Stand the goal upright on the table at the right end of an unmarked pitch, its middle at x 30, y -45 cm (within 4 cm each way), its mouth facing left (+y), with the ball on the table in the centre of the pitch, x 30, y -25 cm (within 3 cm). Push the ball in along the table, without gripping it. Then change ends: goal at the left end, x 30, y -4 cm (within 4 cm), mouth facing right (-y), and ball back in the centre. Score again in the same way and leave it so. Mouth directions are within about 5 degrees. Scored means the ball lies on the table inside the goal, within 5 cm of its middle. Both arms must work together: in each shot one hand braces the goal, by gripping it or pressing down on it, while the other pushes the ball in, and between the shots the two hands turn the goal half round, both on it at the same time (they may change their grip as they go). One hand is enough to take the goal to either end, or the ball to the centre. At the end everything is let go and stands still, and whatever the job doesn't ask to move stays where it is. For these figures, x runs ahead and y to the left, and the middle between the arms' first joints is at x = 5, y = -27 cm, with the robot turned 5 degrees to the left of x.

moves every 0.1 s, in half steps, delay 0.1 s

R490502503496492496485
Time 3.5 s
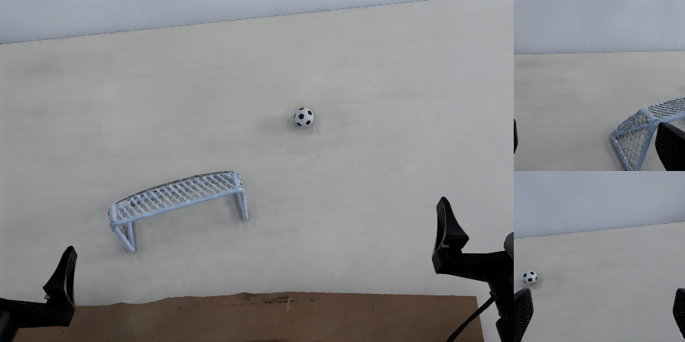C564 R570633305500525597600505499100 L429642296511531594599499489100

R479502506491486491485
R451504512480468478492
R428502520472452468500
R408500527467438457500
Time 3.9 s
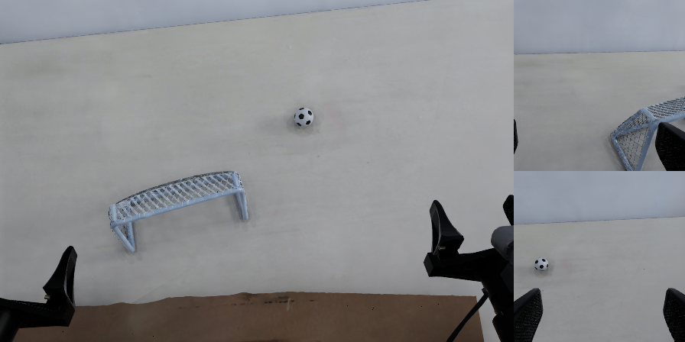C564 R563634306487536592599498514086 L429642296511531594599499489100

R397502530468430453500
R391504533470426451500
R395508530474430454500
R422508522480446470500
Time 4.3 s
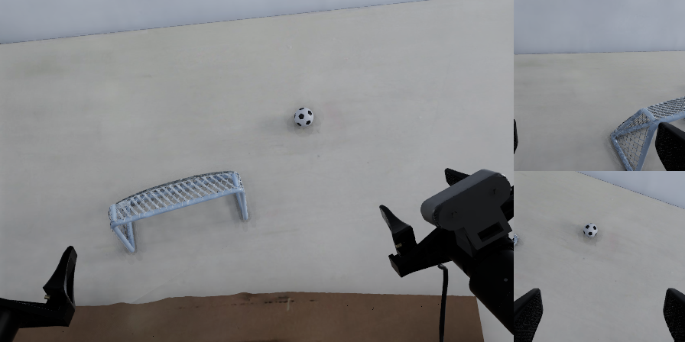C564 R546635311467558574583480553086 L429642296511531594599499489100

R416514521480442470500
R400520526478432468500
R385526535479420464500
R379532534481412466500
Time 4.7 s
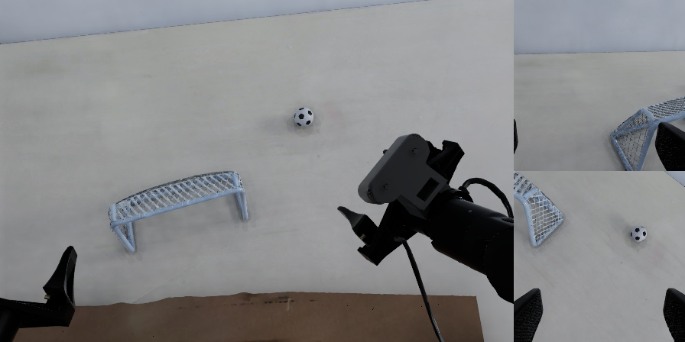C564 R531637316456573552555476580086 L429642296511531594599499489100

R377536534482408472500
R377540532484406477500
R387534527487412485500
R400534522489420489500
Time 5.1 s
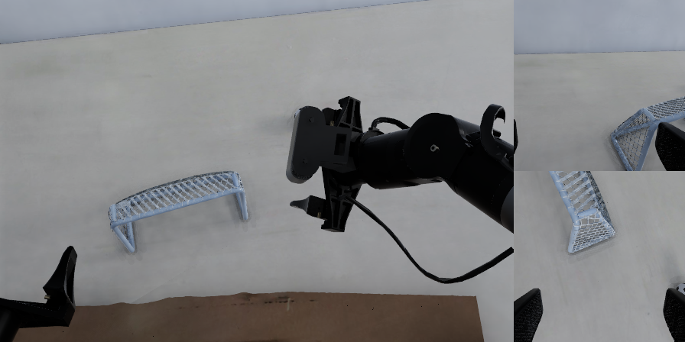C564 R511644323449584520505480598086 L429642296511531594599499489100

R429528510490440495500
R450520504494458498500
R472512498496476500500
R486506495496488500500
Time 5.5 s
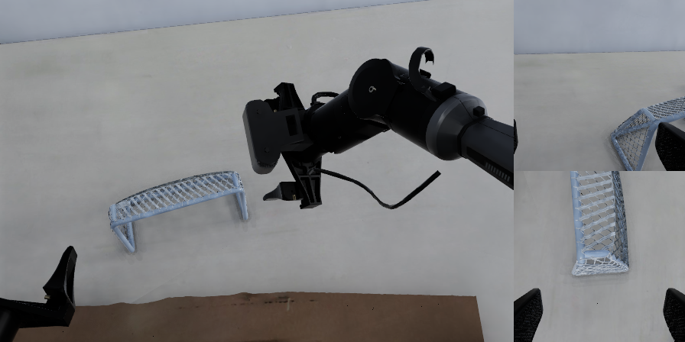C564 R502647326448585505481483597086 L429642296511531594599499489100

R494504496496494500500
R496504496
R496504496
R496504496
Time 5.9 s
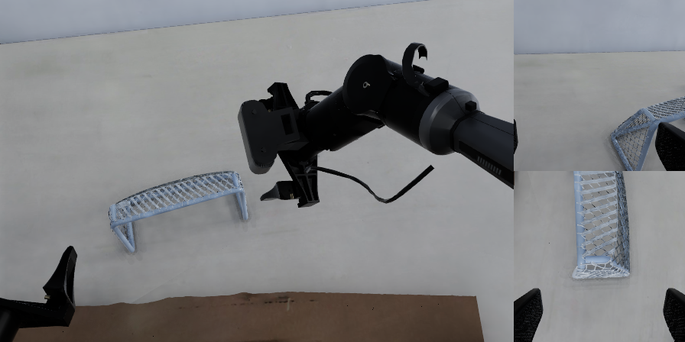C564 R501647326448585503478484596086 L429642296511531594599499489100

R496502496
hold
hold
hold
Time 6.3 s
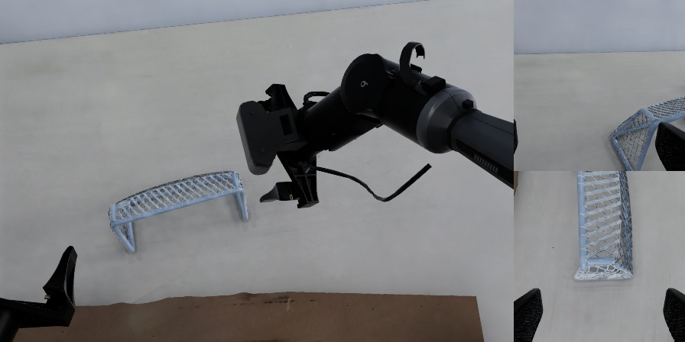C564 R501647325448585501477484596086 L429642296511531594599499489100

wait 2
R496520500500498500491
R490540499500496500491
R474568500
R460590499
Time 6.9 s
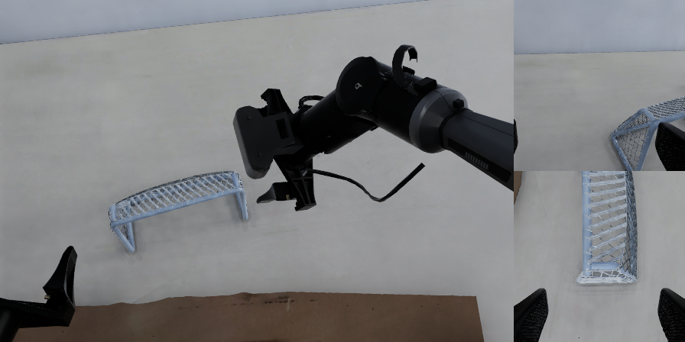C564 R499651324448585499474485596078 L429642296511531594599499489100

R464578501
R476558502
R490530503
R500516502
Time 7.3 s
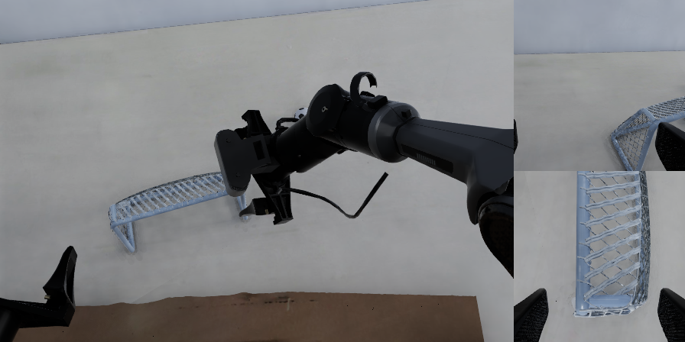C564 R493662324447585499474485595078 L429642296511531594599499489100

R504510500502502500460
R506508500500502498460
R506508500500502498465
R508508501500504498477
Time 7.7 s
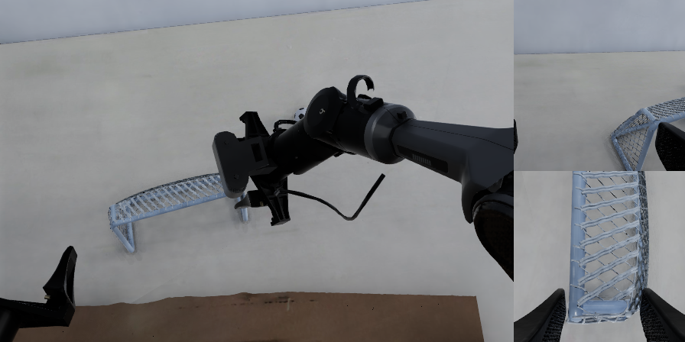C564 R492663324447585499474485595051 L429642296511531594599499489100

R508508501500502498477
R506506500500502498477
R506492498
R506478498
R506468500
R504460500
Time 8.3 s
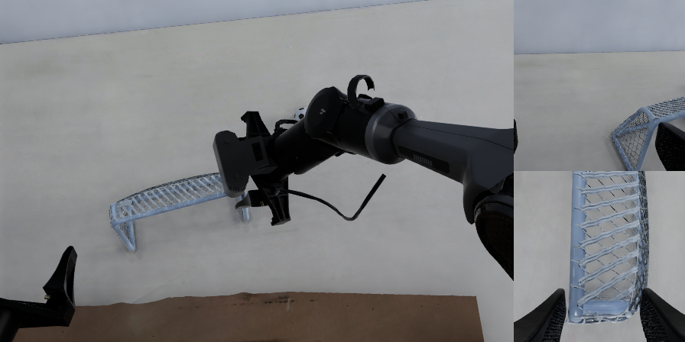C564 R493662324448585500475485596051 L429642296511531594599499489100

R498464500
R494468502
R492472503
R492472503
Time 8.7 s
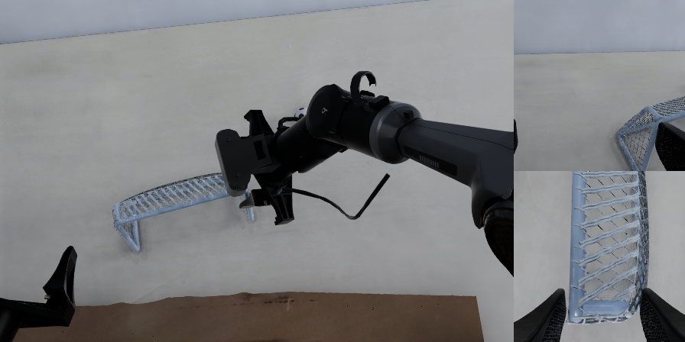C564 R494661324449586499475486596051 L429642296511531594599499489100

R492474503
R492474505
R494478504
R496486502
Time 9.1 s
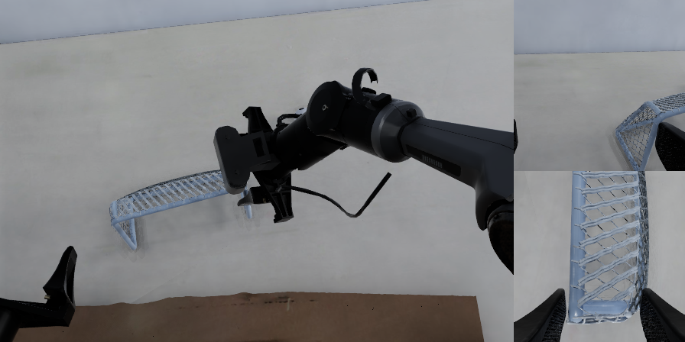C564 R493659324448586500474485596051 L429642296511531594599499489100

R498494500
hold
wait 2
R513500493500510500490
R523502484500520500490
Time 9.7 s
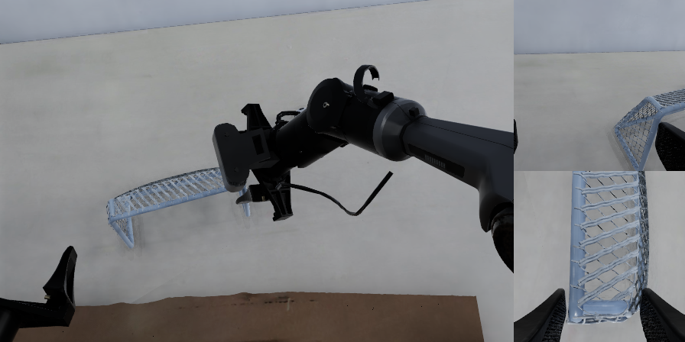C564 R493657324448585500475485595051 L429642296511531594599499489100

R551506464500546500490
R574510450498568502490
R579510444498578502490
R574510448500578502490
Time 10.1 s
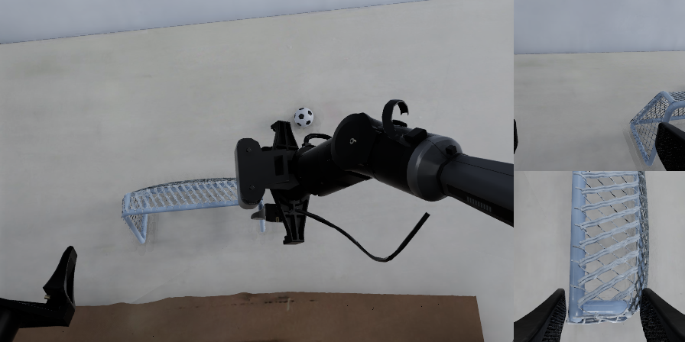C564 R502657317449585511498486599051 L429642296511531594599499489100

R559508461502568502490
R549506470502556502490
R536504481502544502490 L508500505496504500470
R527502484502536502490 L513502509492506501470
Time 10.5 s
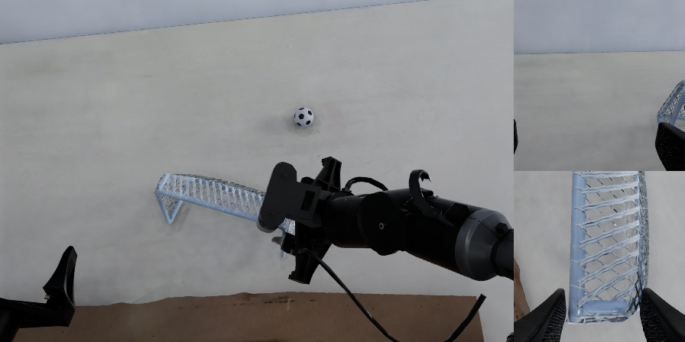C564 R511658308456586527534487593051 L429642296511531594599499489093

R521502486504530502490 L534502523482516503484
R519502487504526502490 L551492538478522502500
R517502485504526502490 L574488556474528502500
R517504483502528504490 L589488567472530500500
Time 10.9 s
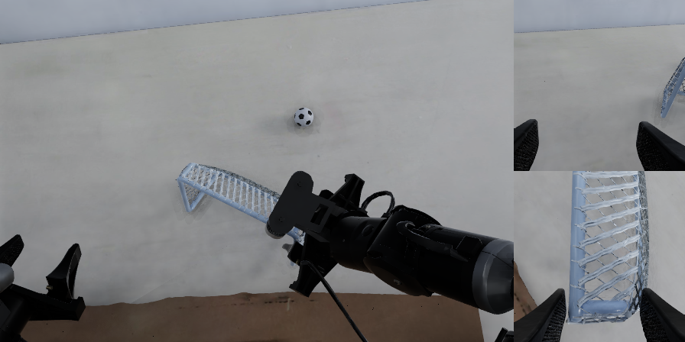C564 R516658305463586536551486585051 L436645300520547586598499478071

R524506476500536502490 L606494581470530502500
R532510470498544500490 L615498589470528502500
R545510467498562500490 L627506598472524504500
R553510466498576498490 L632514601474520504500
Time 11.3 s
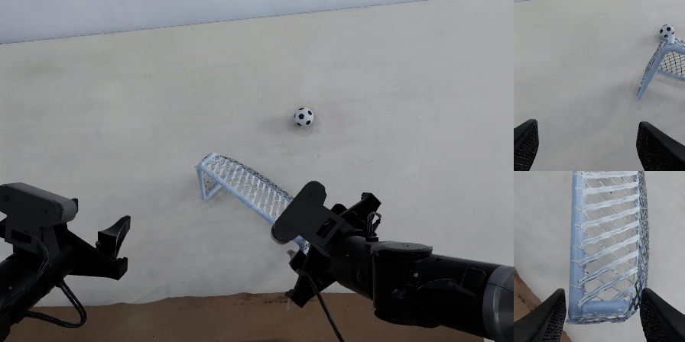C564 R518657301470585543567487573044 L451647311530563572593497463071

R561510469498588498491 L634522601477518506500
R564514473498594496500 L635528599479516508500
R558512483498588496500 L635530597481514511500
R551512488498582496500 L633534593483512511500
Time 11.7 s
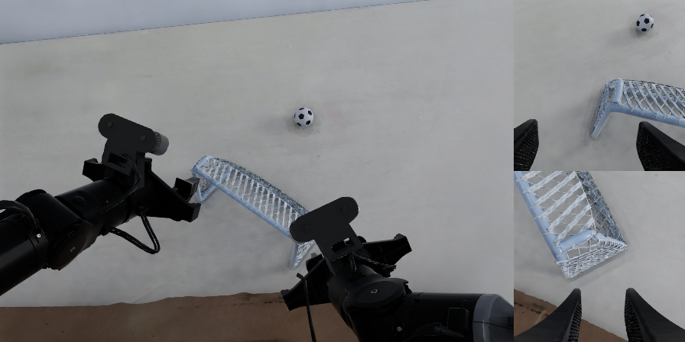C564 R527658295495585552595489528029 L476653330534575556589495454071

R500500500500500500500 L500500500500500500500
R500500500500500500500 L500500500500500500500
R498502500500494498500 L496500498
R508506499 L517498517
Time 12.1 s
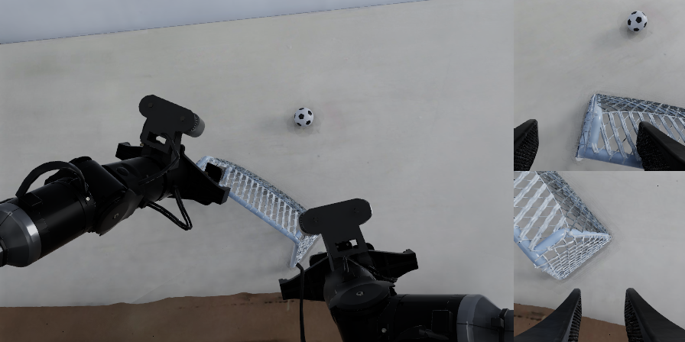C564 R527657295498586552598491519029 L480654332533578554588496453071

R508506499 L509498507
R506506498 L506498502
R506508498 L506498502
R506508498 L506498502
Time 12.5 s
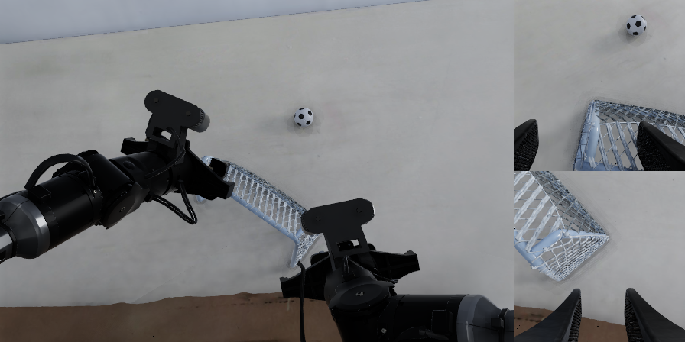C564 R527657295499585552598491517029 L481654333533578554588496453071

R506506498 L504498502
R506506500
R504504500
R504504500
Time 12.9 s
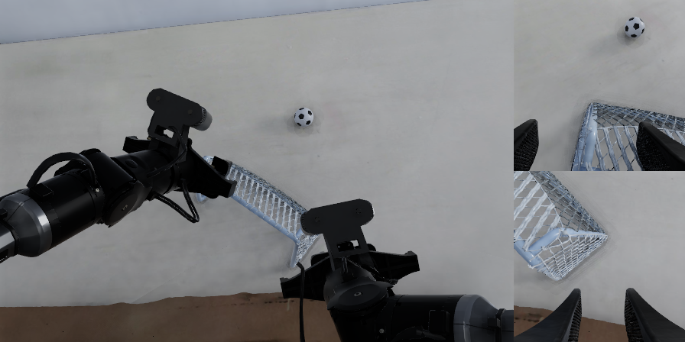C564 R528657295500585552598490517029 L482654334533577554588496452071

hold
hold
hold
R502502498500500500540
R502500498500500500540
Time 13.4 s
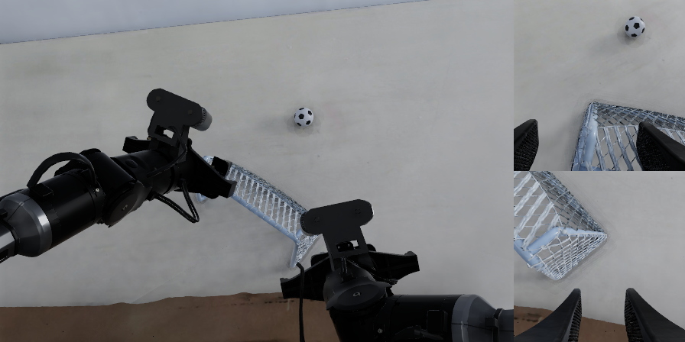C564 R528658295500585552598490517042 L482654334533577554588496452071

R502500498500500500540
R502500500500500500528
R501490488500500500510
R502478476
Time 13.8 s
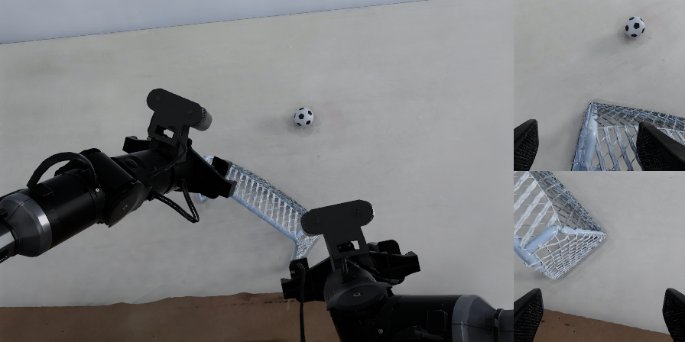C564 R528658295500585552598489517087 L482654334533577554588496452071

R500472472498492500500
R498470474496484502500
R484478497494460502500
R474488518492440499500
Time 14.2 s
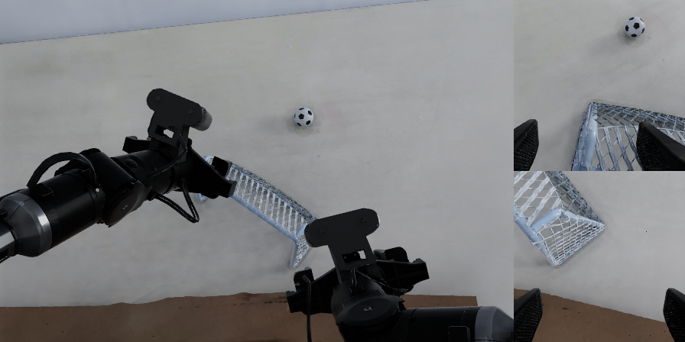C564 R529655291499586551597488523086 L482654334533577554588496452071

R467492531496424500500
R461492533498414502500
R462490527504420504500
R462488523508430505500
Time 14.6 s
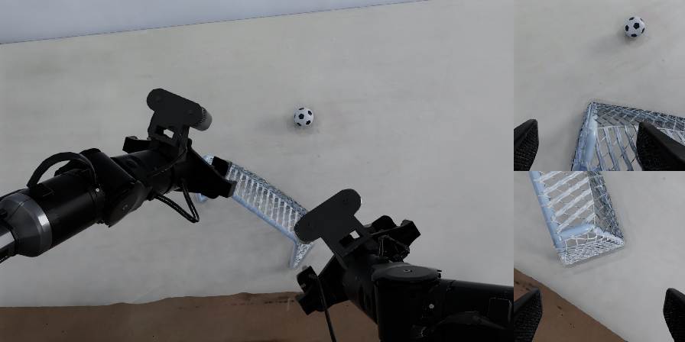C564 R527654296483588544580486558086 L482654334533577554588496452071

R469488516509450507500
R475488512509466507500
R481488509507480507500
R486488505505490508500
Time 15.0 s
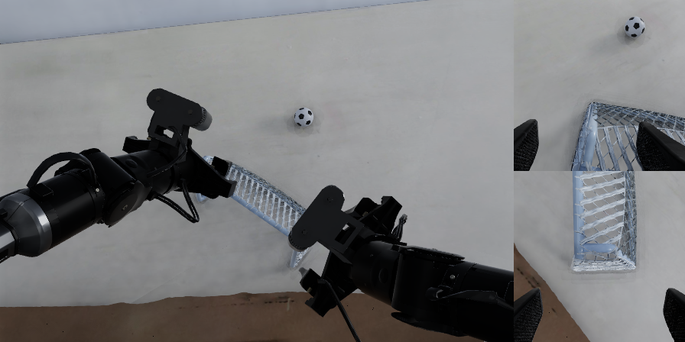C564 R524654299473587540562484577086 L482654334533577554588496452071

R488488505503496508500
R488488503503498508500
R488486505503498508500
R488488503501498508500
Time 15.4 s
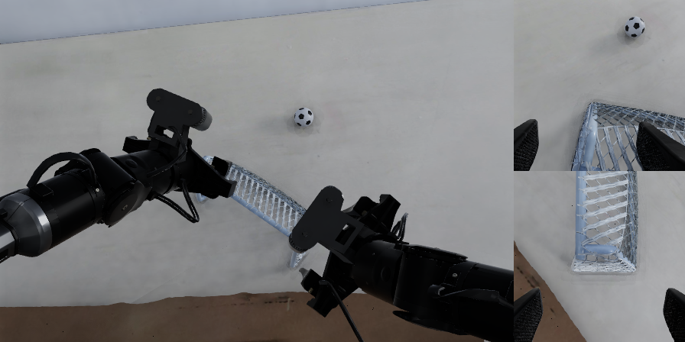C564 R524654299471587540560484578086 L482654334533577554588496452071

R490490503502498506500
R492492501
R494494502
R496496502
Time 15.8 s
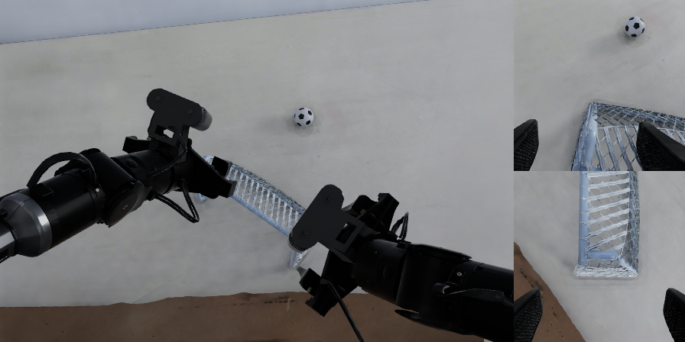C564 R523653299469586540560485579086 L482654334533577554588496452071

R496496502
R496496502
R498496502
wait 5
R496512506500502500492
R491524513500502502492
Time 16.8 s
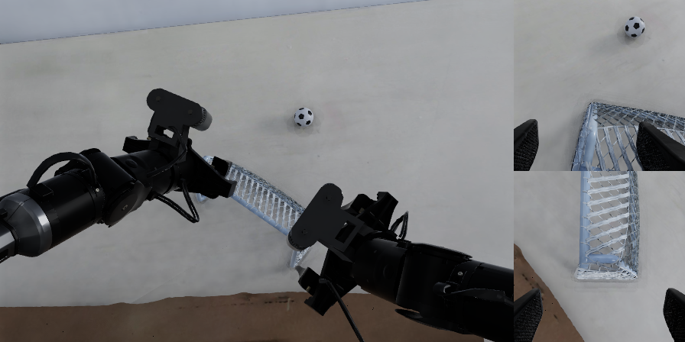C564 R522653299468586540560485579082 L482654334533577554588496452071

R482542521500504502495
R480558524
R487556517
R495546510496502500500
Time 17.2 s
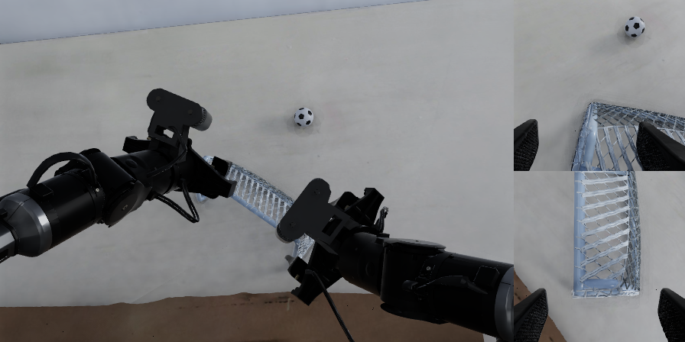C564 R518658304467584542562486577078 L482654334533577554588496452071

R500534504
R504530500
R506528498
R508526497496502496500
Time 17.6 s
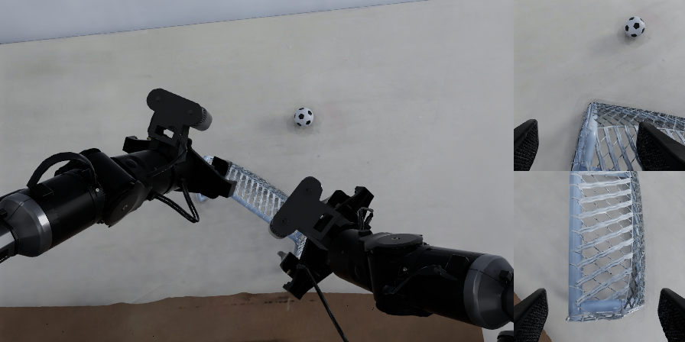C564 R516661305466584542562487577078 L482654334533577554588496452071

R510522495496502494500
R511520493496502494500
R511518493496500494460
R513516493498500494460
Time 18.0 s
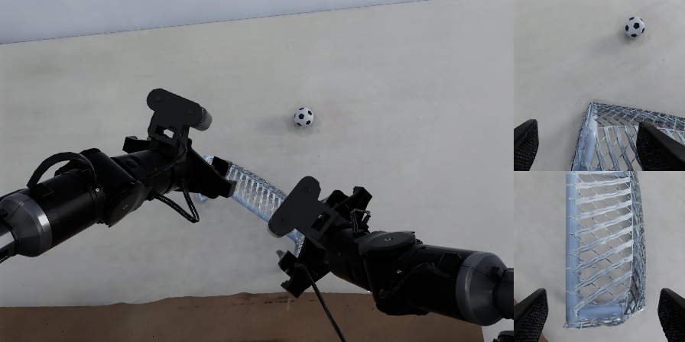C564 R516662306466584542563487577064 L482654334533577554588496452071

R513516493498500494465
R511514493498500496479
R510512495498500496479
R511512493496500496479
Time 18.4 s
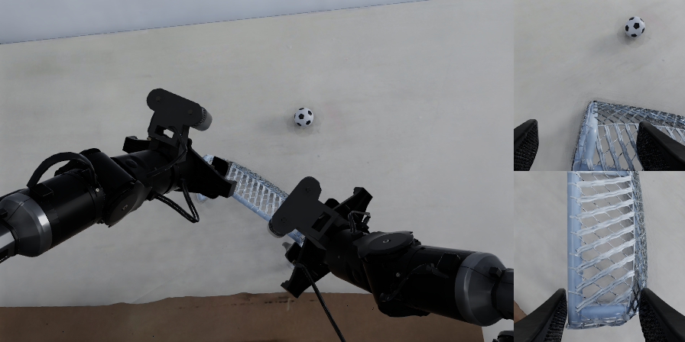C564 R516662306466584543563487576050 L482654334533577554588496452071

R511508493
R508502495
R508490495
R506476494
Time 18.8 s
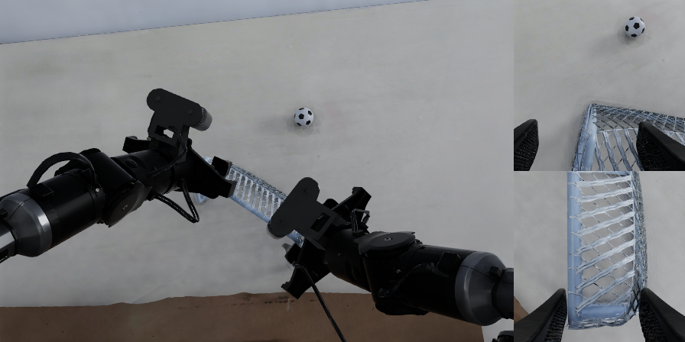C564 R516662305466585541561487578050 L482654334533577554588496452071

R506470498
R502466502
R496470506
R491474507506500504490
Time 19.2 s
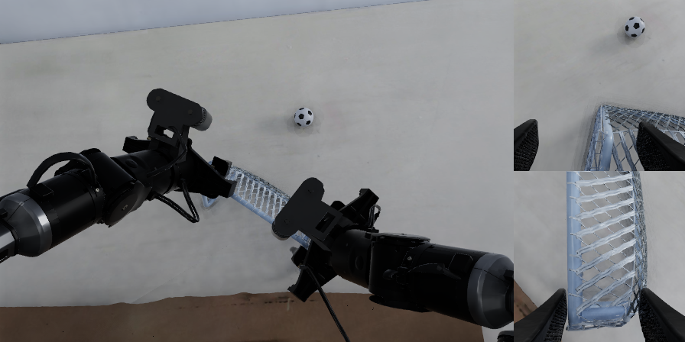C564 R519660304470587539562487577050 L482654334533577554588496452071

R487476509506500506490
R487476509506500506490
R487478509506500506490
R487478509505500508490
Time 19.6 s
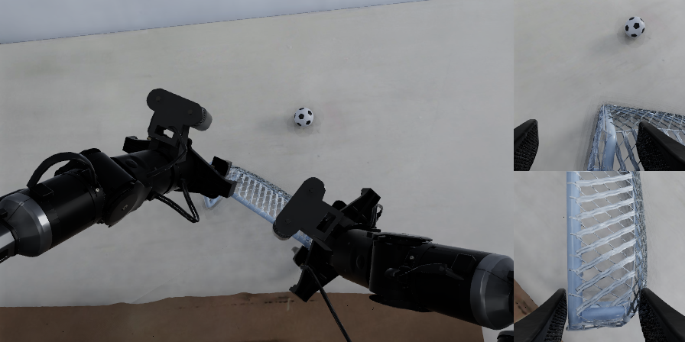C564 R519660304470587540562486577050 L482654334533577554588496452071

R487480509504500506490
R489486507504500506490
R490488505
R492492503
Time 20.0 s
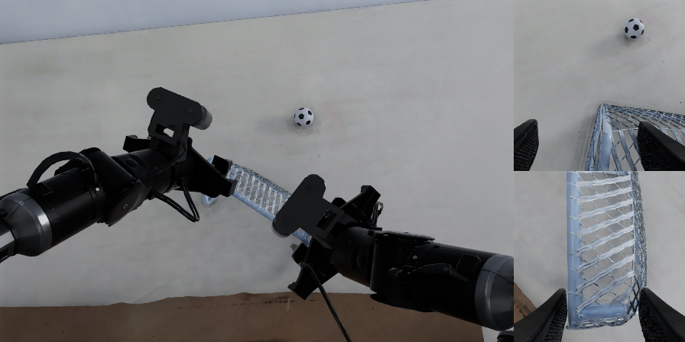C564 R519658304469586541562486577050 L482654334533577554588496452071

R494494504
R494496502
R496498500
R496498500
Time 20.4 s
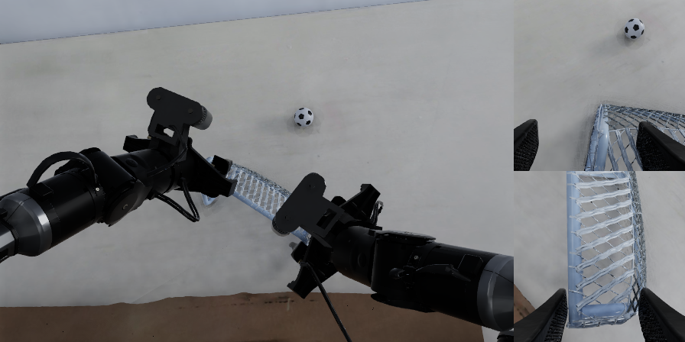C564 R518658305468585541562486577049 L482654334533577554588496452071

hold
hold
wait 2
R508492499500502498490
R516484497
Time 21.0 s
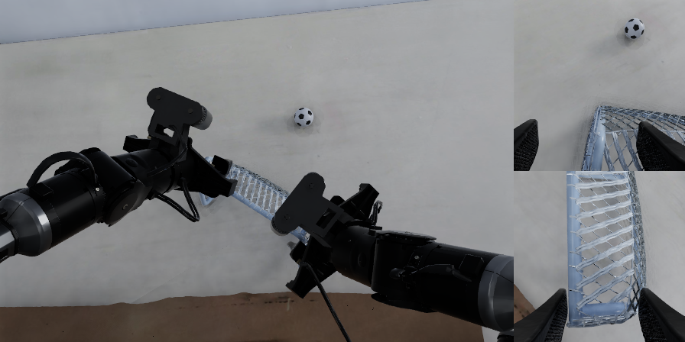C564 R518657305467585542562486577049 L482654334533577554588496452071

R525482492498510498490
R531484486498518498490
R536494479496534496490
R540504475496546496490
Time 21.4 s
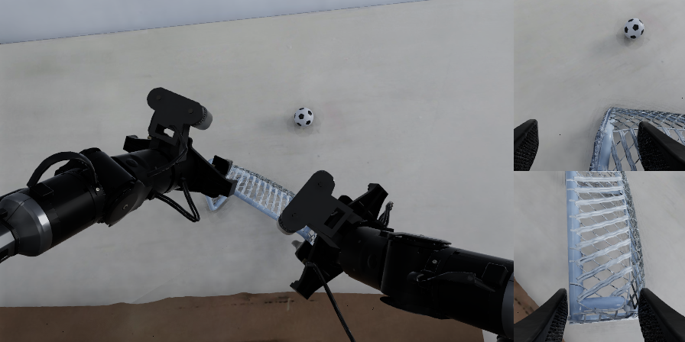C564 R520653303469584544567487573048 L482654334533577554588496452071

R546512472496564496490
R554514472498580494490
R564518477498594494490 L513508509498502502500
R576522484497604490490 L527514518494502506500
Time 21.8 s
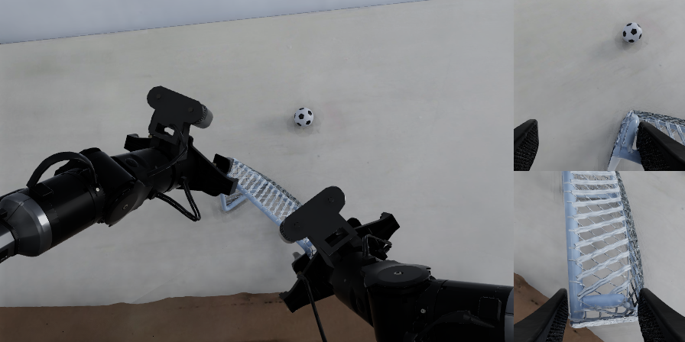C564 R520653297477584549584491554048 L483653335534576555588495452071

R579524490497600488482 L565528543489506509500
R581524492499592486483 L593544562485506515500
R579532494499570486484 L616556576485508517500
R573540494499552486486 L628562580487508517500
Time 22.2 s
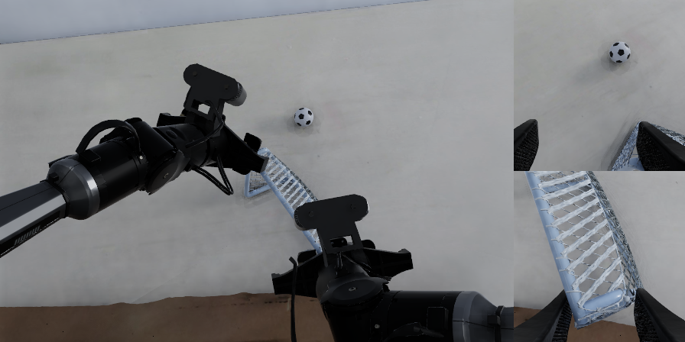C564 R527656295503586552599493507041 L498655346534578552587495450071

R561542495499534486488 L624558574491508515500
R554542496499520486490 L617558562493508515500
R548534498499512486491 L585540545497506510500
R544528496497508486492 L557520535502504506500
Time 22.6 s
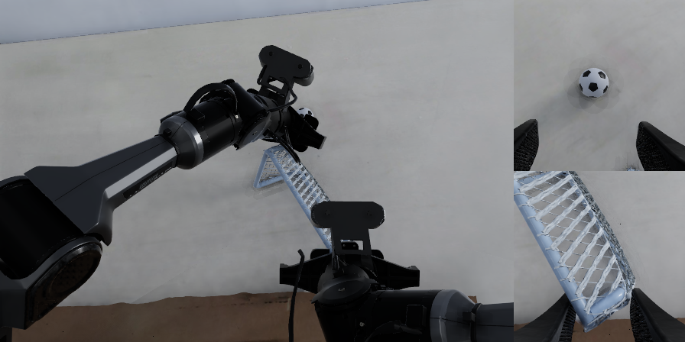C564 R529658295508585552600493495037 L515666356529584546585499447070

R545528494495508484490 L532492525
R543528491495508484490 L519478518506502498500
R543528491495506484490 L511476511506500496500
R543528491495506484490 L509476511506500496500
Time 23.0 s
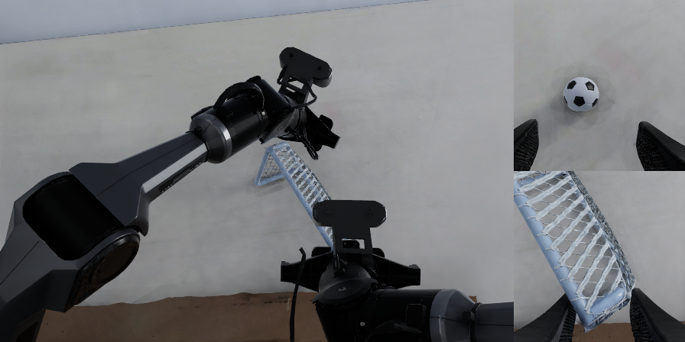C564 R530658296509585552600493495037 L519669358527585545585501447070

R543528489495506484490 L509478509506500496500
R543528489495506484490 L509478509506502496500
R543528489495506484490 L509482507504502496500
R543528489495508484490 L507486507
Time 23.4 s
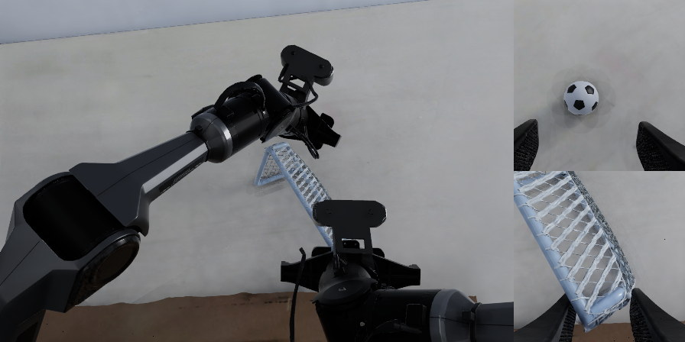C564 R530658296509585552600493495037 L520668359528584546584502446070

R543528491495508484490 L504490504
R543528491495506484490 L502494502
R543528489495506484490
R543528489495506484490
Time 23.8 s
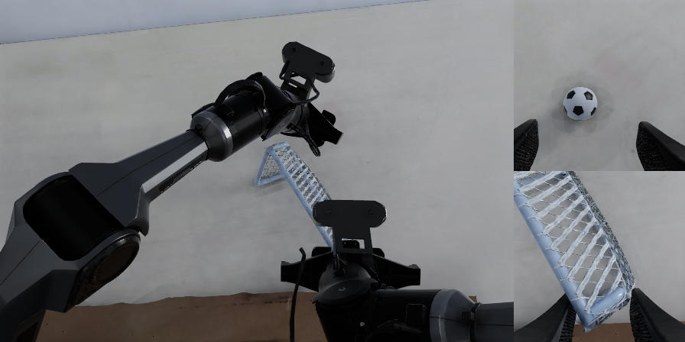C564 R530658296509585552600493495037 L520667360528584546584502446070

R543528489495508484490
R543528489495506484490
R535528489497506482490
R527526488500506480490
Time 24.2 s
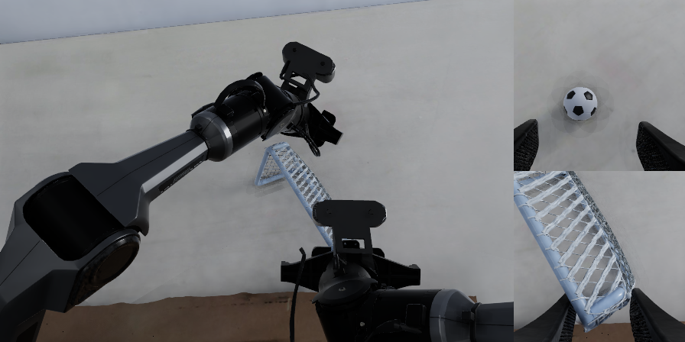C564 R530658296509585552600493495037 L520667360528584546584502445070

R517524489504504480490
R507522489506504480490
R503522490506504480490
R499518492505504482490
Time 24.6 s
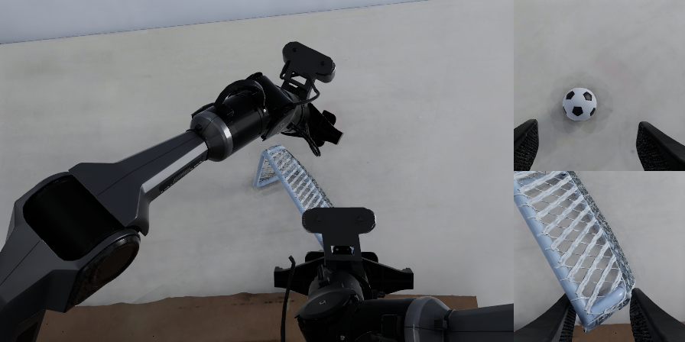C564 R528659295514582556599487494037 L520667360529584546584502446070

R497514492505504484490
R494512494507502487490
R498510494505502490490 L499516510500498500490
R504510496502502494490 L500532522500498500490
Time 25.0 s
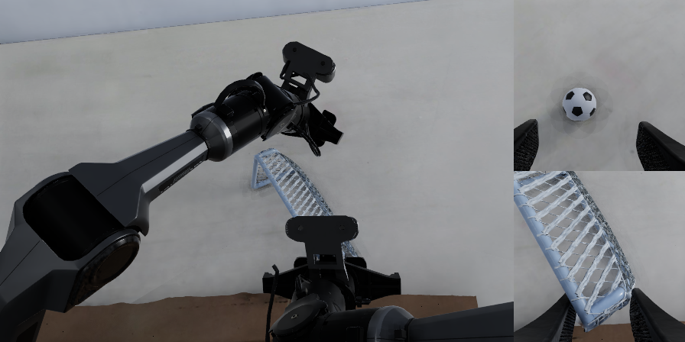C564 R526660294518580558598482494037 L520667360529584546584501446068

R510510497500504494540 L511562539500500500495
R512510497500504494540 L518590550
R514508497501502492540 L517586541
R518506497501502490523 L514568529
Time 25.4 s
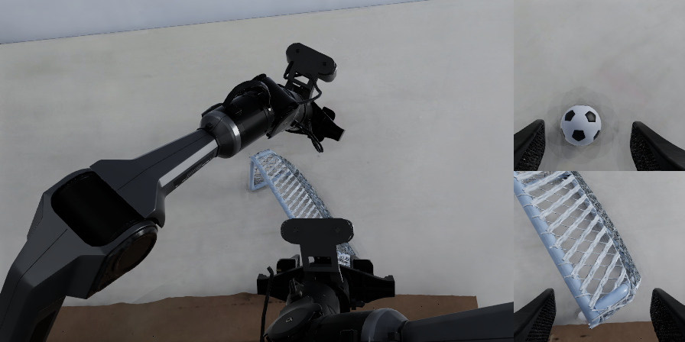C564 R524661294516580558599484494080 L523677366529583547584501446061

R518502497501496490505 L509538515
R518496495499492492500 L503518508
R521486488494476494500 L500510502
R521476484492462495500 L498510500
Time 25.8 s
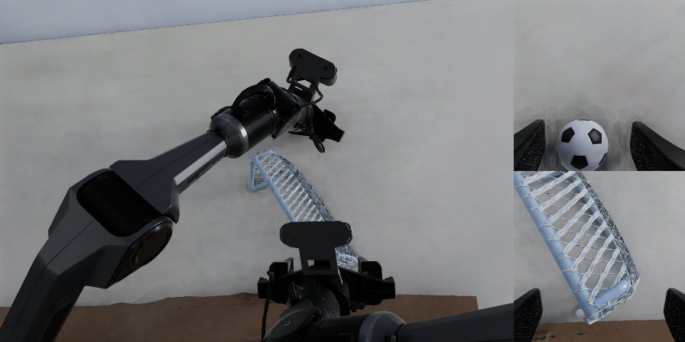C564 R525661293516580558598483497086 L524680368530583547584501445061

R518468477488452497500 L498514498498500502463
R514468473486446499500 L498514498498500502463
R512472473486448499500 L498500500498500502478
R512476475488452499500 L498482502500500502491
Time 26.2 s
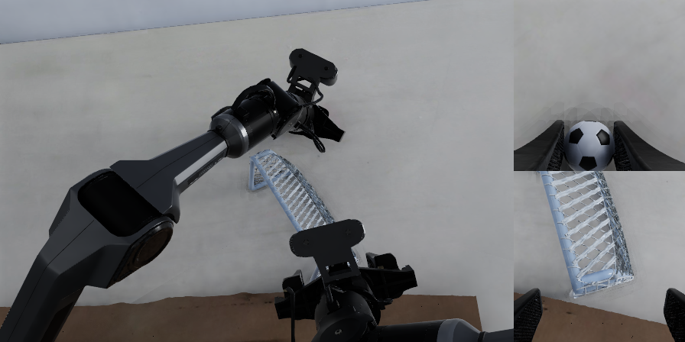C564 R527655290499584555595484526086 L524681369530583547584501445034

R510484481492464499500 L496472502500500502491
R507490487494474500500 L496464502500498502491
R507496493496484500500 L496470502
R504500496498492498500 L498476502
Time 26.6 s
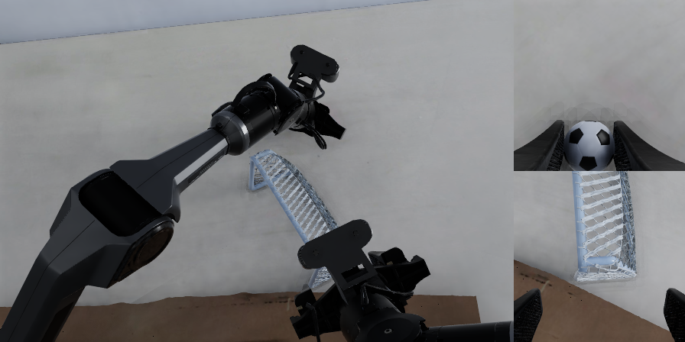C564 R528652287491586551590485542086 L524678369529584547584502445034

R506502496 L498482502
R506502498 L498484500
R506502498 L498486500
R504500498 L498486500
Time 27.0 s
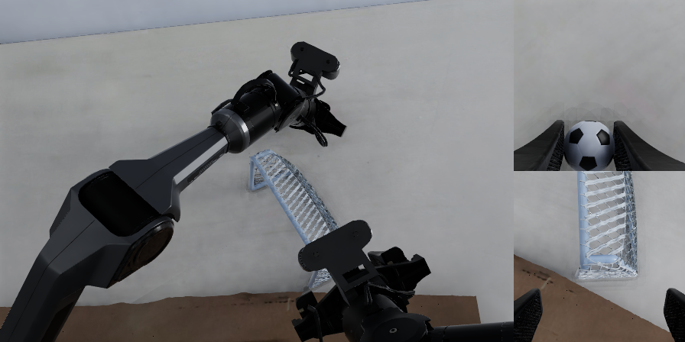C564 R528652287490586550589485542086 L524678369528584547584502446034

L498486500
L498490502
L498494502
hold
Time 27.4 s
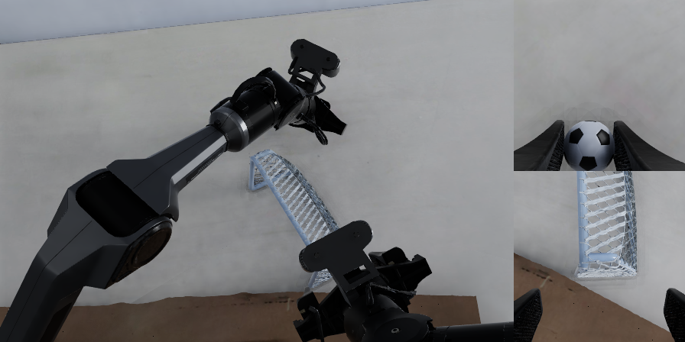C564 R528652287490586550589485543086 L524676369529584547584502446034

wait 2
R497512510500498500491 L484500499498498500490
R494524520500498500491 L466498497496494502490
R489546533500498500495 L428496494492486503490
R485564543 L398498494488480505490
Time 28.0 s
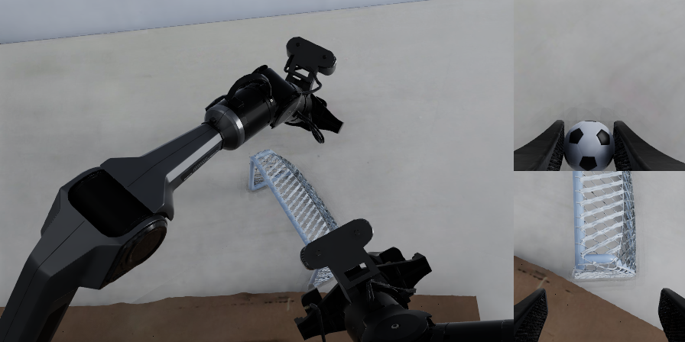C564 R529654289491586550589485543078 L521675369527584547585502447034

R485558537 L381500486484474505490
R486544527 L375500482484472505490
R493526515 L378504466479472506490
R495514508 L379508452477472506490
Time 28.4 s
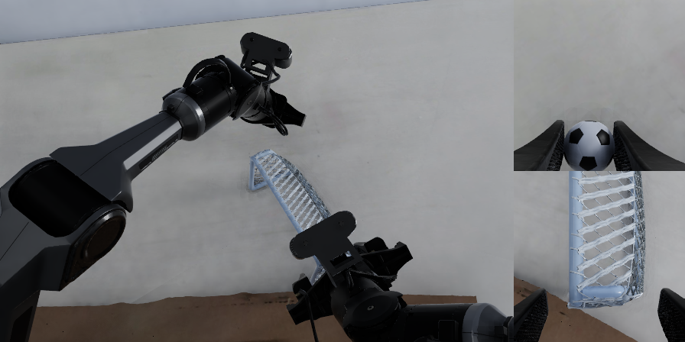C564 R526662294490586550588484545078 L502672367519588543591501459034

R498508504500500500460 L386512441475472508490
R500506502498500500460 L395516435473474508490
R500490502498500500465 L422516446477478506490
R500474502498500500478 L445514455482484505490
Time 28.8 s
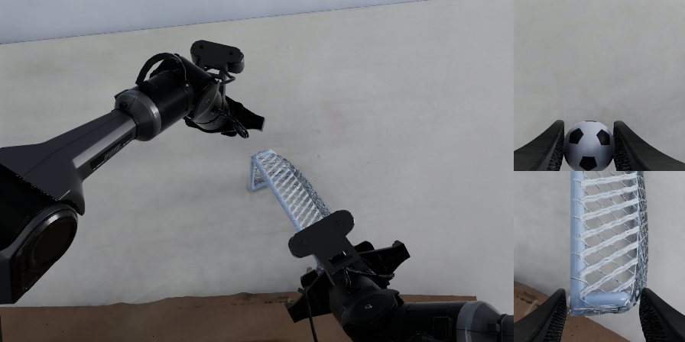C564 R526663294489586550588485545050 L484672359509593535596501473034

R498462502500502500479 L470514472488490503490
R498452504500502502479 L485514481492496501490
R496462506 L495514486
R496476504 L497512488
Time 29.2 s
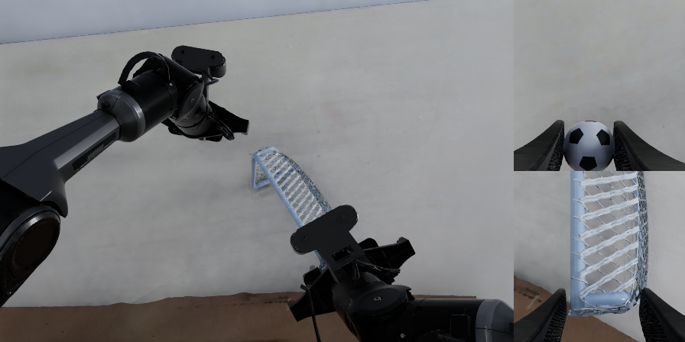C564 R527658294490587549588485545050 L478672356506595531597501477034

R496486506 L497512490
R494488506 L497512490
R494488506 L499510492
R494488506 L500506494
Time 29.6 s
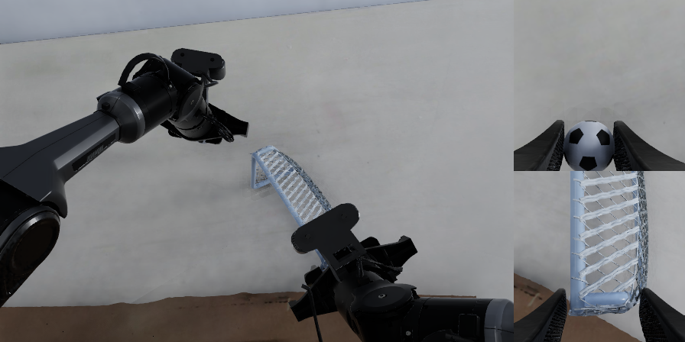C564 R527657294490587549588485545050 L478673355506595530597501478034

R496490506 L500504498
R498494504 L498504498
hold
hold
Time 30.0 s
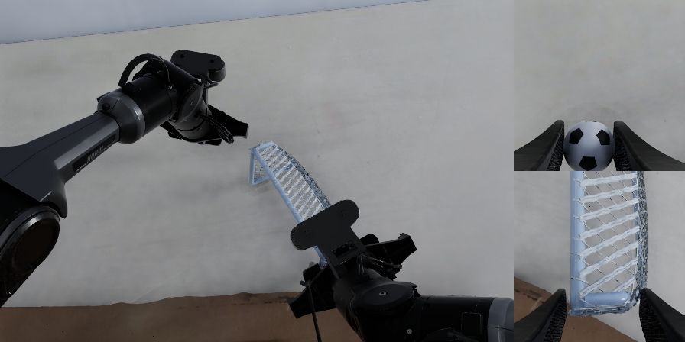C564 R526656294489586549588485545050 L478673354506596529597501478034

hold
hold
R506500496500510500490
R513498493500522500490
R521496490500538500490
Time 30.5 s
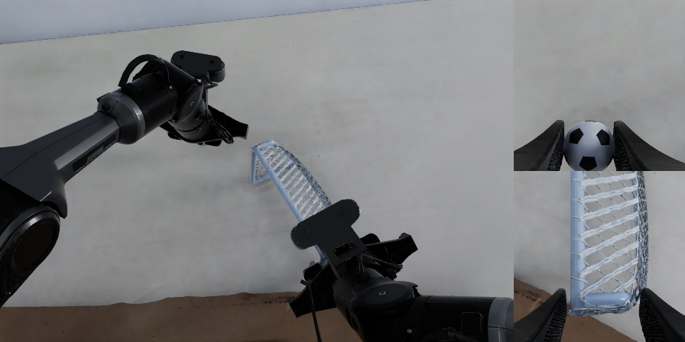C564 R527656294491586550590485541050 L478673354506596529597501478034

R527496486500550500490
R533498489498556498490 L507500485498496500490
R537500491498560498490 L513500467496494500490
R535508493498552498490 L530498424488488501490
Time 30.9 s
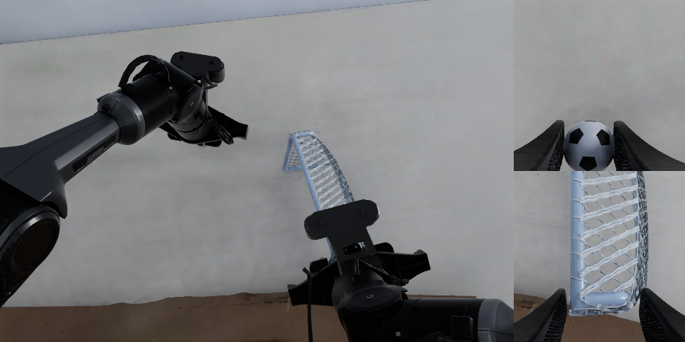C564 R530654293503586551597486518050 L478674353505596528598501479034

R530514496498544498490 L545496387482484501490
R520536498500530498490 L555494362478482502490
R512554499500516496490 L556494354476480502490
R506558498500508496490 L546504371478482502490
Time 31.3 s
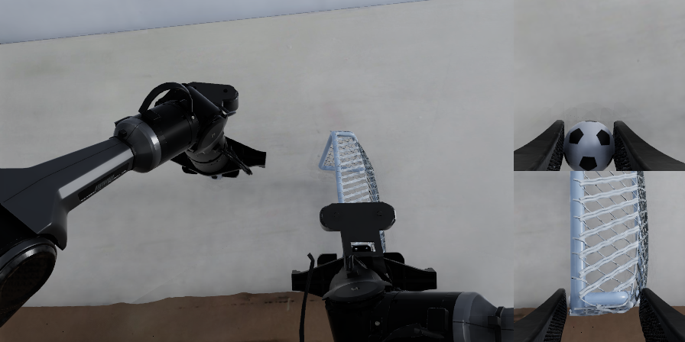C564 R534657292515587548599486494050 L486673332502598517599500489034

R506554500 L537516393482484503490
R506536500 L528540422488488501490
R508522499 L521560443494492502490
R508514499 L517558465
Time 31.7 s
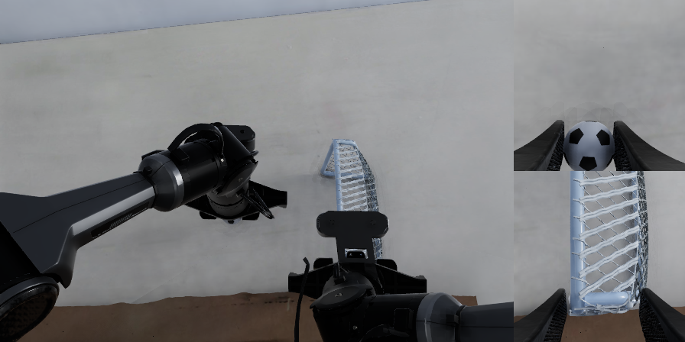C564 R534662293515586548599486493050 L491677317499600509600501496034

R508514497 L514552481
R508514497 L511532493
R508514497 L506516500
R508512497 L506512500
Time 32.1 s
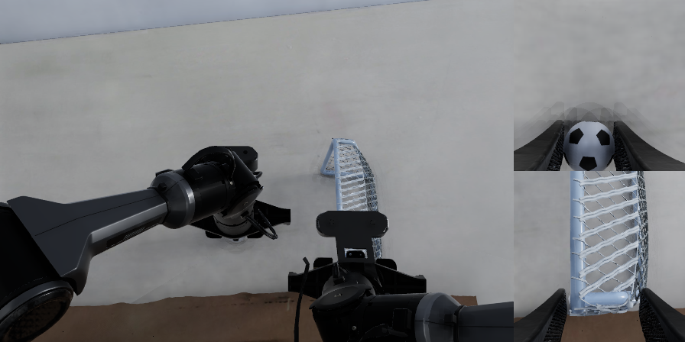C564 R534662293515586549599486493050 L492682314500600509600500498034

R506512494 L504512500
R506510494 L504510500500502500522
R506510494 L504510500500502500522
R506510494 L498492500500502500540
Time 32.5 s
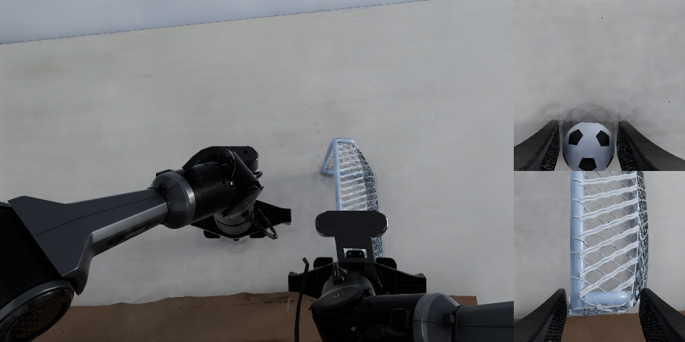C564 R534663293516586549599485494050 L492683314500600509600500498054

R506510494 L492470499500502500540
R507510493 L472450496500502500532
R505510492 L454432492500500500513
R505510492 L427446486
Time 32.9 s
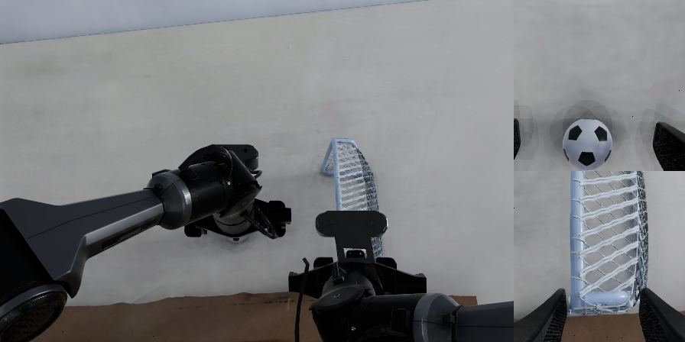C564 R534663293516586549599485494050 L491678314501599510600499496099

R504510494 L405468484
R506510494 L415486483
R505510492 L435492487
R505510492 L470490498
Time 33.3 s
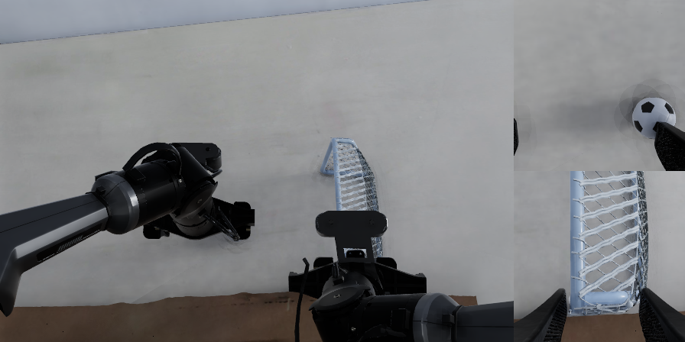C564 R534663293516586549599485494050 L476675311498600508600502497099

R505510492 L490490501
R505510492 L498490504
R505510492 L500490504
R505510492 L500488502
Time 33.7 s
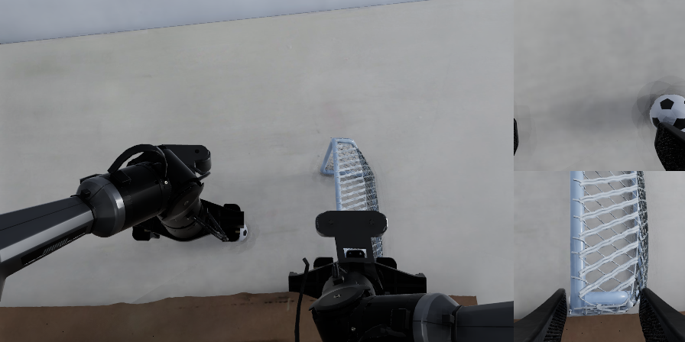C564 R534663293516586549599485494050 L475675311499600508600501497099

R505510492 L500490502
R505510492 L500492502
R505510492 L500496502
R505510492
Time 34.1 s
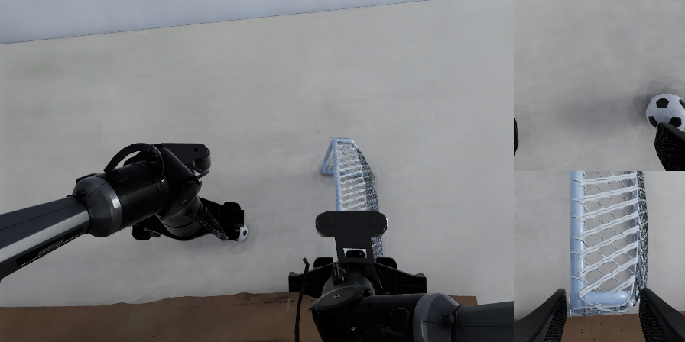C564 R534663293516586549599485494050 L475674311500600509600500497099

R505510492
R505510492
R505510492 L486498497500496502500
R505510492 L470498496500494502500
R505510492 L462512493500492502500
R505510492 L460528493500492502500
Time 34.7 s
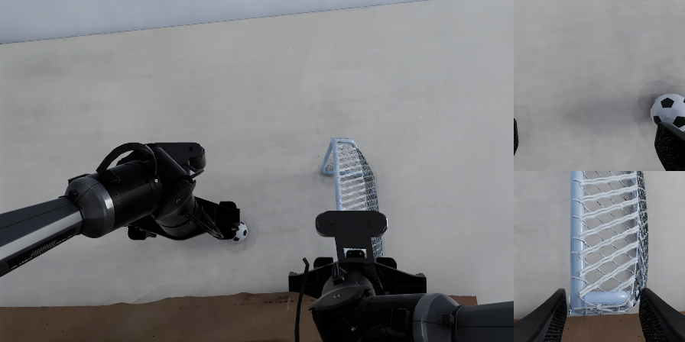C564 R534663293516586549599485494050 L472674310500600509600500499099

R505510492 L480544498
R505510492 L498554504
R505510492 L529544508
R505510492 L550532508
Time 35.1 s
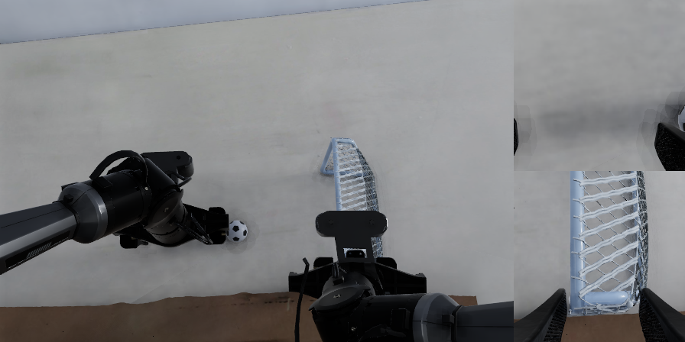C564 R534663293516586549599485494050 L470679310500600509600499502099

R505510492 L579516510
R505510492 L605504516
R505510492 L615502515
R505510492 L614502509500500502500
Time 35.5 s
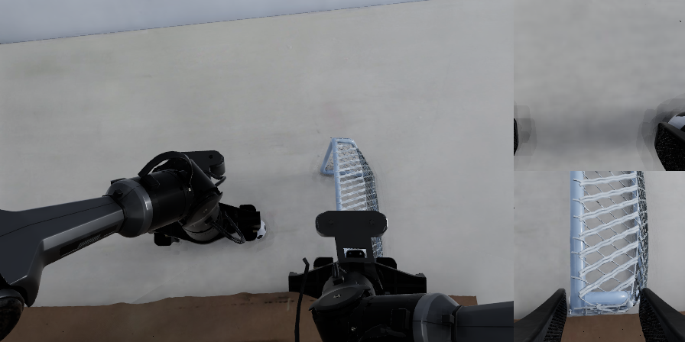C564 R534663293516586549599485494050 L486682313502599510600498502099

R505510492 L612502509
R505510492 L610502509
R505510492 L606502508
R505510492 L602504506
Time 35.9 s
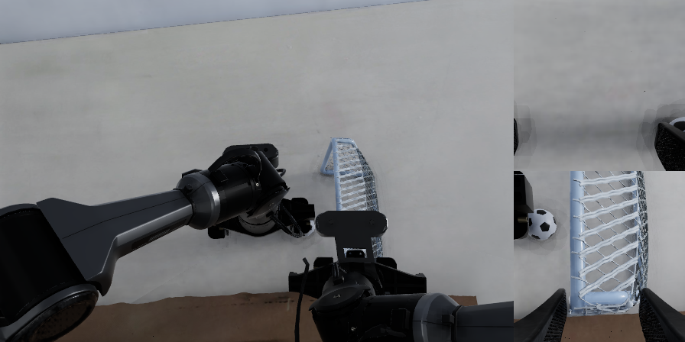C564 R534663293516586549599485494050 L503681315503599510600497502099

R505510492 L576506502
R505510492 L552506500
R505510492 L524506498
R505510492 L510506497
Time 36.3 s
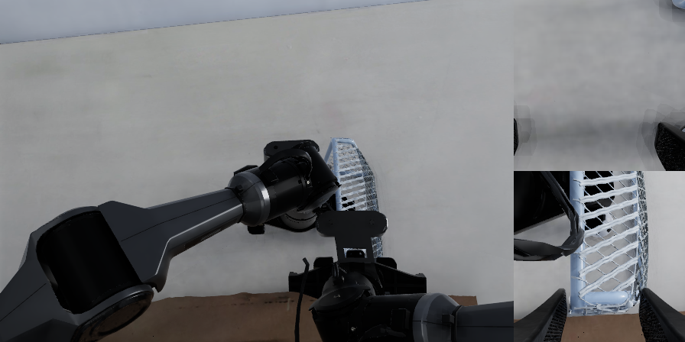C564 R534663293516586549599485494050 L516682317502599510600498502099

R505510492 L484508497498500504460
R505510492 L464508497498500504460
R505510492 L435496505498504504461
R505510492 L417476515500508502480
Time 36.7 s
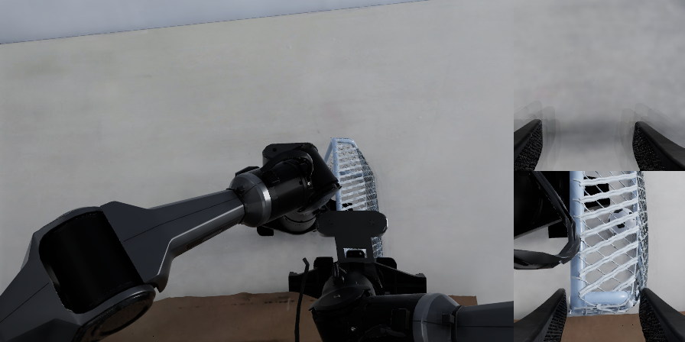C564 R534663293516586549599485494050 L511682315499600508600501502053

R505510492 L419448530500520498493
R505510492 L429430536500530494500
R505510492 L459432537501546490500
R505510492 L481440533501558488500
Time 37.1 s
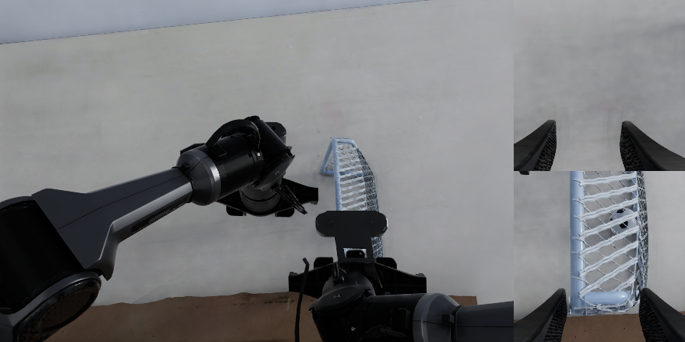C564 R534663293516586549599485494050 L501674321503600509600497491046

R505510492 L514456531507572483500
R505510492 L541462535514584477500
R505510492 L561466541522590474500
R505510492 L574468550528590470500
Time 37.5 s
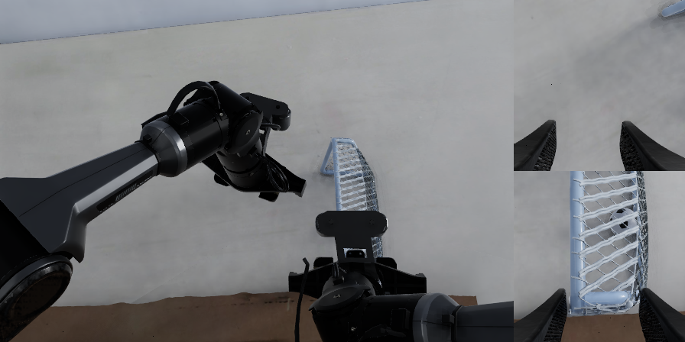C564 R534663293516586549599485494050 L502667326516598506588489453046

R505510492 L574476552532588470500
R505510492 L570480552534588471500
R505510492 L562478549534588471500
R505510492 L559474545535588469500
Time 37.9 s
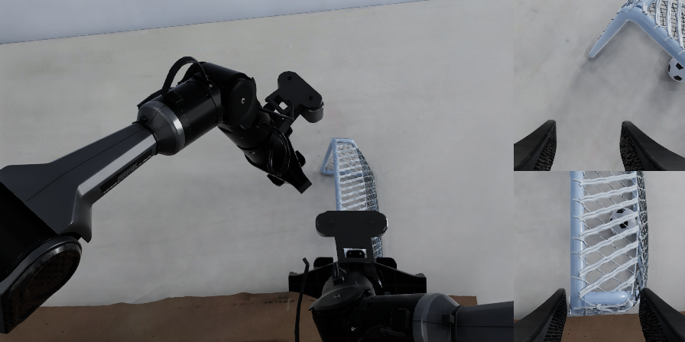C564 R534663293516586549599485494050 L515662334540591507545487411046

R505510492 L553472536532578470500
R505510492 L550476526528570472500
R505510492 L541484513520552478500
R505510492 L532492507513536483500
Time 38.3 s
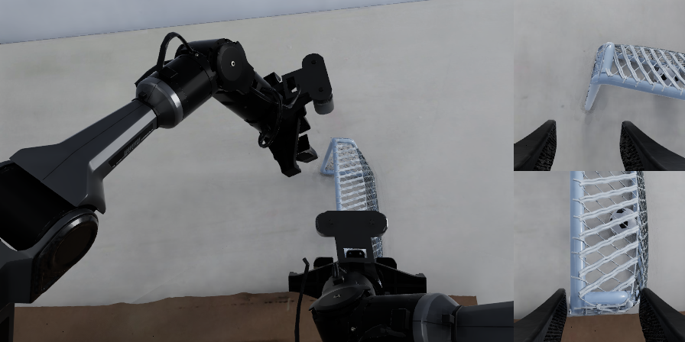C564 R534663293516586549599485494050 L523657341557582502505500400046

R505510492 L520498500507520491500
R505510492 L510502497502510496500
R505510492 L506504496
R505510492 L504504498
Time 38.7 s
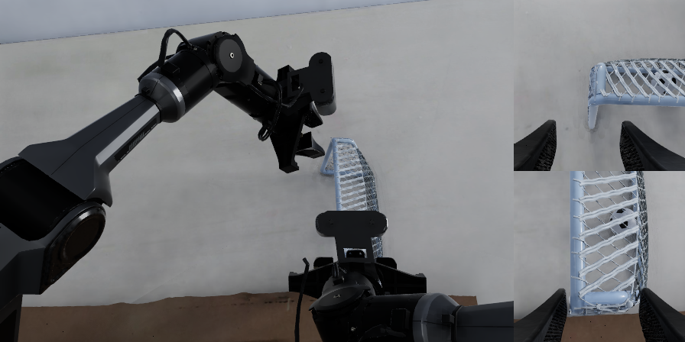C564 R534663293516586549599485494050 L525656341560580501497503400046

R505510492 L504504498
R505510492 L504504498
R505510492 L504504498
R505510492 L502504498
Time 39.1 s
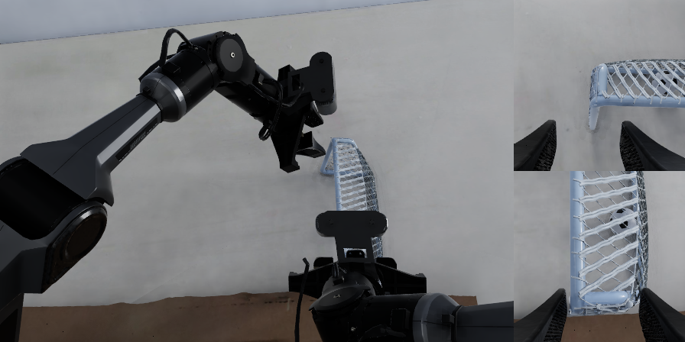C564 R534663293516586549599485494050 L525656341560580501497503400046

R505510492
R505510492
R505510492
R505510492
R505510492 L506512496500500500492
R505510492 L510526495500500500492
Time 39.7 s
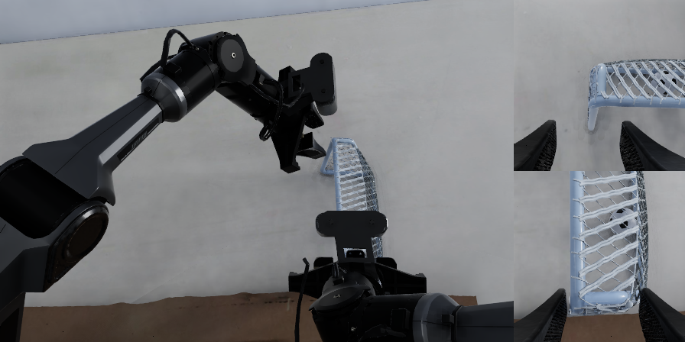C564 R534663293516586549599485494050 L525657341561580500497503400044

R505510492 L524546496
R505510492 L536564497
R505510492 L538558497
R505510492 L532542499
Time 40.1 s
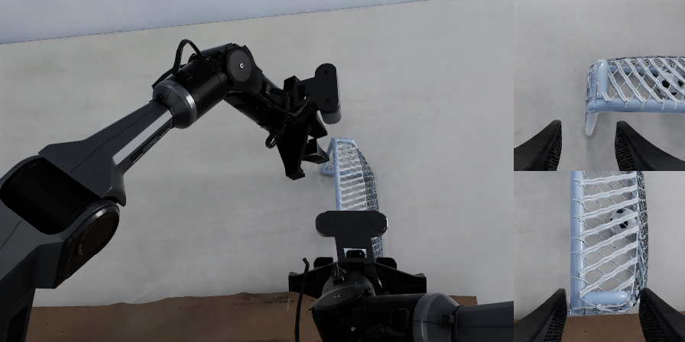C564 R534663293516586549599485494050 L528664340560580498497501400038

R502506496 L522516502
R498504500 L514500505
L510496505504498496462
R500504500 L508496505504498498462
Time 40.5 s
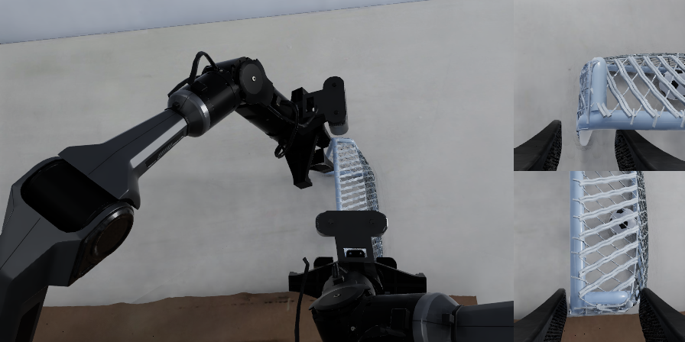C564 R534663294516586549599485494050 L531668340560580498497500400022

R498504498 L508496505504498498478
R498504498 L506498498502500498489
R498504498 L506498498502500500489
R498504498 L504498498500500500489
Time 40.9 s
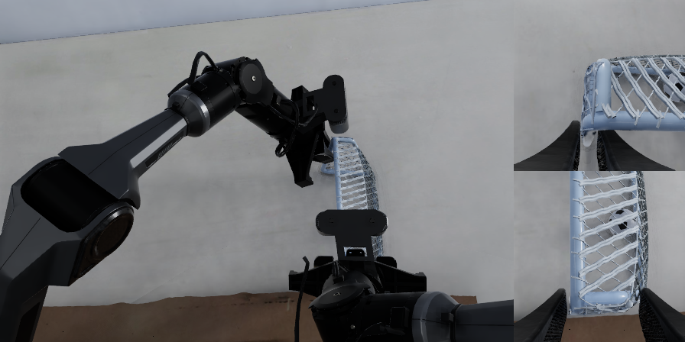C564 R534663294516586549599485494050 L531668341560580499497501400012

R494486498 L500480498
R490468499 L496462500
R484440503498496500490 L480434500500496500490
R479416506498490502490 L465412505500490500490
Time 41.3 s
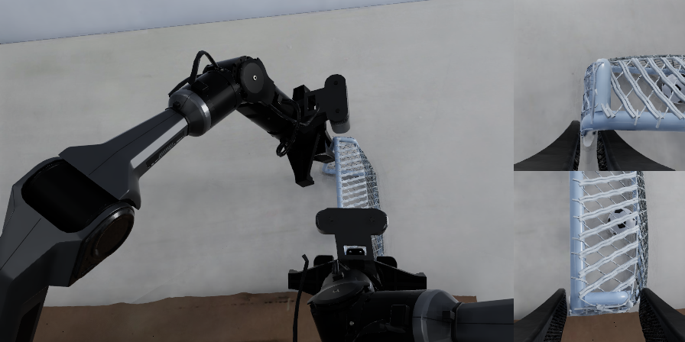C564 R534661293517586548599485493050 L531666340560580499497501400012

R477424512500474500490 L437420507500474498490
R477444514500460500490 L417444503498462498490
R476468520500444502490 L396472498496446498490
R478482526500434500490 L384484495496436498490
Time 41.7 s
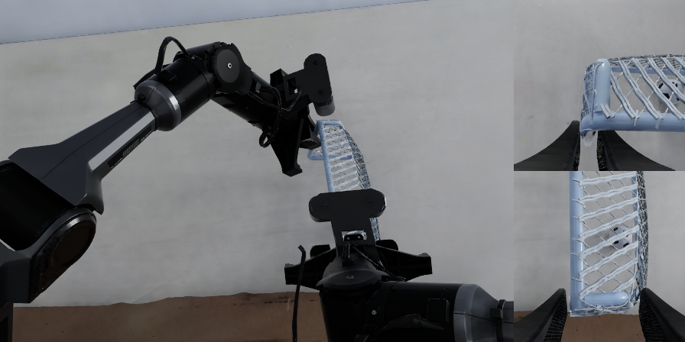C564 R531651295508587549598485510050 L520656341559580511515502401012

R477488534502428502490 L382490491498430498490
R477490540504426502490 L385492487498430496490
R474490546506426502490 L391492479498430496490
R472488550506428502490 L396492476498432496490
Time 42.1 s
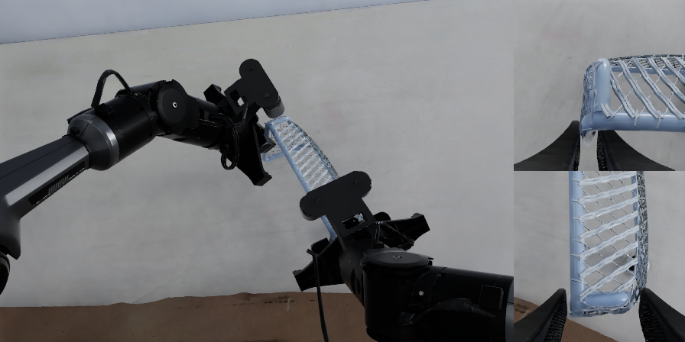C564 R529650302489587549587484547050 L501655340550580533552503415012

R472490548504434502490 L412494471496438496490
R472490546506440502490 L426496470496446496490
R475494542506448502490 L440500471498452496490
R474498544506452502490 L446502476498456496490
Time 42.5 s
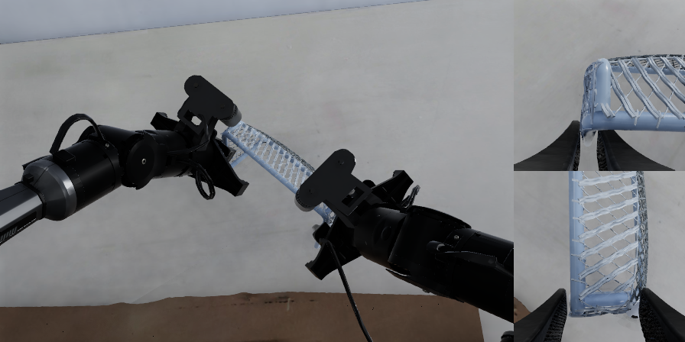C564 R526650308475587543569485571050 L488656336539580546575502433012

R472502546506454502490 L452506478498458496490
R472502548506456500490 L453510480500458496490
R470506552508454501490 L454512478500456496490
R467506558508452501490 L454512478502454496490
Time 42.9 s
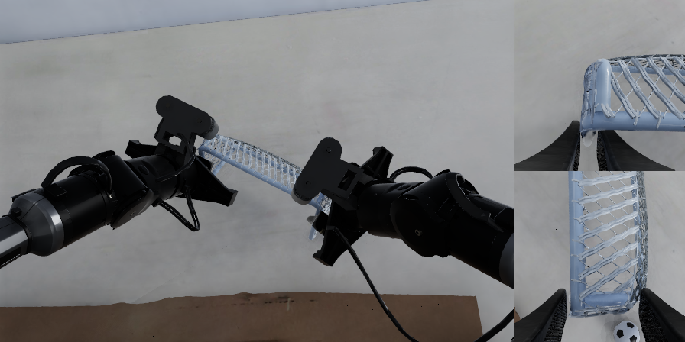C564 R523653314465587535550486585050 L480659332526581553588502453012

R461510565508444503490 L450516478502448496490
R456510571508440503490 L448518474502442498490
R452518568510446503490 L451524480502448498490
R449524560508454505490 L453530488504456498490
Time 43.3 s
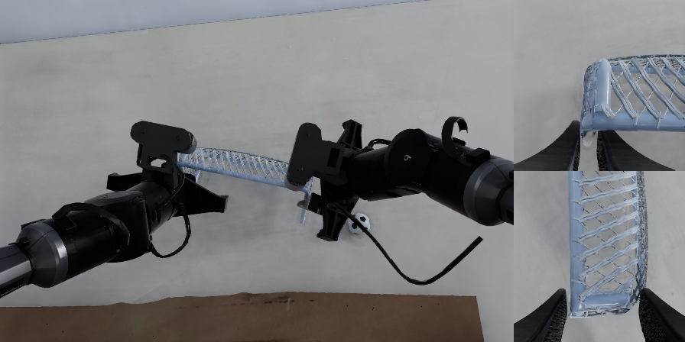C564 R517658324456587521520486597050 L470663327507581558599502484012

R458524545508472503490 L466530499504472498490
R469520532506484502490 L477528506504484498490
R480508518506492502540 L487514507504494498534
R487498513506496502540 L494504506504496498534
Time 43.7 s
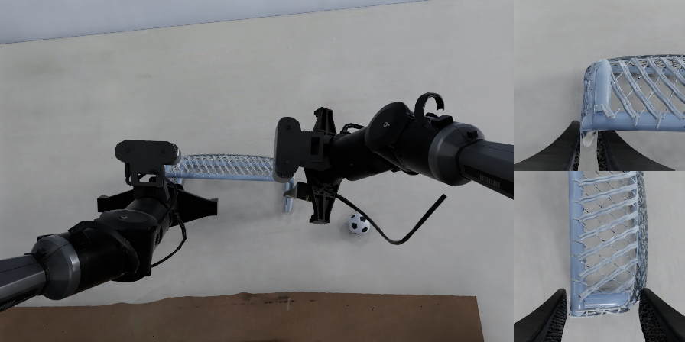C564 R513663329453586517508485598058 L466667326501580560600502496020

R489496509504498502531 L494488494502500500525
R491490509504498502512 L487474481502500504506
R504478506 L482468470497506508500
R516466505 L477470464493512513500
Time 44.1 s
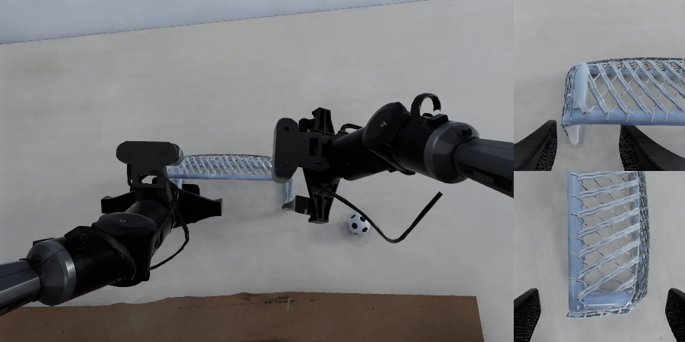C564 R513664329453587517508485598089 L469664324506579561600498493045

R530458500500504502500 L474486470488530521500
R537452493498508500500 L476498476484546529500
R525462484490524497460 L479504492488558529540
R514474479484538495460 L483500507492564527540
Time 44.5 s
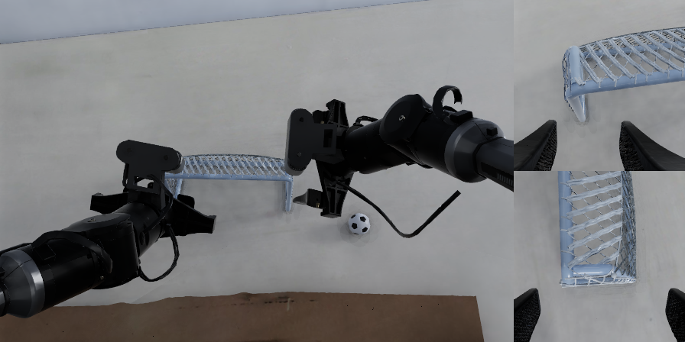C564 R519658330455587520513485598076 L467663319508585552595509471060

R498484476480552494469 L488486523498564522525
R484488475482560497488 L487476533504562520506
R476486480488566499500 L485470533505562516500
R473484490494568504500 L483466531503560516500
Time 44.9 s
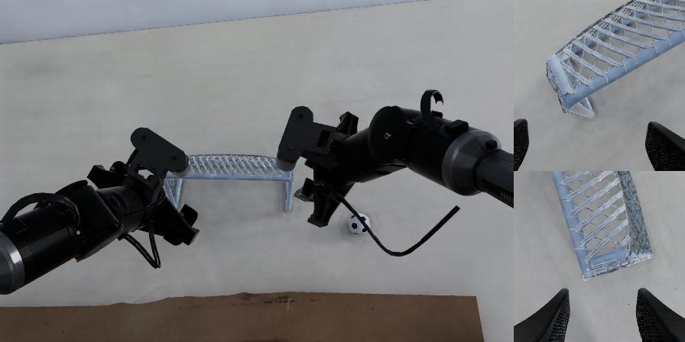C564 R518659323465592520542496591046 L466661322516588545577517439085

R475482492500566506500 L484464525499564514500
R477480492503564508500 L483466515493568511500
R483482493505564508500 L481474509491576507500
R487486489505564508500 L481480507492584503500
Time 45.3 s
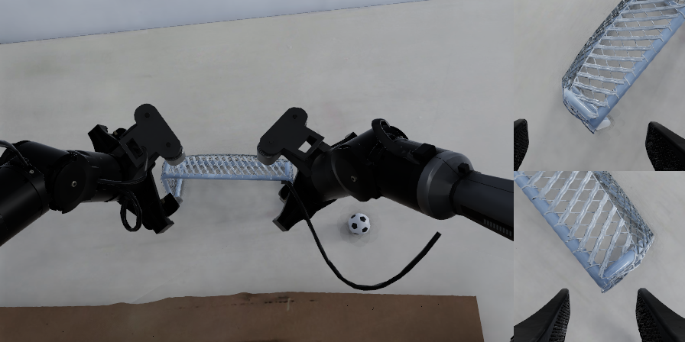C564 R515658321473592528569498573046 L465655326526589538553520418085

R491490487505564508500 L482488505496584496500
R493490487505564508500 L484490505499582490500
R495492486507570507500 L488494499499564490500
R497494486510572505500 L492496495497546490500
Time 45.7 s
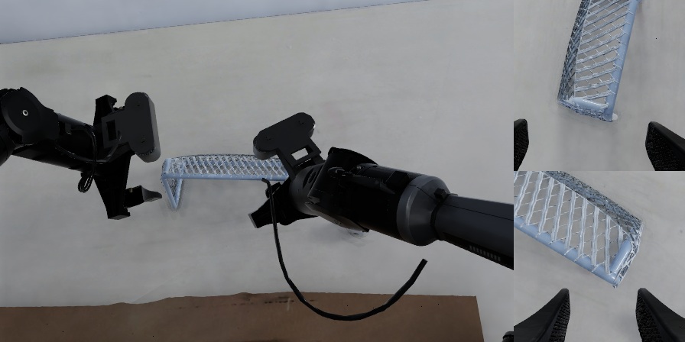C564 R513658318484591539592499540046 L463651328544587521508520402085

R497494492516570505500 L493500491494524494500
R498492498520566506500 L495504492494512496500
R500492502518550505500 L494504494494504498500
R500492504516536505500 L492504495
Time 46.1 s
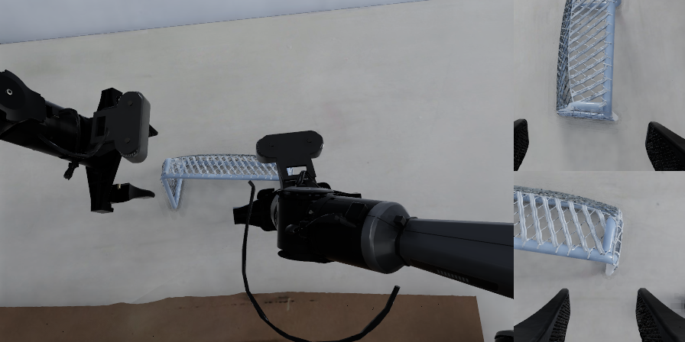C564 R512658316496588548600500508046 L463651328548586517498520402085

R500490506512518503500 L493504493494500500500
R500490506508508501500 L493504493494500500500
R500490504 L494504496
R500492504 L496504498
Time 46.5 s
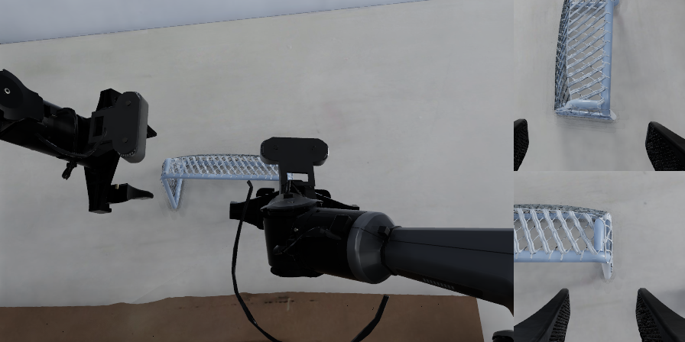C564 R512658316500585552600502497046 L462651327549586515498518402085

R500492504
R500494504
R498496502
hold
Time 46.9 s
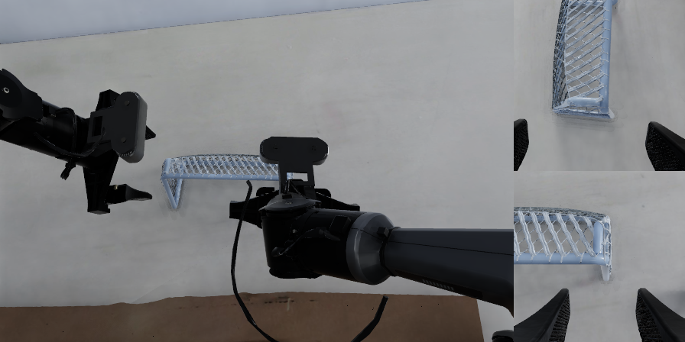C564 R512658316501585553600501497046 L462651327549586514498517402085

hold
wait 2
R503512510500500500492 L508514503500500500492
R507526519500500500492 L514526505500500500492
R505548533500500500495 L525550510
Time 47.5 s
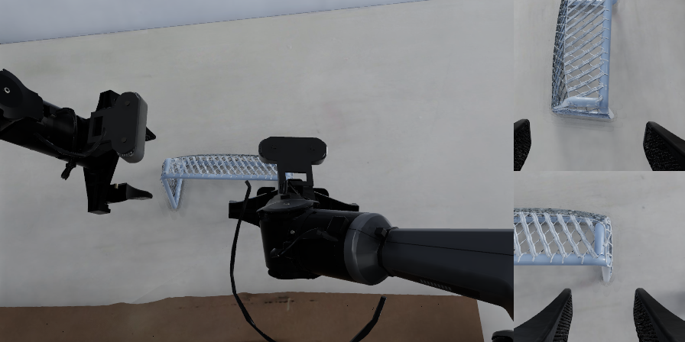C564 R512658317501584554600500497040 L462652327549586514498517401079

R505568543 L537568513
R505562535 L533562509
R504548524 L526548506
R505528510 L514528503
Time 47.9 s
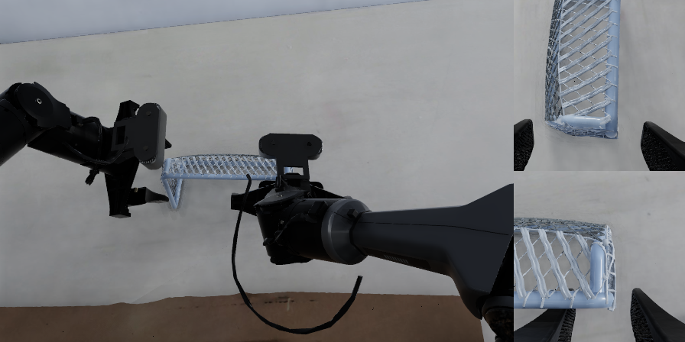C564 R512667324502584555600500496038 L467661329549586514498517401077

R506516502 L508516501
R506510498498500502463 L504508498500498500460
R506508496496500500463 L504506496500498500460
R506508496496500500478 L504506496500498500466
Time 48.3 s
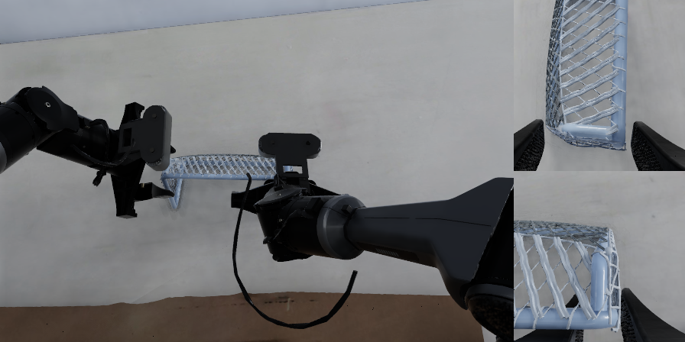C564 R512668324501584555600501497016 L468662330549586514499517401056

R504506496496500500490 L502508496500500502479
R504506496496500500491 L502508494500500502479
R504506496498500500491 L502506494500500500479
R504492494 L502492494
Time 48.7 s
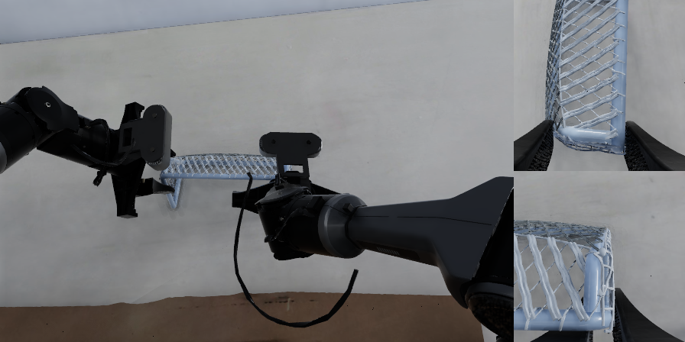C564 R512668325501584555600501497010 L468662330549586514499517401050

R504478494 L502480494
R502468494 L502470494
R502460496 L500460498
R500464502 L498464504
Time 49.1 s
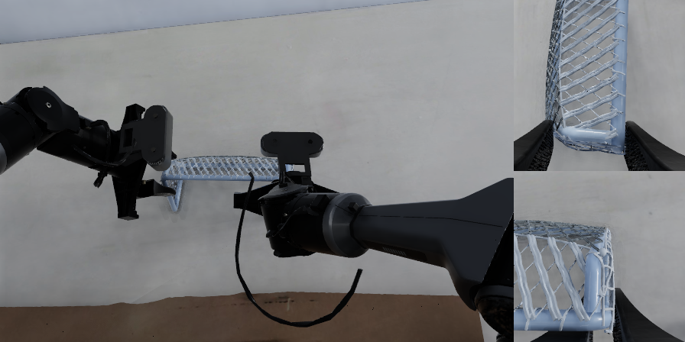C564 R513667323501585552600500498010 L468662329550586513500514401050

R498472506 L497470508506502502490
R498478506 L495476510508502503490
R500480506 L495480510508502503490
R500480506 L497480508508502501490
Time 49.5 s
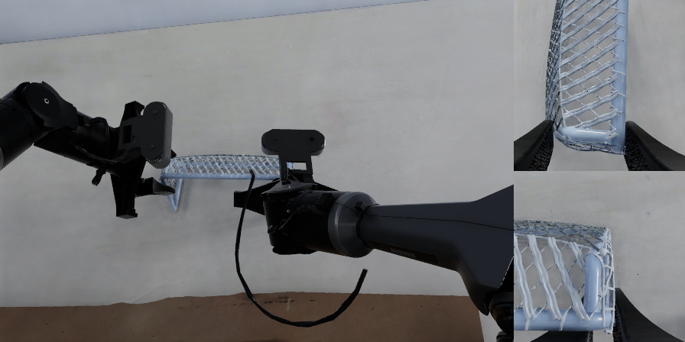C564 R513666323501585552600500497010 L468660328549586512500514401050

R500480506 L497480510508502501490
R500484506 L497484508506500502490
R498490504 L498490506
R498496502 L498496504
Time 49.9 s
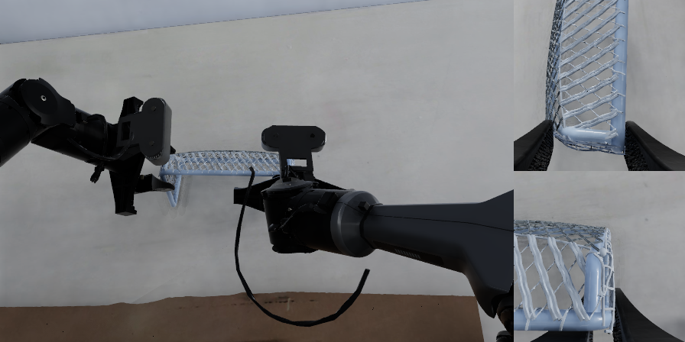C564 R513663324501584554600500497010 L468657329549586514500516401050

hold
hold
hold
R496500504500494502491 L493502491500494500490
R489500507500486502491 L487502485500488500490
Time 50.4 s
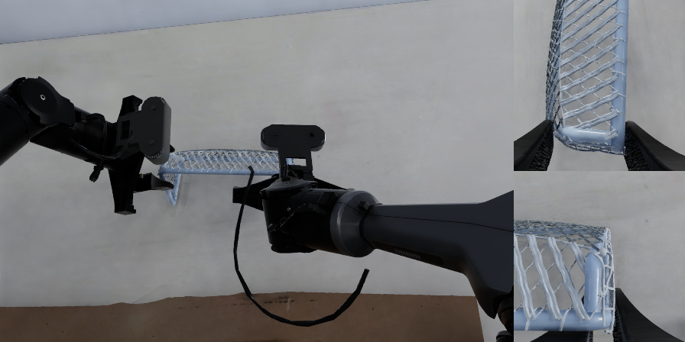C564 R513663324501584554600500497010 L468657329549586514500516401050

R475502516500468500491 L475504464500468498490
R460504527500452500491 L462508447498452498490
R445504536500438502491 L457510436498440498490
R435502541502432502491 L457510432498434498490
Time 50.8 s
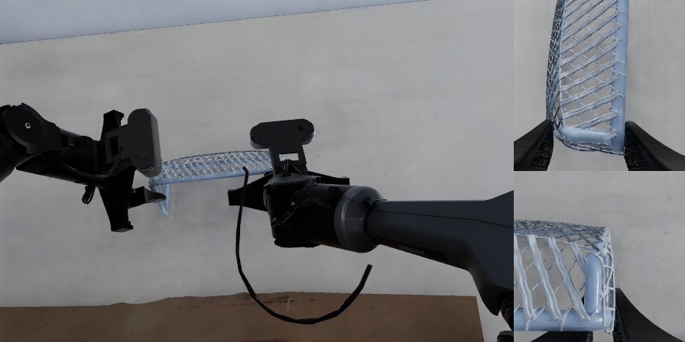C564 R508662327489584553598500520010 L463656322544586525522517404050

R429504540502432502491 L463512435498434498490
R425506538502434502491 L467512437498436498490
R429506534502442502491 L474512446498444498490
R433504533502448502491 L480512454498450498490
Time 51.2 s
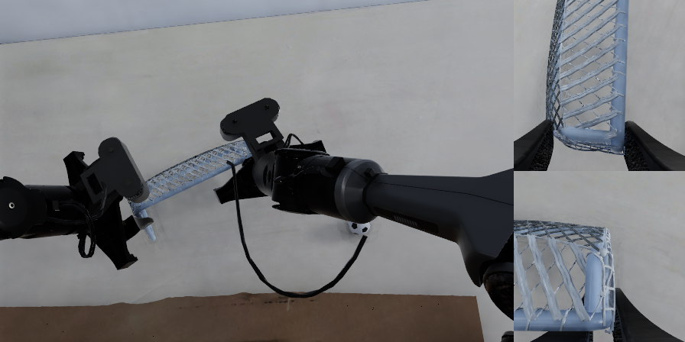C564 R498662333472584546585499553010 L457656312533586540555517418050

R437504531502454502491 L483512461498456498490
R437504531504456500491 L485510463498458498490
R435502529504456502491 L487510467498460500490
R433500529504456502491 L489510467500458500490
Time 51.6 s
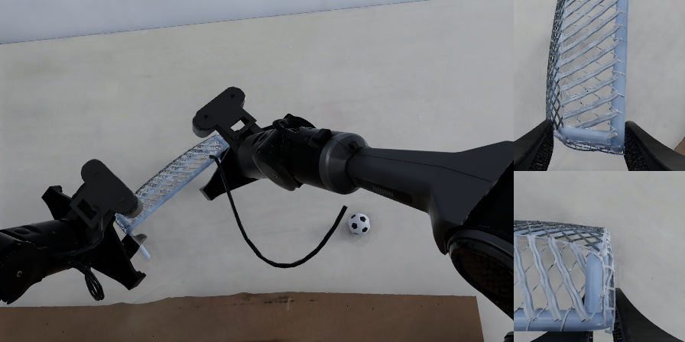C564 R489663336462585537570500571010 L455657307523586545573515433050

R428502528504452500491 L489512467498454500490
R418500527504450500491 L487512465498452500490
R406500527504446500491 L485512467498446500490
R394500524504440502491 L485512467498442502490
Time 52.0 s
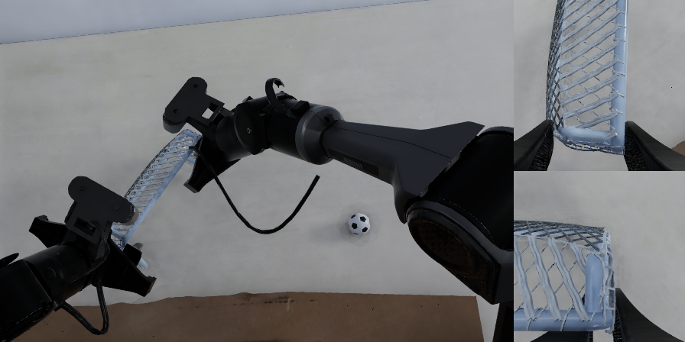C564 R475663340453585523544500590010 L452657301508586550590515460050

R388498521506438502491 L482512470498440502490
R388500517506440502491 L484512475498440504490
R403508512506452502491 L482522480498452504490
R415518509506462502491 L479532484498462504490
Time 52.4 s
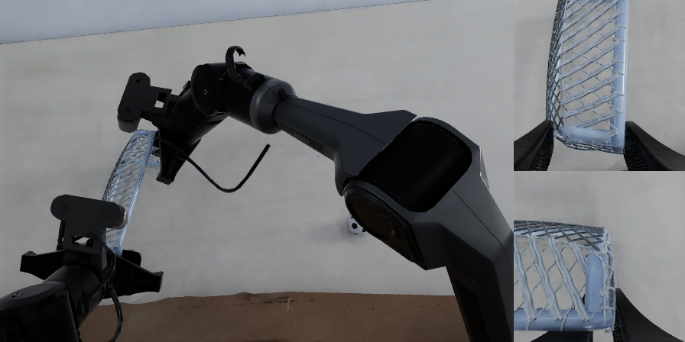C564 R458664342447585505510501599010 L449658297491586550599515493049

R439524507506478502491 L479538488498478504490
R457528507506490502491 L479540488498490504490
R475518508504498502536 L487532491498496504490
R487510511504500502536 L493522493
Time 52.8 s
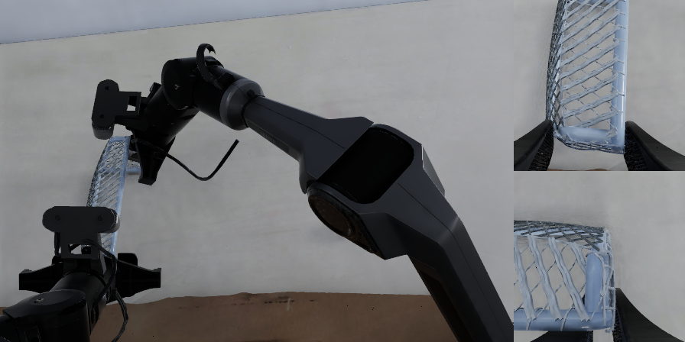C564 R451668341447585500501501600014 L446661296486586549599515503049

R503488510504502502540 L494516496
R515472509504502502532 L494516496498502506490
R542464505500512498519 L494516496498502506490
R566458503496520494507 L494516496498502506490
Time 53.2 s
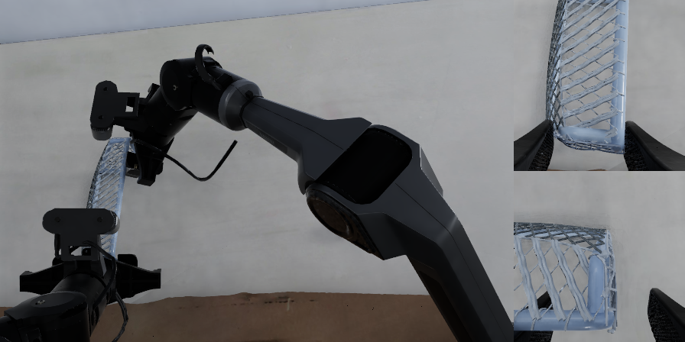C564 R452666340447585499501501600068 L447662296486586550599515502049

R605478492489546483500 L494512496
R638502485482566474500 L494510496
R659518475482582472500 L496508496
R665524471484588475500 L496508496
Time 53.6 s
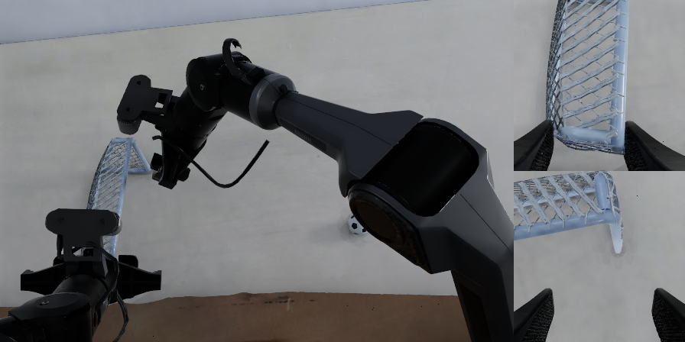C564 R472663334460591503531511595069 L446662296485585550599516501049

R667518469487590481500 L496506496
R665510467491588485500 L496506496
R665506465495588488500 L496504496
R663502465497588488500 L496504496
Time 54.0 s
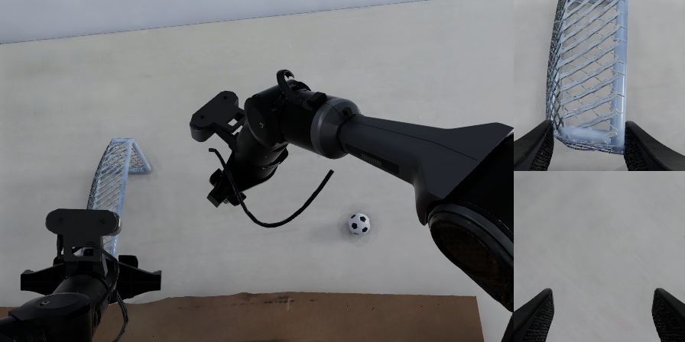C564 R501665325476597510574511567069 L446662296485585550599517501049

R663504463499588488500 L496506496
R666508459499588488500 L496506496
R652510460503580488500 L496506496
R637510463505572490500 L496504496
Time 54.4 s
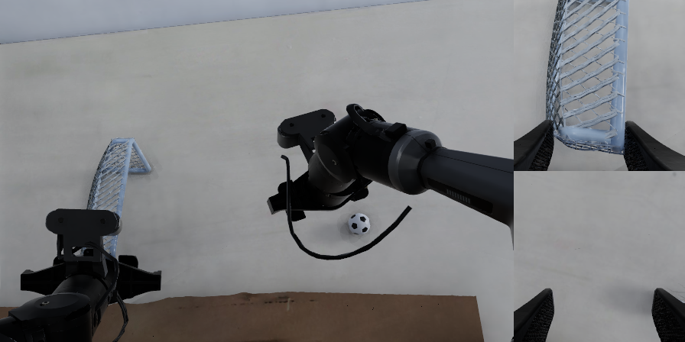C564 R525665317490599514596506529069 L446662297485585550599517501049

R598506476507552493500 L496504496
R567504487506536496500 L496506496
R532502501506518498500 L496506496
R514502505506508500500 L496506496
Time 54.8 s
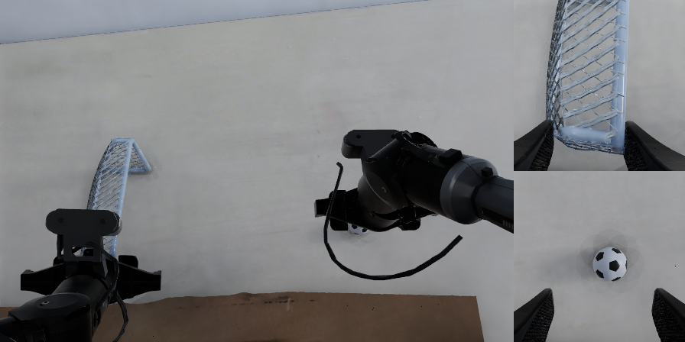C564 R541666311500599515600500499069 L446662297485585550599517501049

R503502508506502500500 L496504496
R503502508 L498504496
R501502508 L496506496
R501502508 L496504496
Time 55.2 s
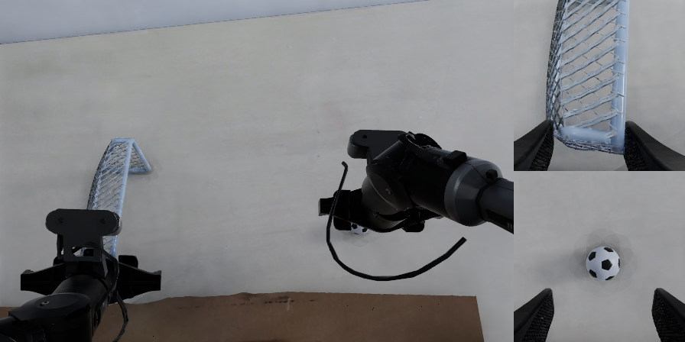C564 R542666311501599516600500496069 L446662297485585550599517501049

R502502506 L496504496
R502502506 L496504496
L496506496
L496506496
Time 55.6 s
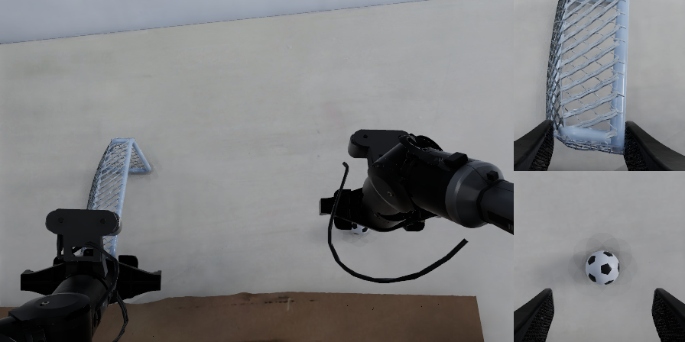C564 R542666312500598518600500497069 L446662297485585550599517501049

L496506496
L496504496
L496504496
R500520502500500500490 L496504496
R500538504500500500490 L496506496
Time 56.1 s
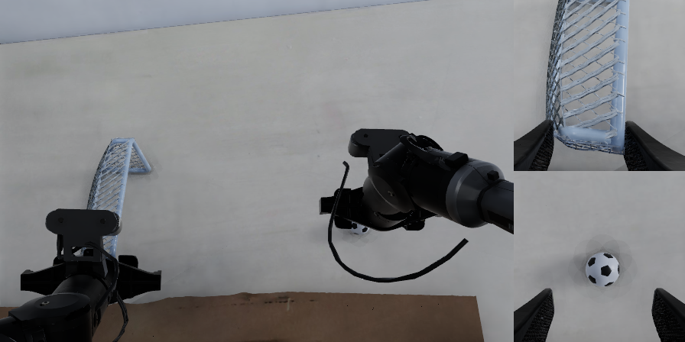C564 R542666312500598519600501497066 L446662297485585550599517501049

R501570508500500500495 L496506496
R501594510 L496506496
R501584510 L496504496
R499562508 L496504496
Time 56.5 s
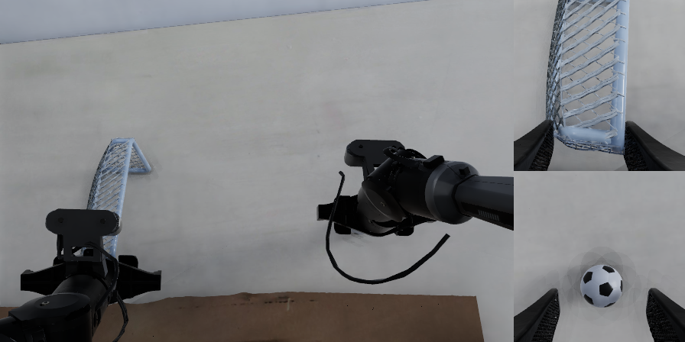C564 R542679314500598519600500497061 L446662297485585550599517501049

R500532504 L496504496
R500516500 L496506496
R502510498 L496506496
R502508496 L496506496
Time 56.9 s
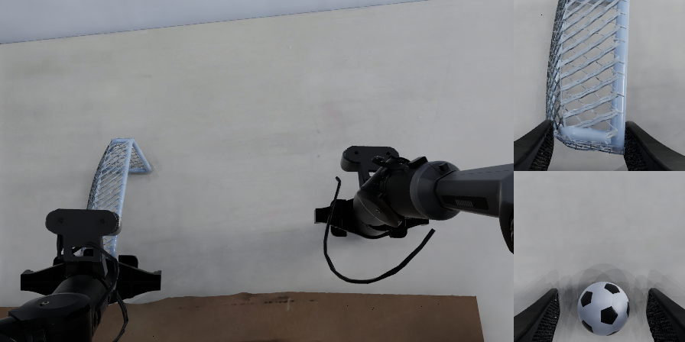C564 R542682315500598520600501497061 L446662297485585550599517501049

R502508496496500500463 L496504496
R502506496496500500463 L496504496
R502506496496500500478 L496506496
R500504498498500500491 L496506496
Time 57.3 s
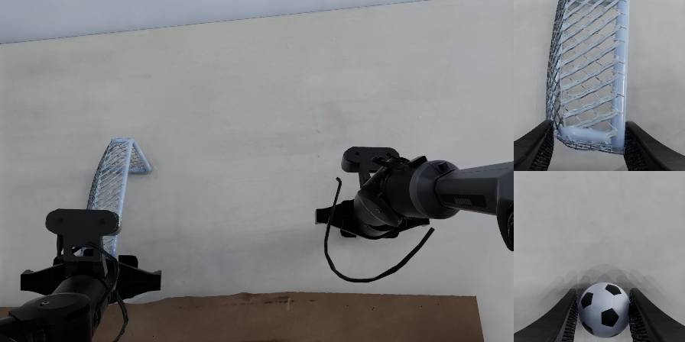C564 R542682314500598519600501497034 L446662297485585550599517501049

R500502498498500500490 L496506496
R500502498498500500491 L498504496
R500488498 L496504496
R500474498 L496504496
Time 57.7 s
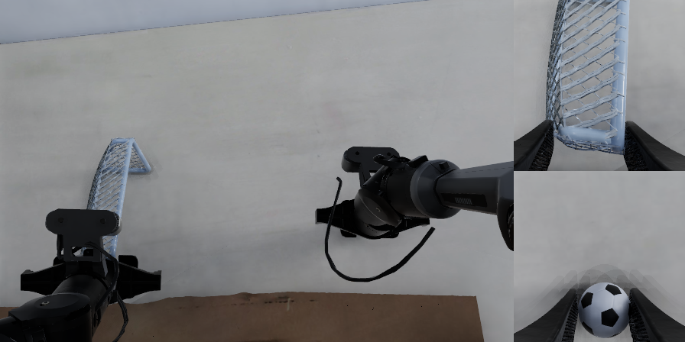C564 R542682314499598519600501497034 L446662297485585550599517501049

R498464500 L496504496
R498456504 L496506496
R495464508 L496506496
R495474508 L496506496
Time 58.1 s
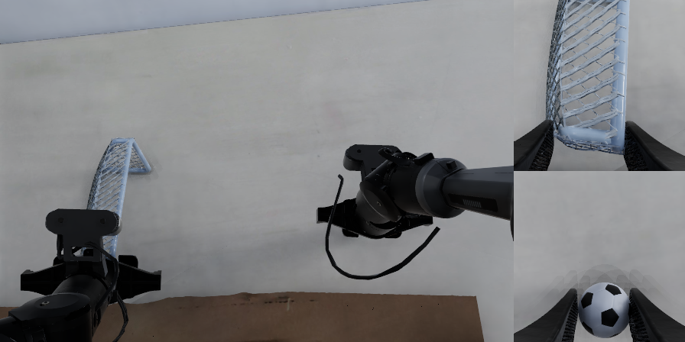C564 R542679313500599516600500496034 L446662297485585550599517501049

R497482508 L496504496
R495484508 L496504496
R495484510 L498504496
R497488508 L496506496
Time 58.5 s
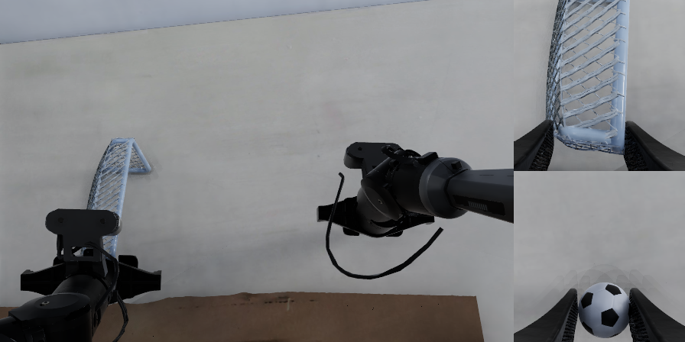C564 R542678314500599517600501497034 L446662297485585550599517501049

R498494506 L496506496
L496504496
L498504496
L496504496
L496504496
R482498499 L496504496
R464498499 L496506496
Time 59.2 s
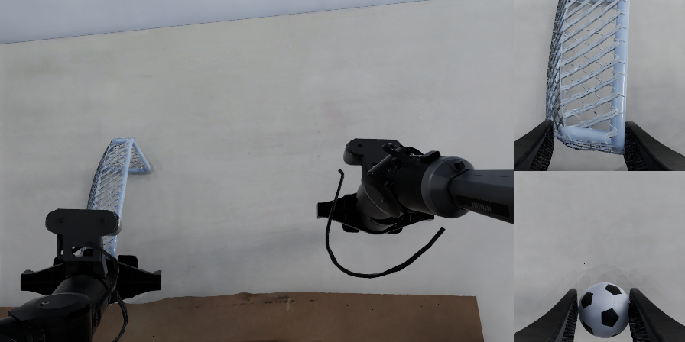C564 R542677314499598518600501497034 L446662297485585550599516501049

R416496497498502500490 L496506496
R380498494494504500490 L496506496
R352502490490504499490 L496504496
R341502487490506499490 L496504496
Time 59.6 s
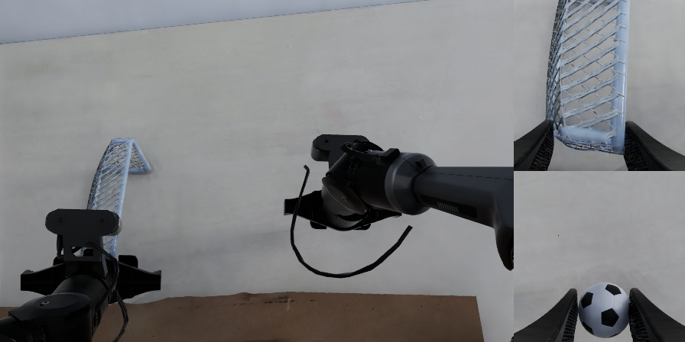C564 R523675315498598518600502498034 L446662297485585550599516501049

R347504484490506497490 L496506496
R357508483488506497490 L496506496
R389526485490506497490 L496506496
R413544487492506497490 L496504496
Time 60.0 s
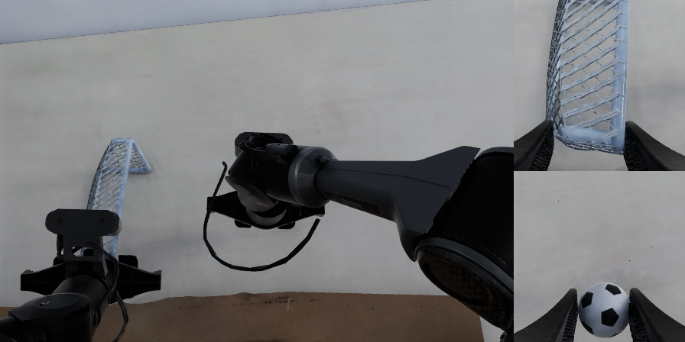C564 R498674314498599514600503497034 L446662297485585550599516501049

R447550488494506496490 L496504496
R469548489496504496490 L496506496
R489532491 L496506496
R496520494 L496506496
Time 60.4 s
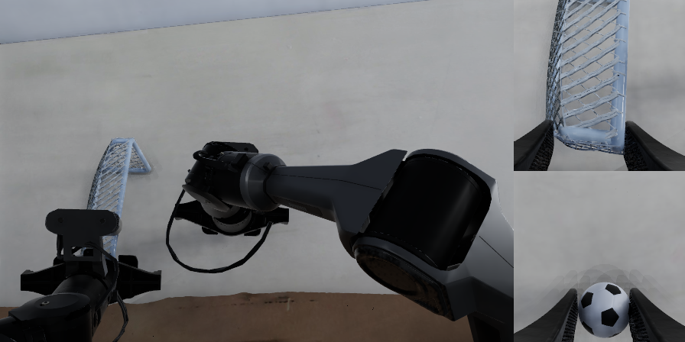C564 R491680313499599512600502495034 L446662297485585550599516501049

R498512498 L496504496
R498510498 L498504496
R500510496498502500522 L496506496
R500512496498502498522 L496504496
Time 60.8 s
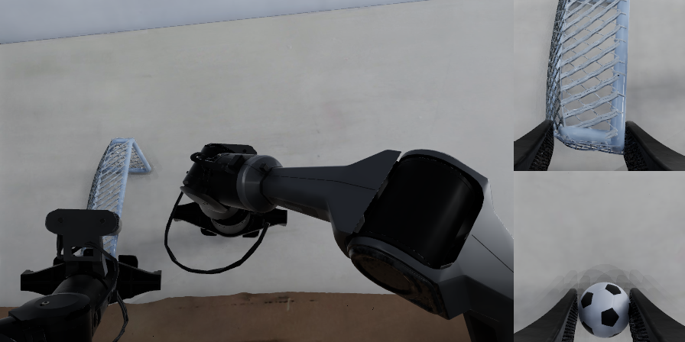C564 R490681313499599512600501495040 L446662297485585550599516501049

R504492496498500498540 L496504496
R510472497500500500540 L496504496
R529452492500500500533 L496506496
R545436490500500500515 L496506496
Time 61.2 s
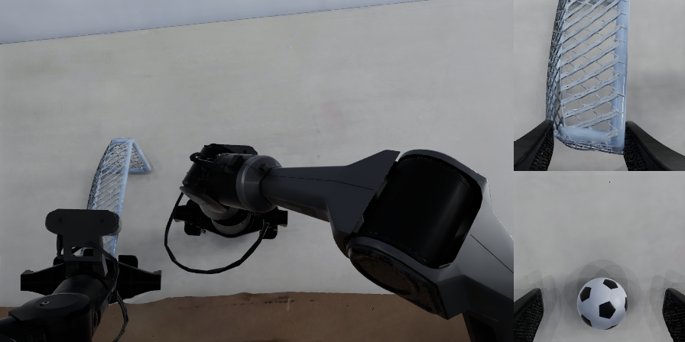C564 R491680313500599512600501494090 L446662297485585550599516501049

R574454482 L496506496
R596476480 L496504496
R588492481 L496504496
R565498487 L496506496
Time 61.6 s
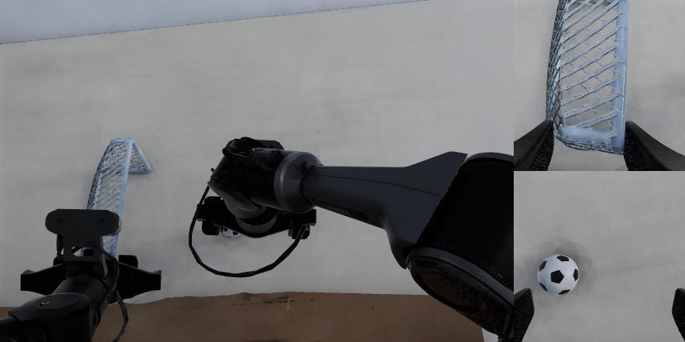C564 R504673309502599510600499494099 L446662297485585550599516501049

R532498497 L496506496
R514498501 L496506496
R506496502 L496504496
R504496502 L496504496
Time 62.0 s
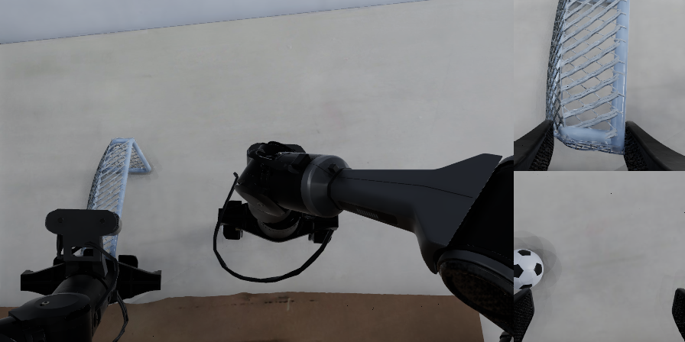C564 R508673309501599511600499495099 L446662297485585550599516501049

R504496500 L496506496
R504498500 L496506496
R504498500 L496506496
L496504496
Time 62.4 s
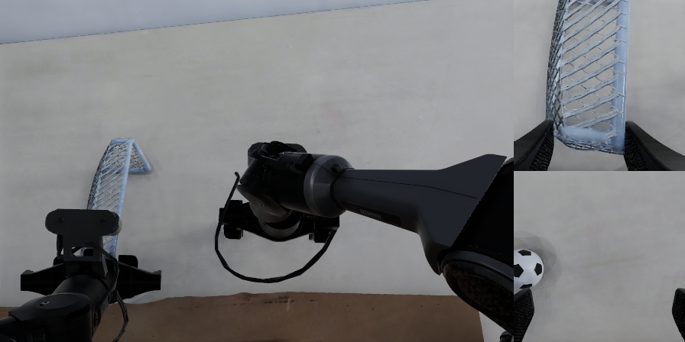C564 R508672309501599511600500495099 L446662297485585550599516501049

L496504496
L496506496
L496506496
L496506496
R514504503 L496504496
R527508508 L496504496
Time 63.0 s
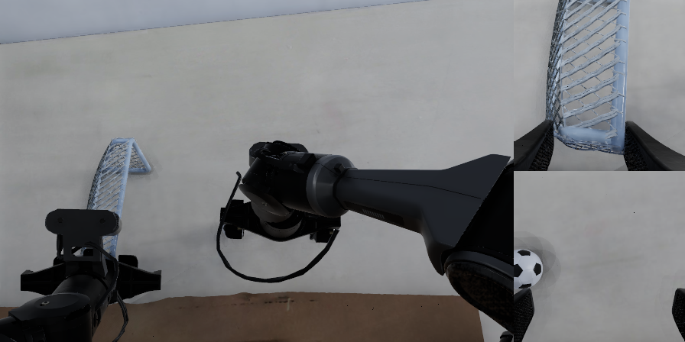C564 R509672309500599511600500495099 L446662297485585550599516501049

R533522509 L496506496
R531536511 L496506496
R513548507 L496506496
R500556504 L496504496
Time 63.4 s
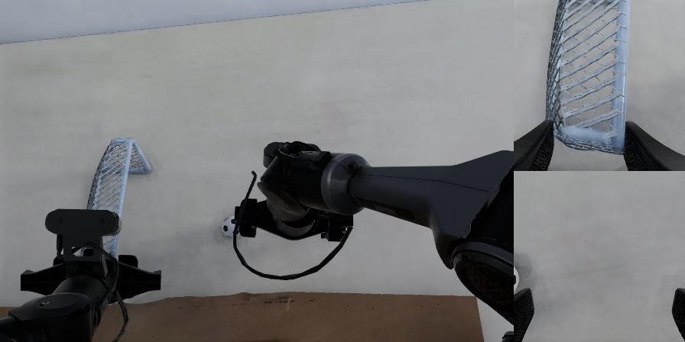C564 R513676310499599511600502494099 L446662297485585550599516502049

R472546504 L496504496
R450530504 L496506496
R415514509 L496506496
R393504511 L496504496
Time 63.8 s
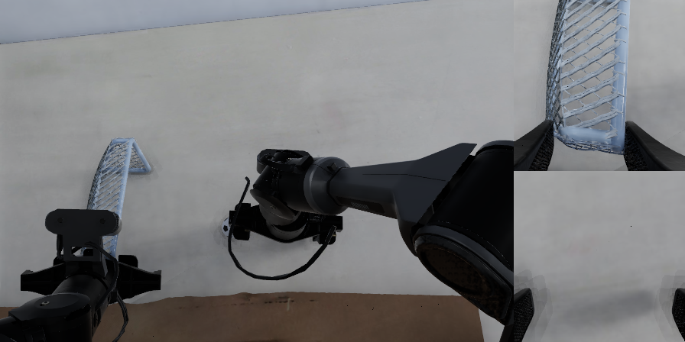C564 R508682312499599511600502494099 L446662297485585550599516502049

R387502509 L496504496
R389502505 L496506496
R391504503 L496506496
R392504501 L496506496
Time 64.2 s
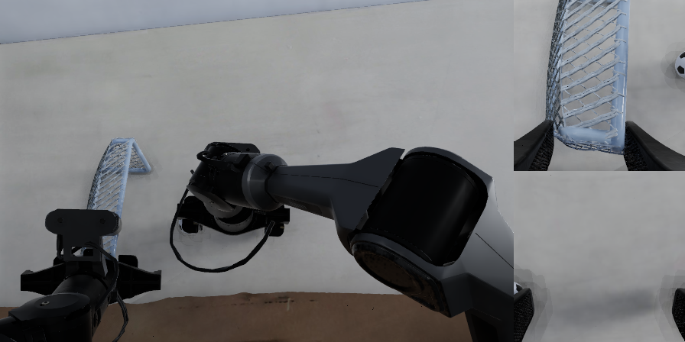C564 R486681315497599513600503496099 L446662297485585550599516502049

R396504500496502496500 L498504496
R400502498 L496504496
R426504496496502496500 L496504496
R450506494496502496500 L496504496
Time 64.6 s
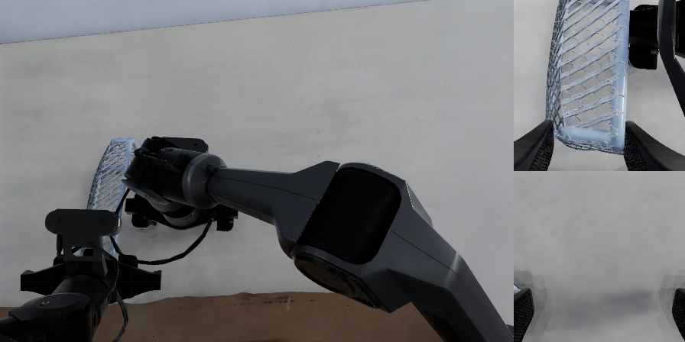C564 R471681317497599512600503496099 L446662297485585550599516502049

R477508492496502496500 L496506496
R493508491498502496500 L496506496
R517506489 L496506496
R535504489 L496504496
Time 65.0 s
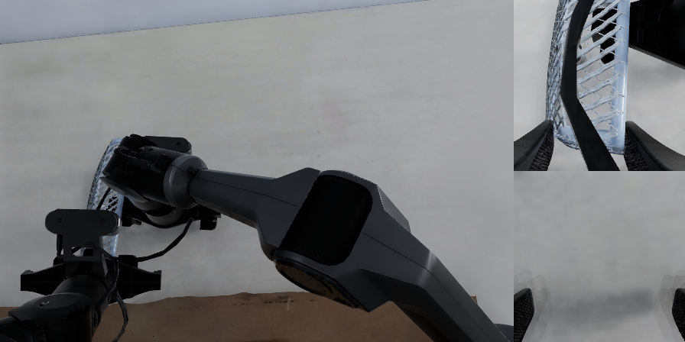C564 R467682316498599511600502495099 L446662297485585550599516502049

R575488490 L498504496
R603470496 L496504496
R614448503 L496504496
R610436505502500500500 L496504496
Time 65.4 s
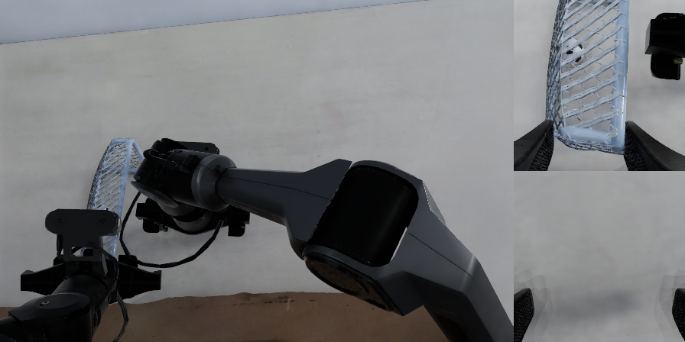C564 R480679314500600510600500494099 L446662297485585550599516502049

R578446504 L496506496498498502540
R552460502 L496504494498498502540
R526480500 L498502496498498500532
R512492497 L502494500500500498512
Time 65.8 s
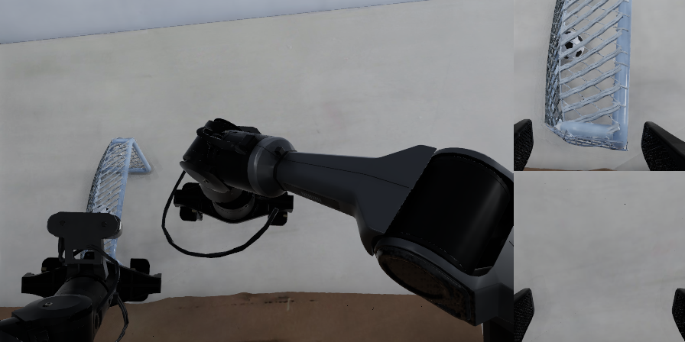C564 R493670315500599511600501494099 L446664296485586549599517501083

R504500498 L502476502
L502458502
L501424512
L500400520
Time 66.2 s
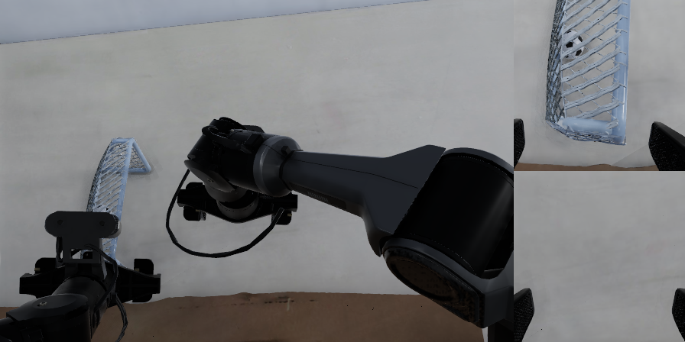C564 R494670315500599511600501495099 L447660295486586548599516501090

L498410524
L494430524
L495460516
L495476508
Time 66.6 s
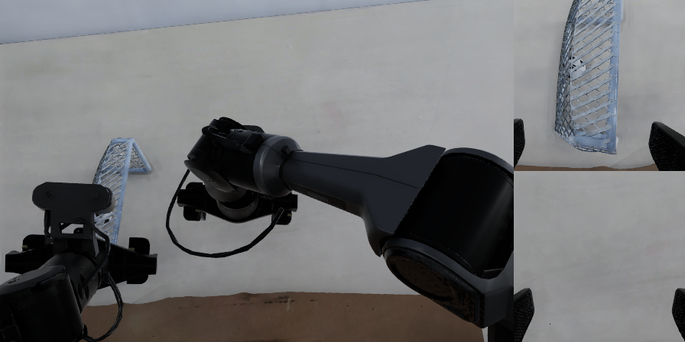C564 R494670315500599511600501495099 L447650299486586548599517500090

L496484504
L498486504
L498486504
L498484504
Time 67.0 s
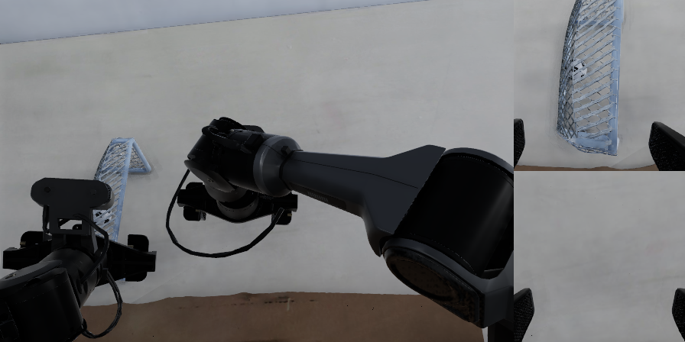C564 R494670315500599511600501495099 L447649299485586548599517500090

L498488504
L498492502
hold
hold
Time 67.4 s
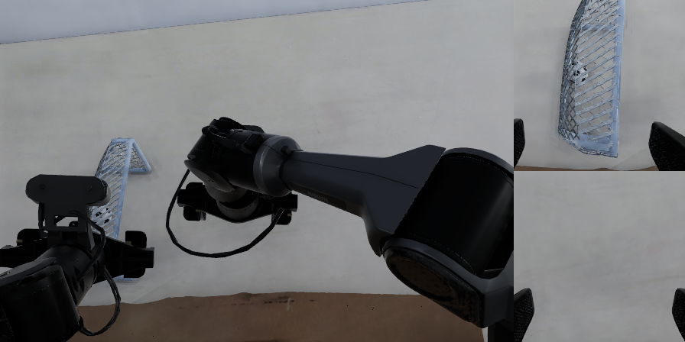C564 R494670315500599511600501495099 L447647299485586549599516501090

hold
hold
hold
hold
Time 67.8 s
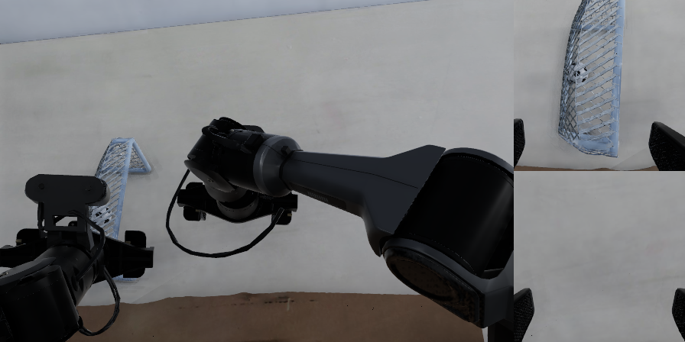C564 R494670315500599511600501495099 L447647299485586549599516501090

hold
hold
hold
hold
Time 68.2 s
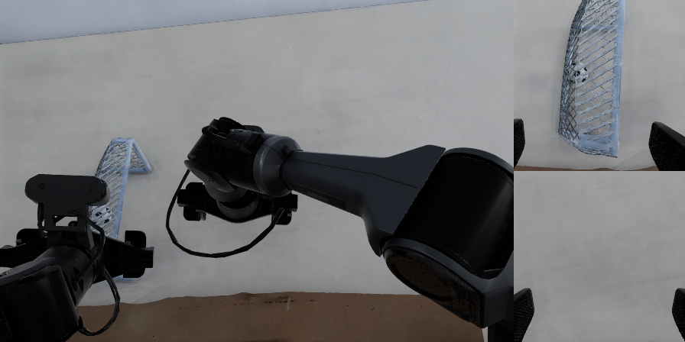C564 R494670315500599511600501495099 L447647299485586549599516501090

hold
hold
hold
hold
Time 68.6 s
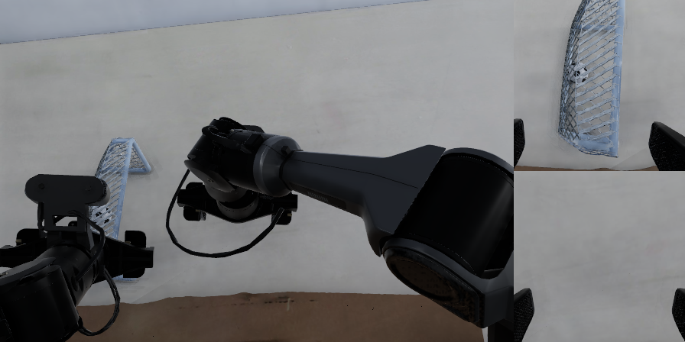C564 R494670315500599511600501495099 L447647299485586549599516501090

done
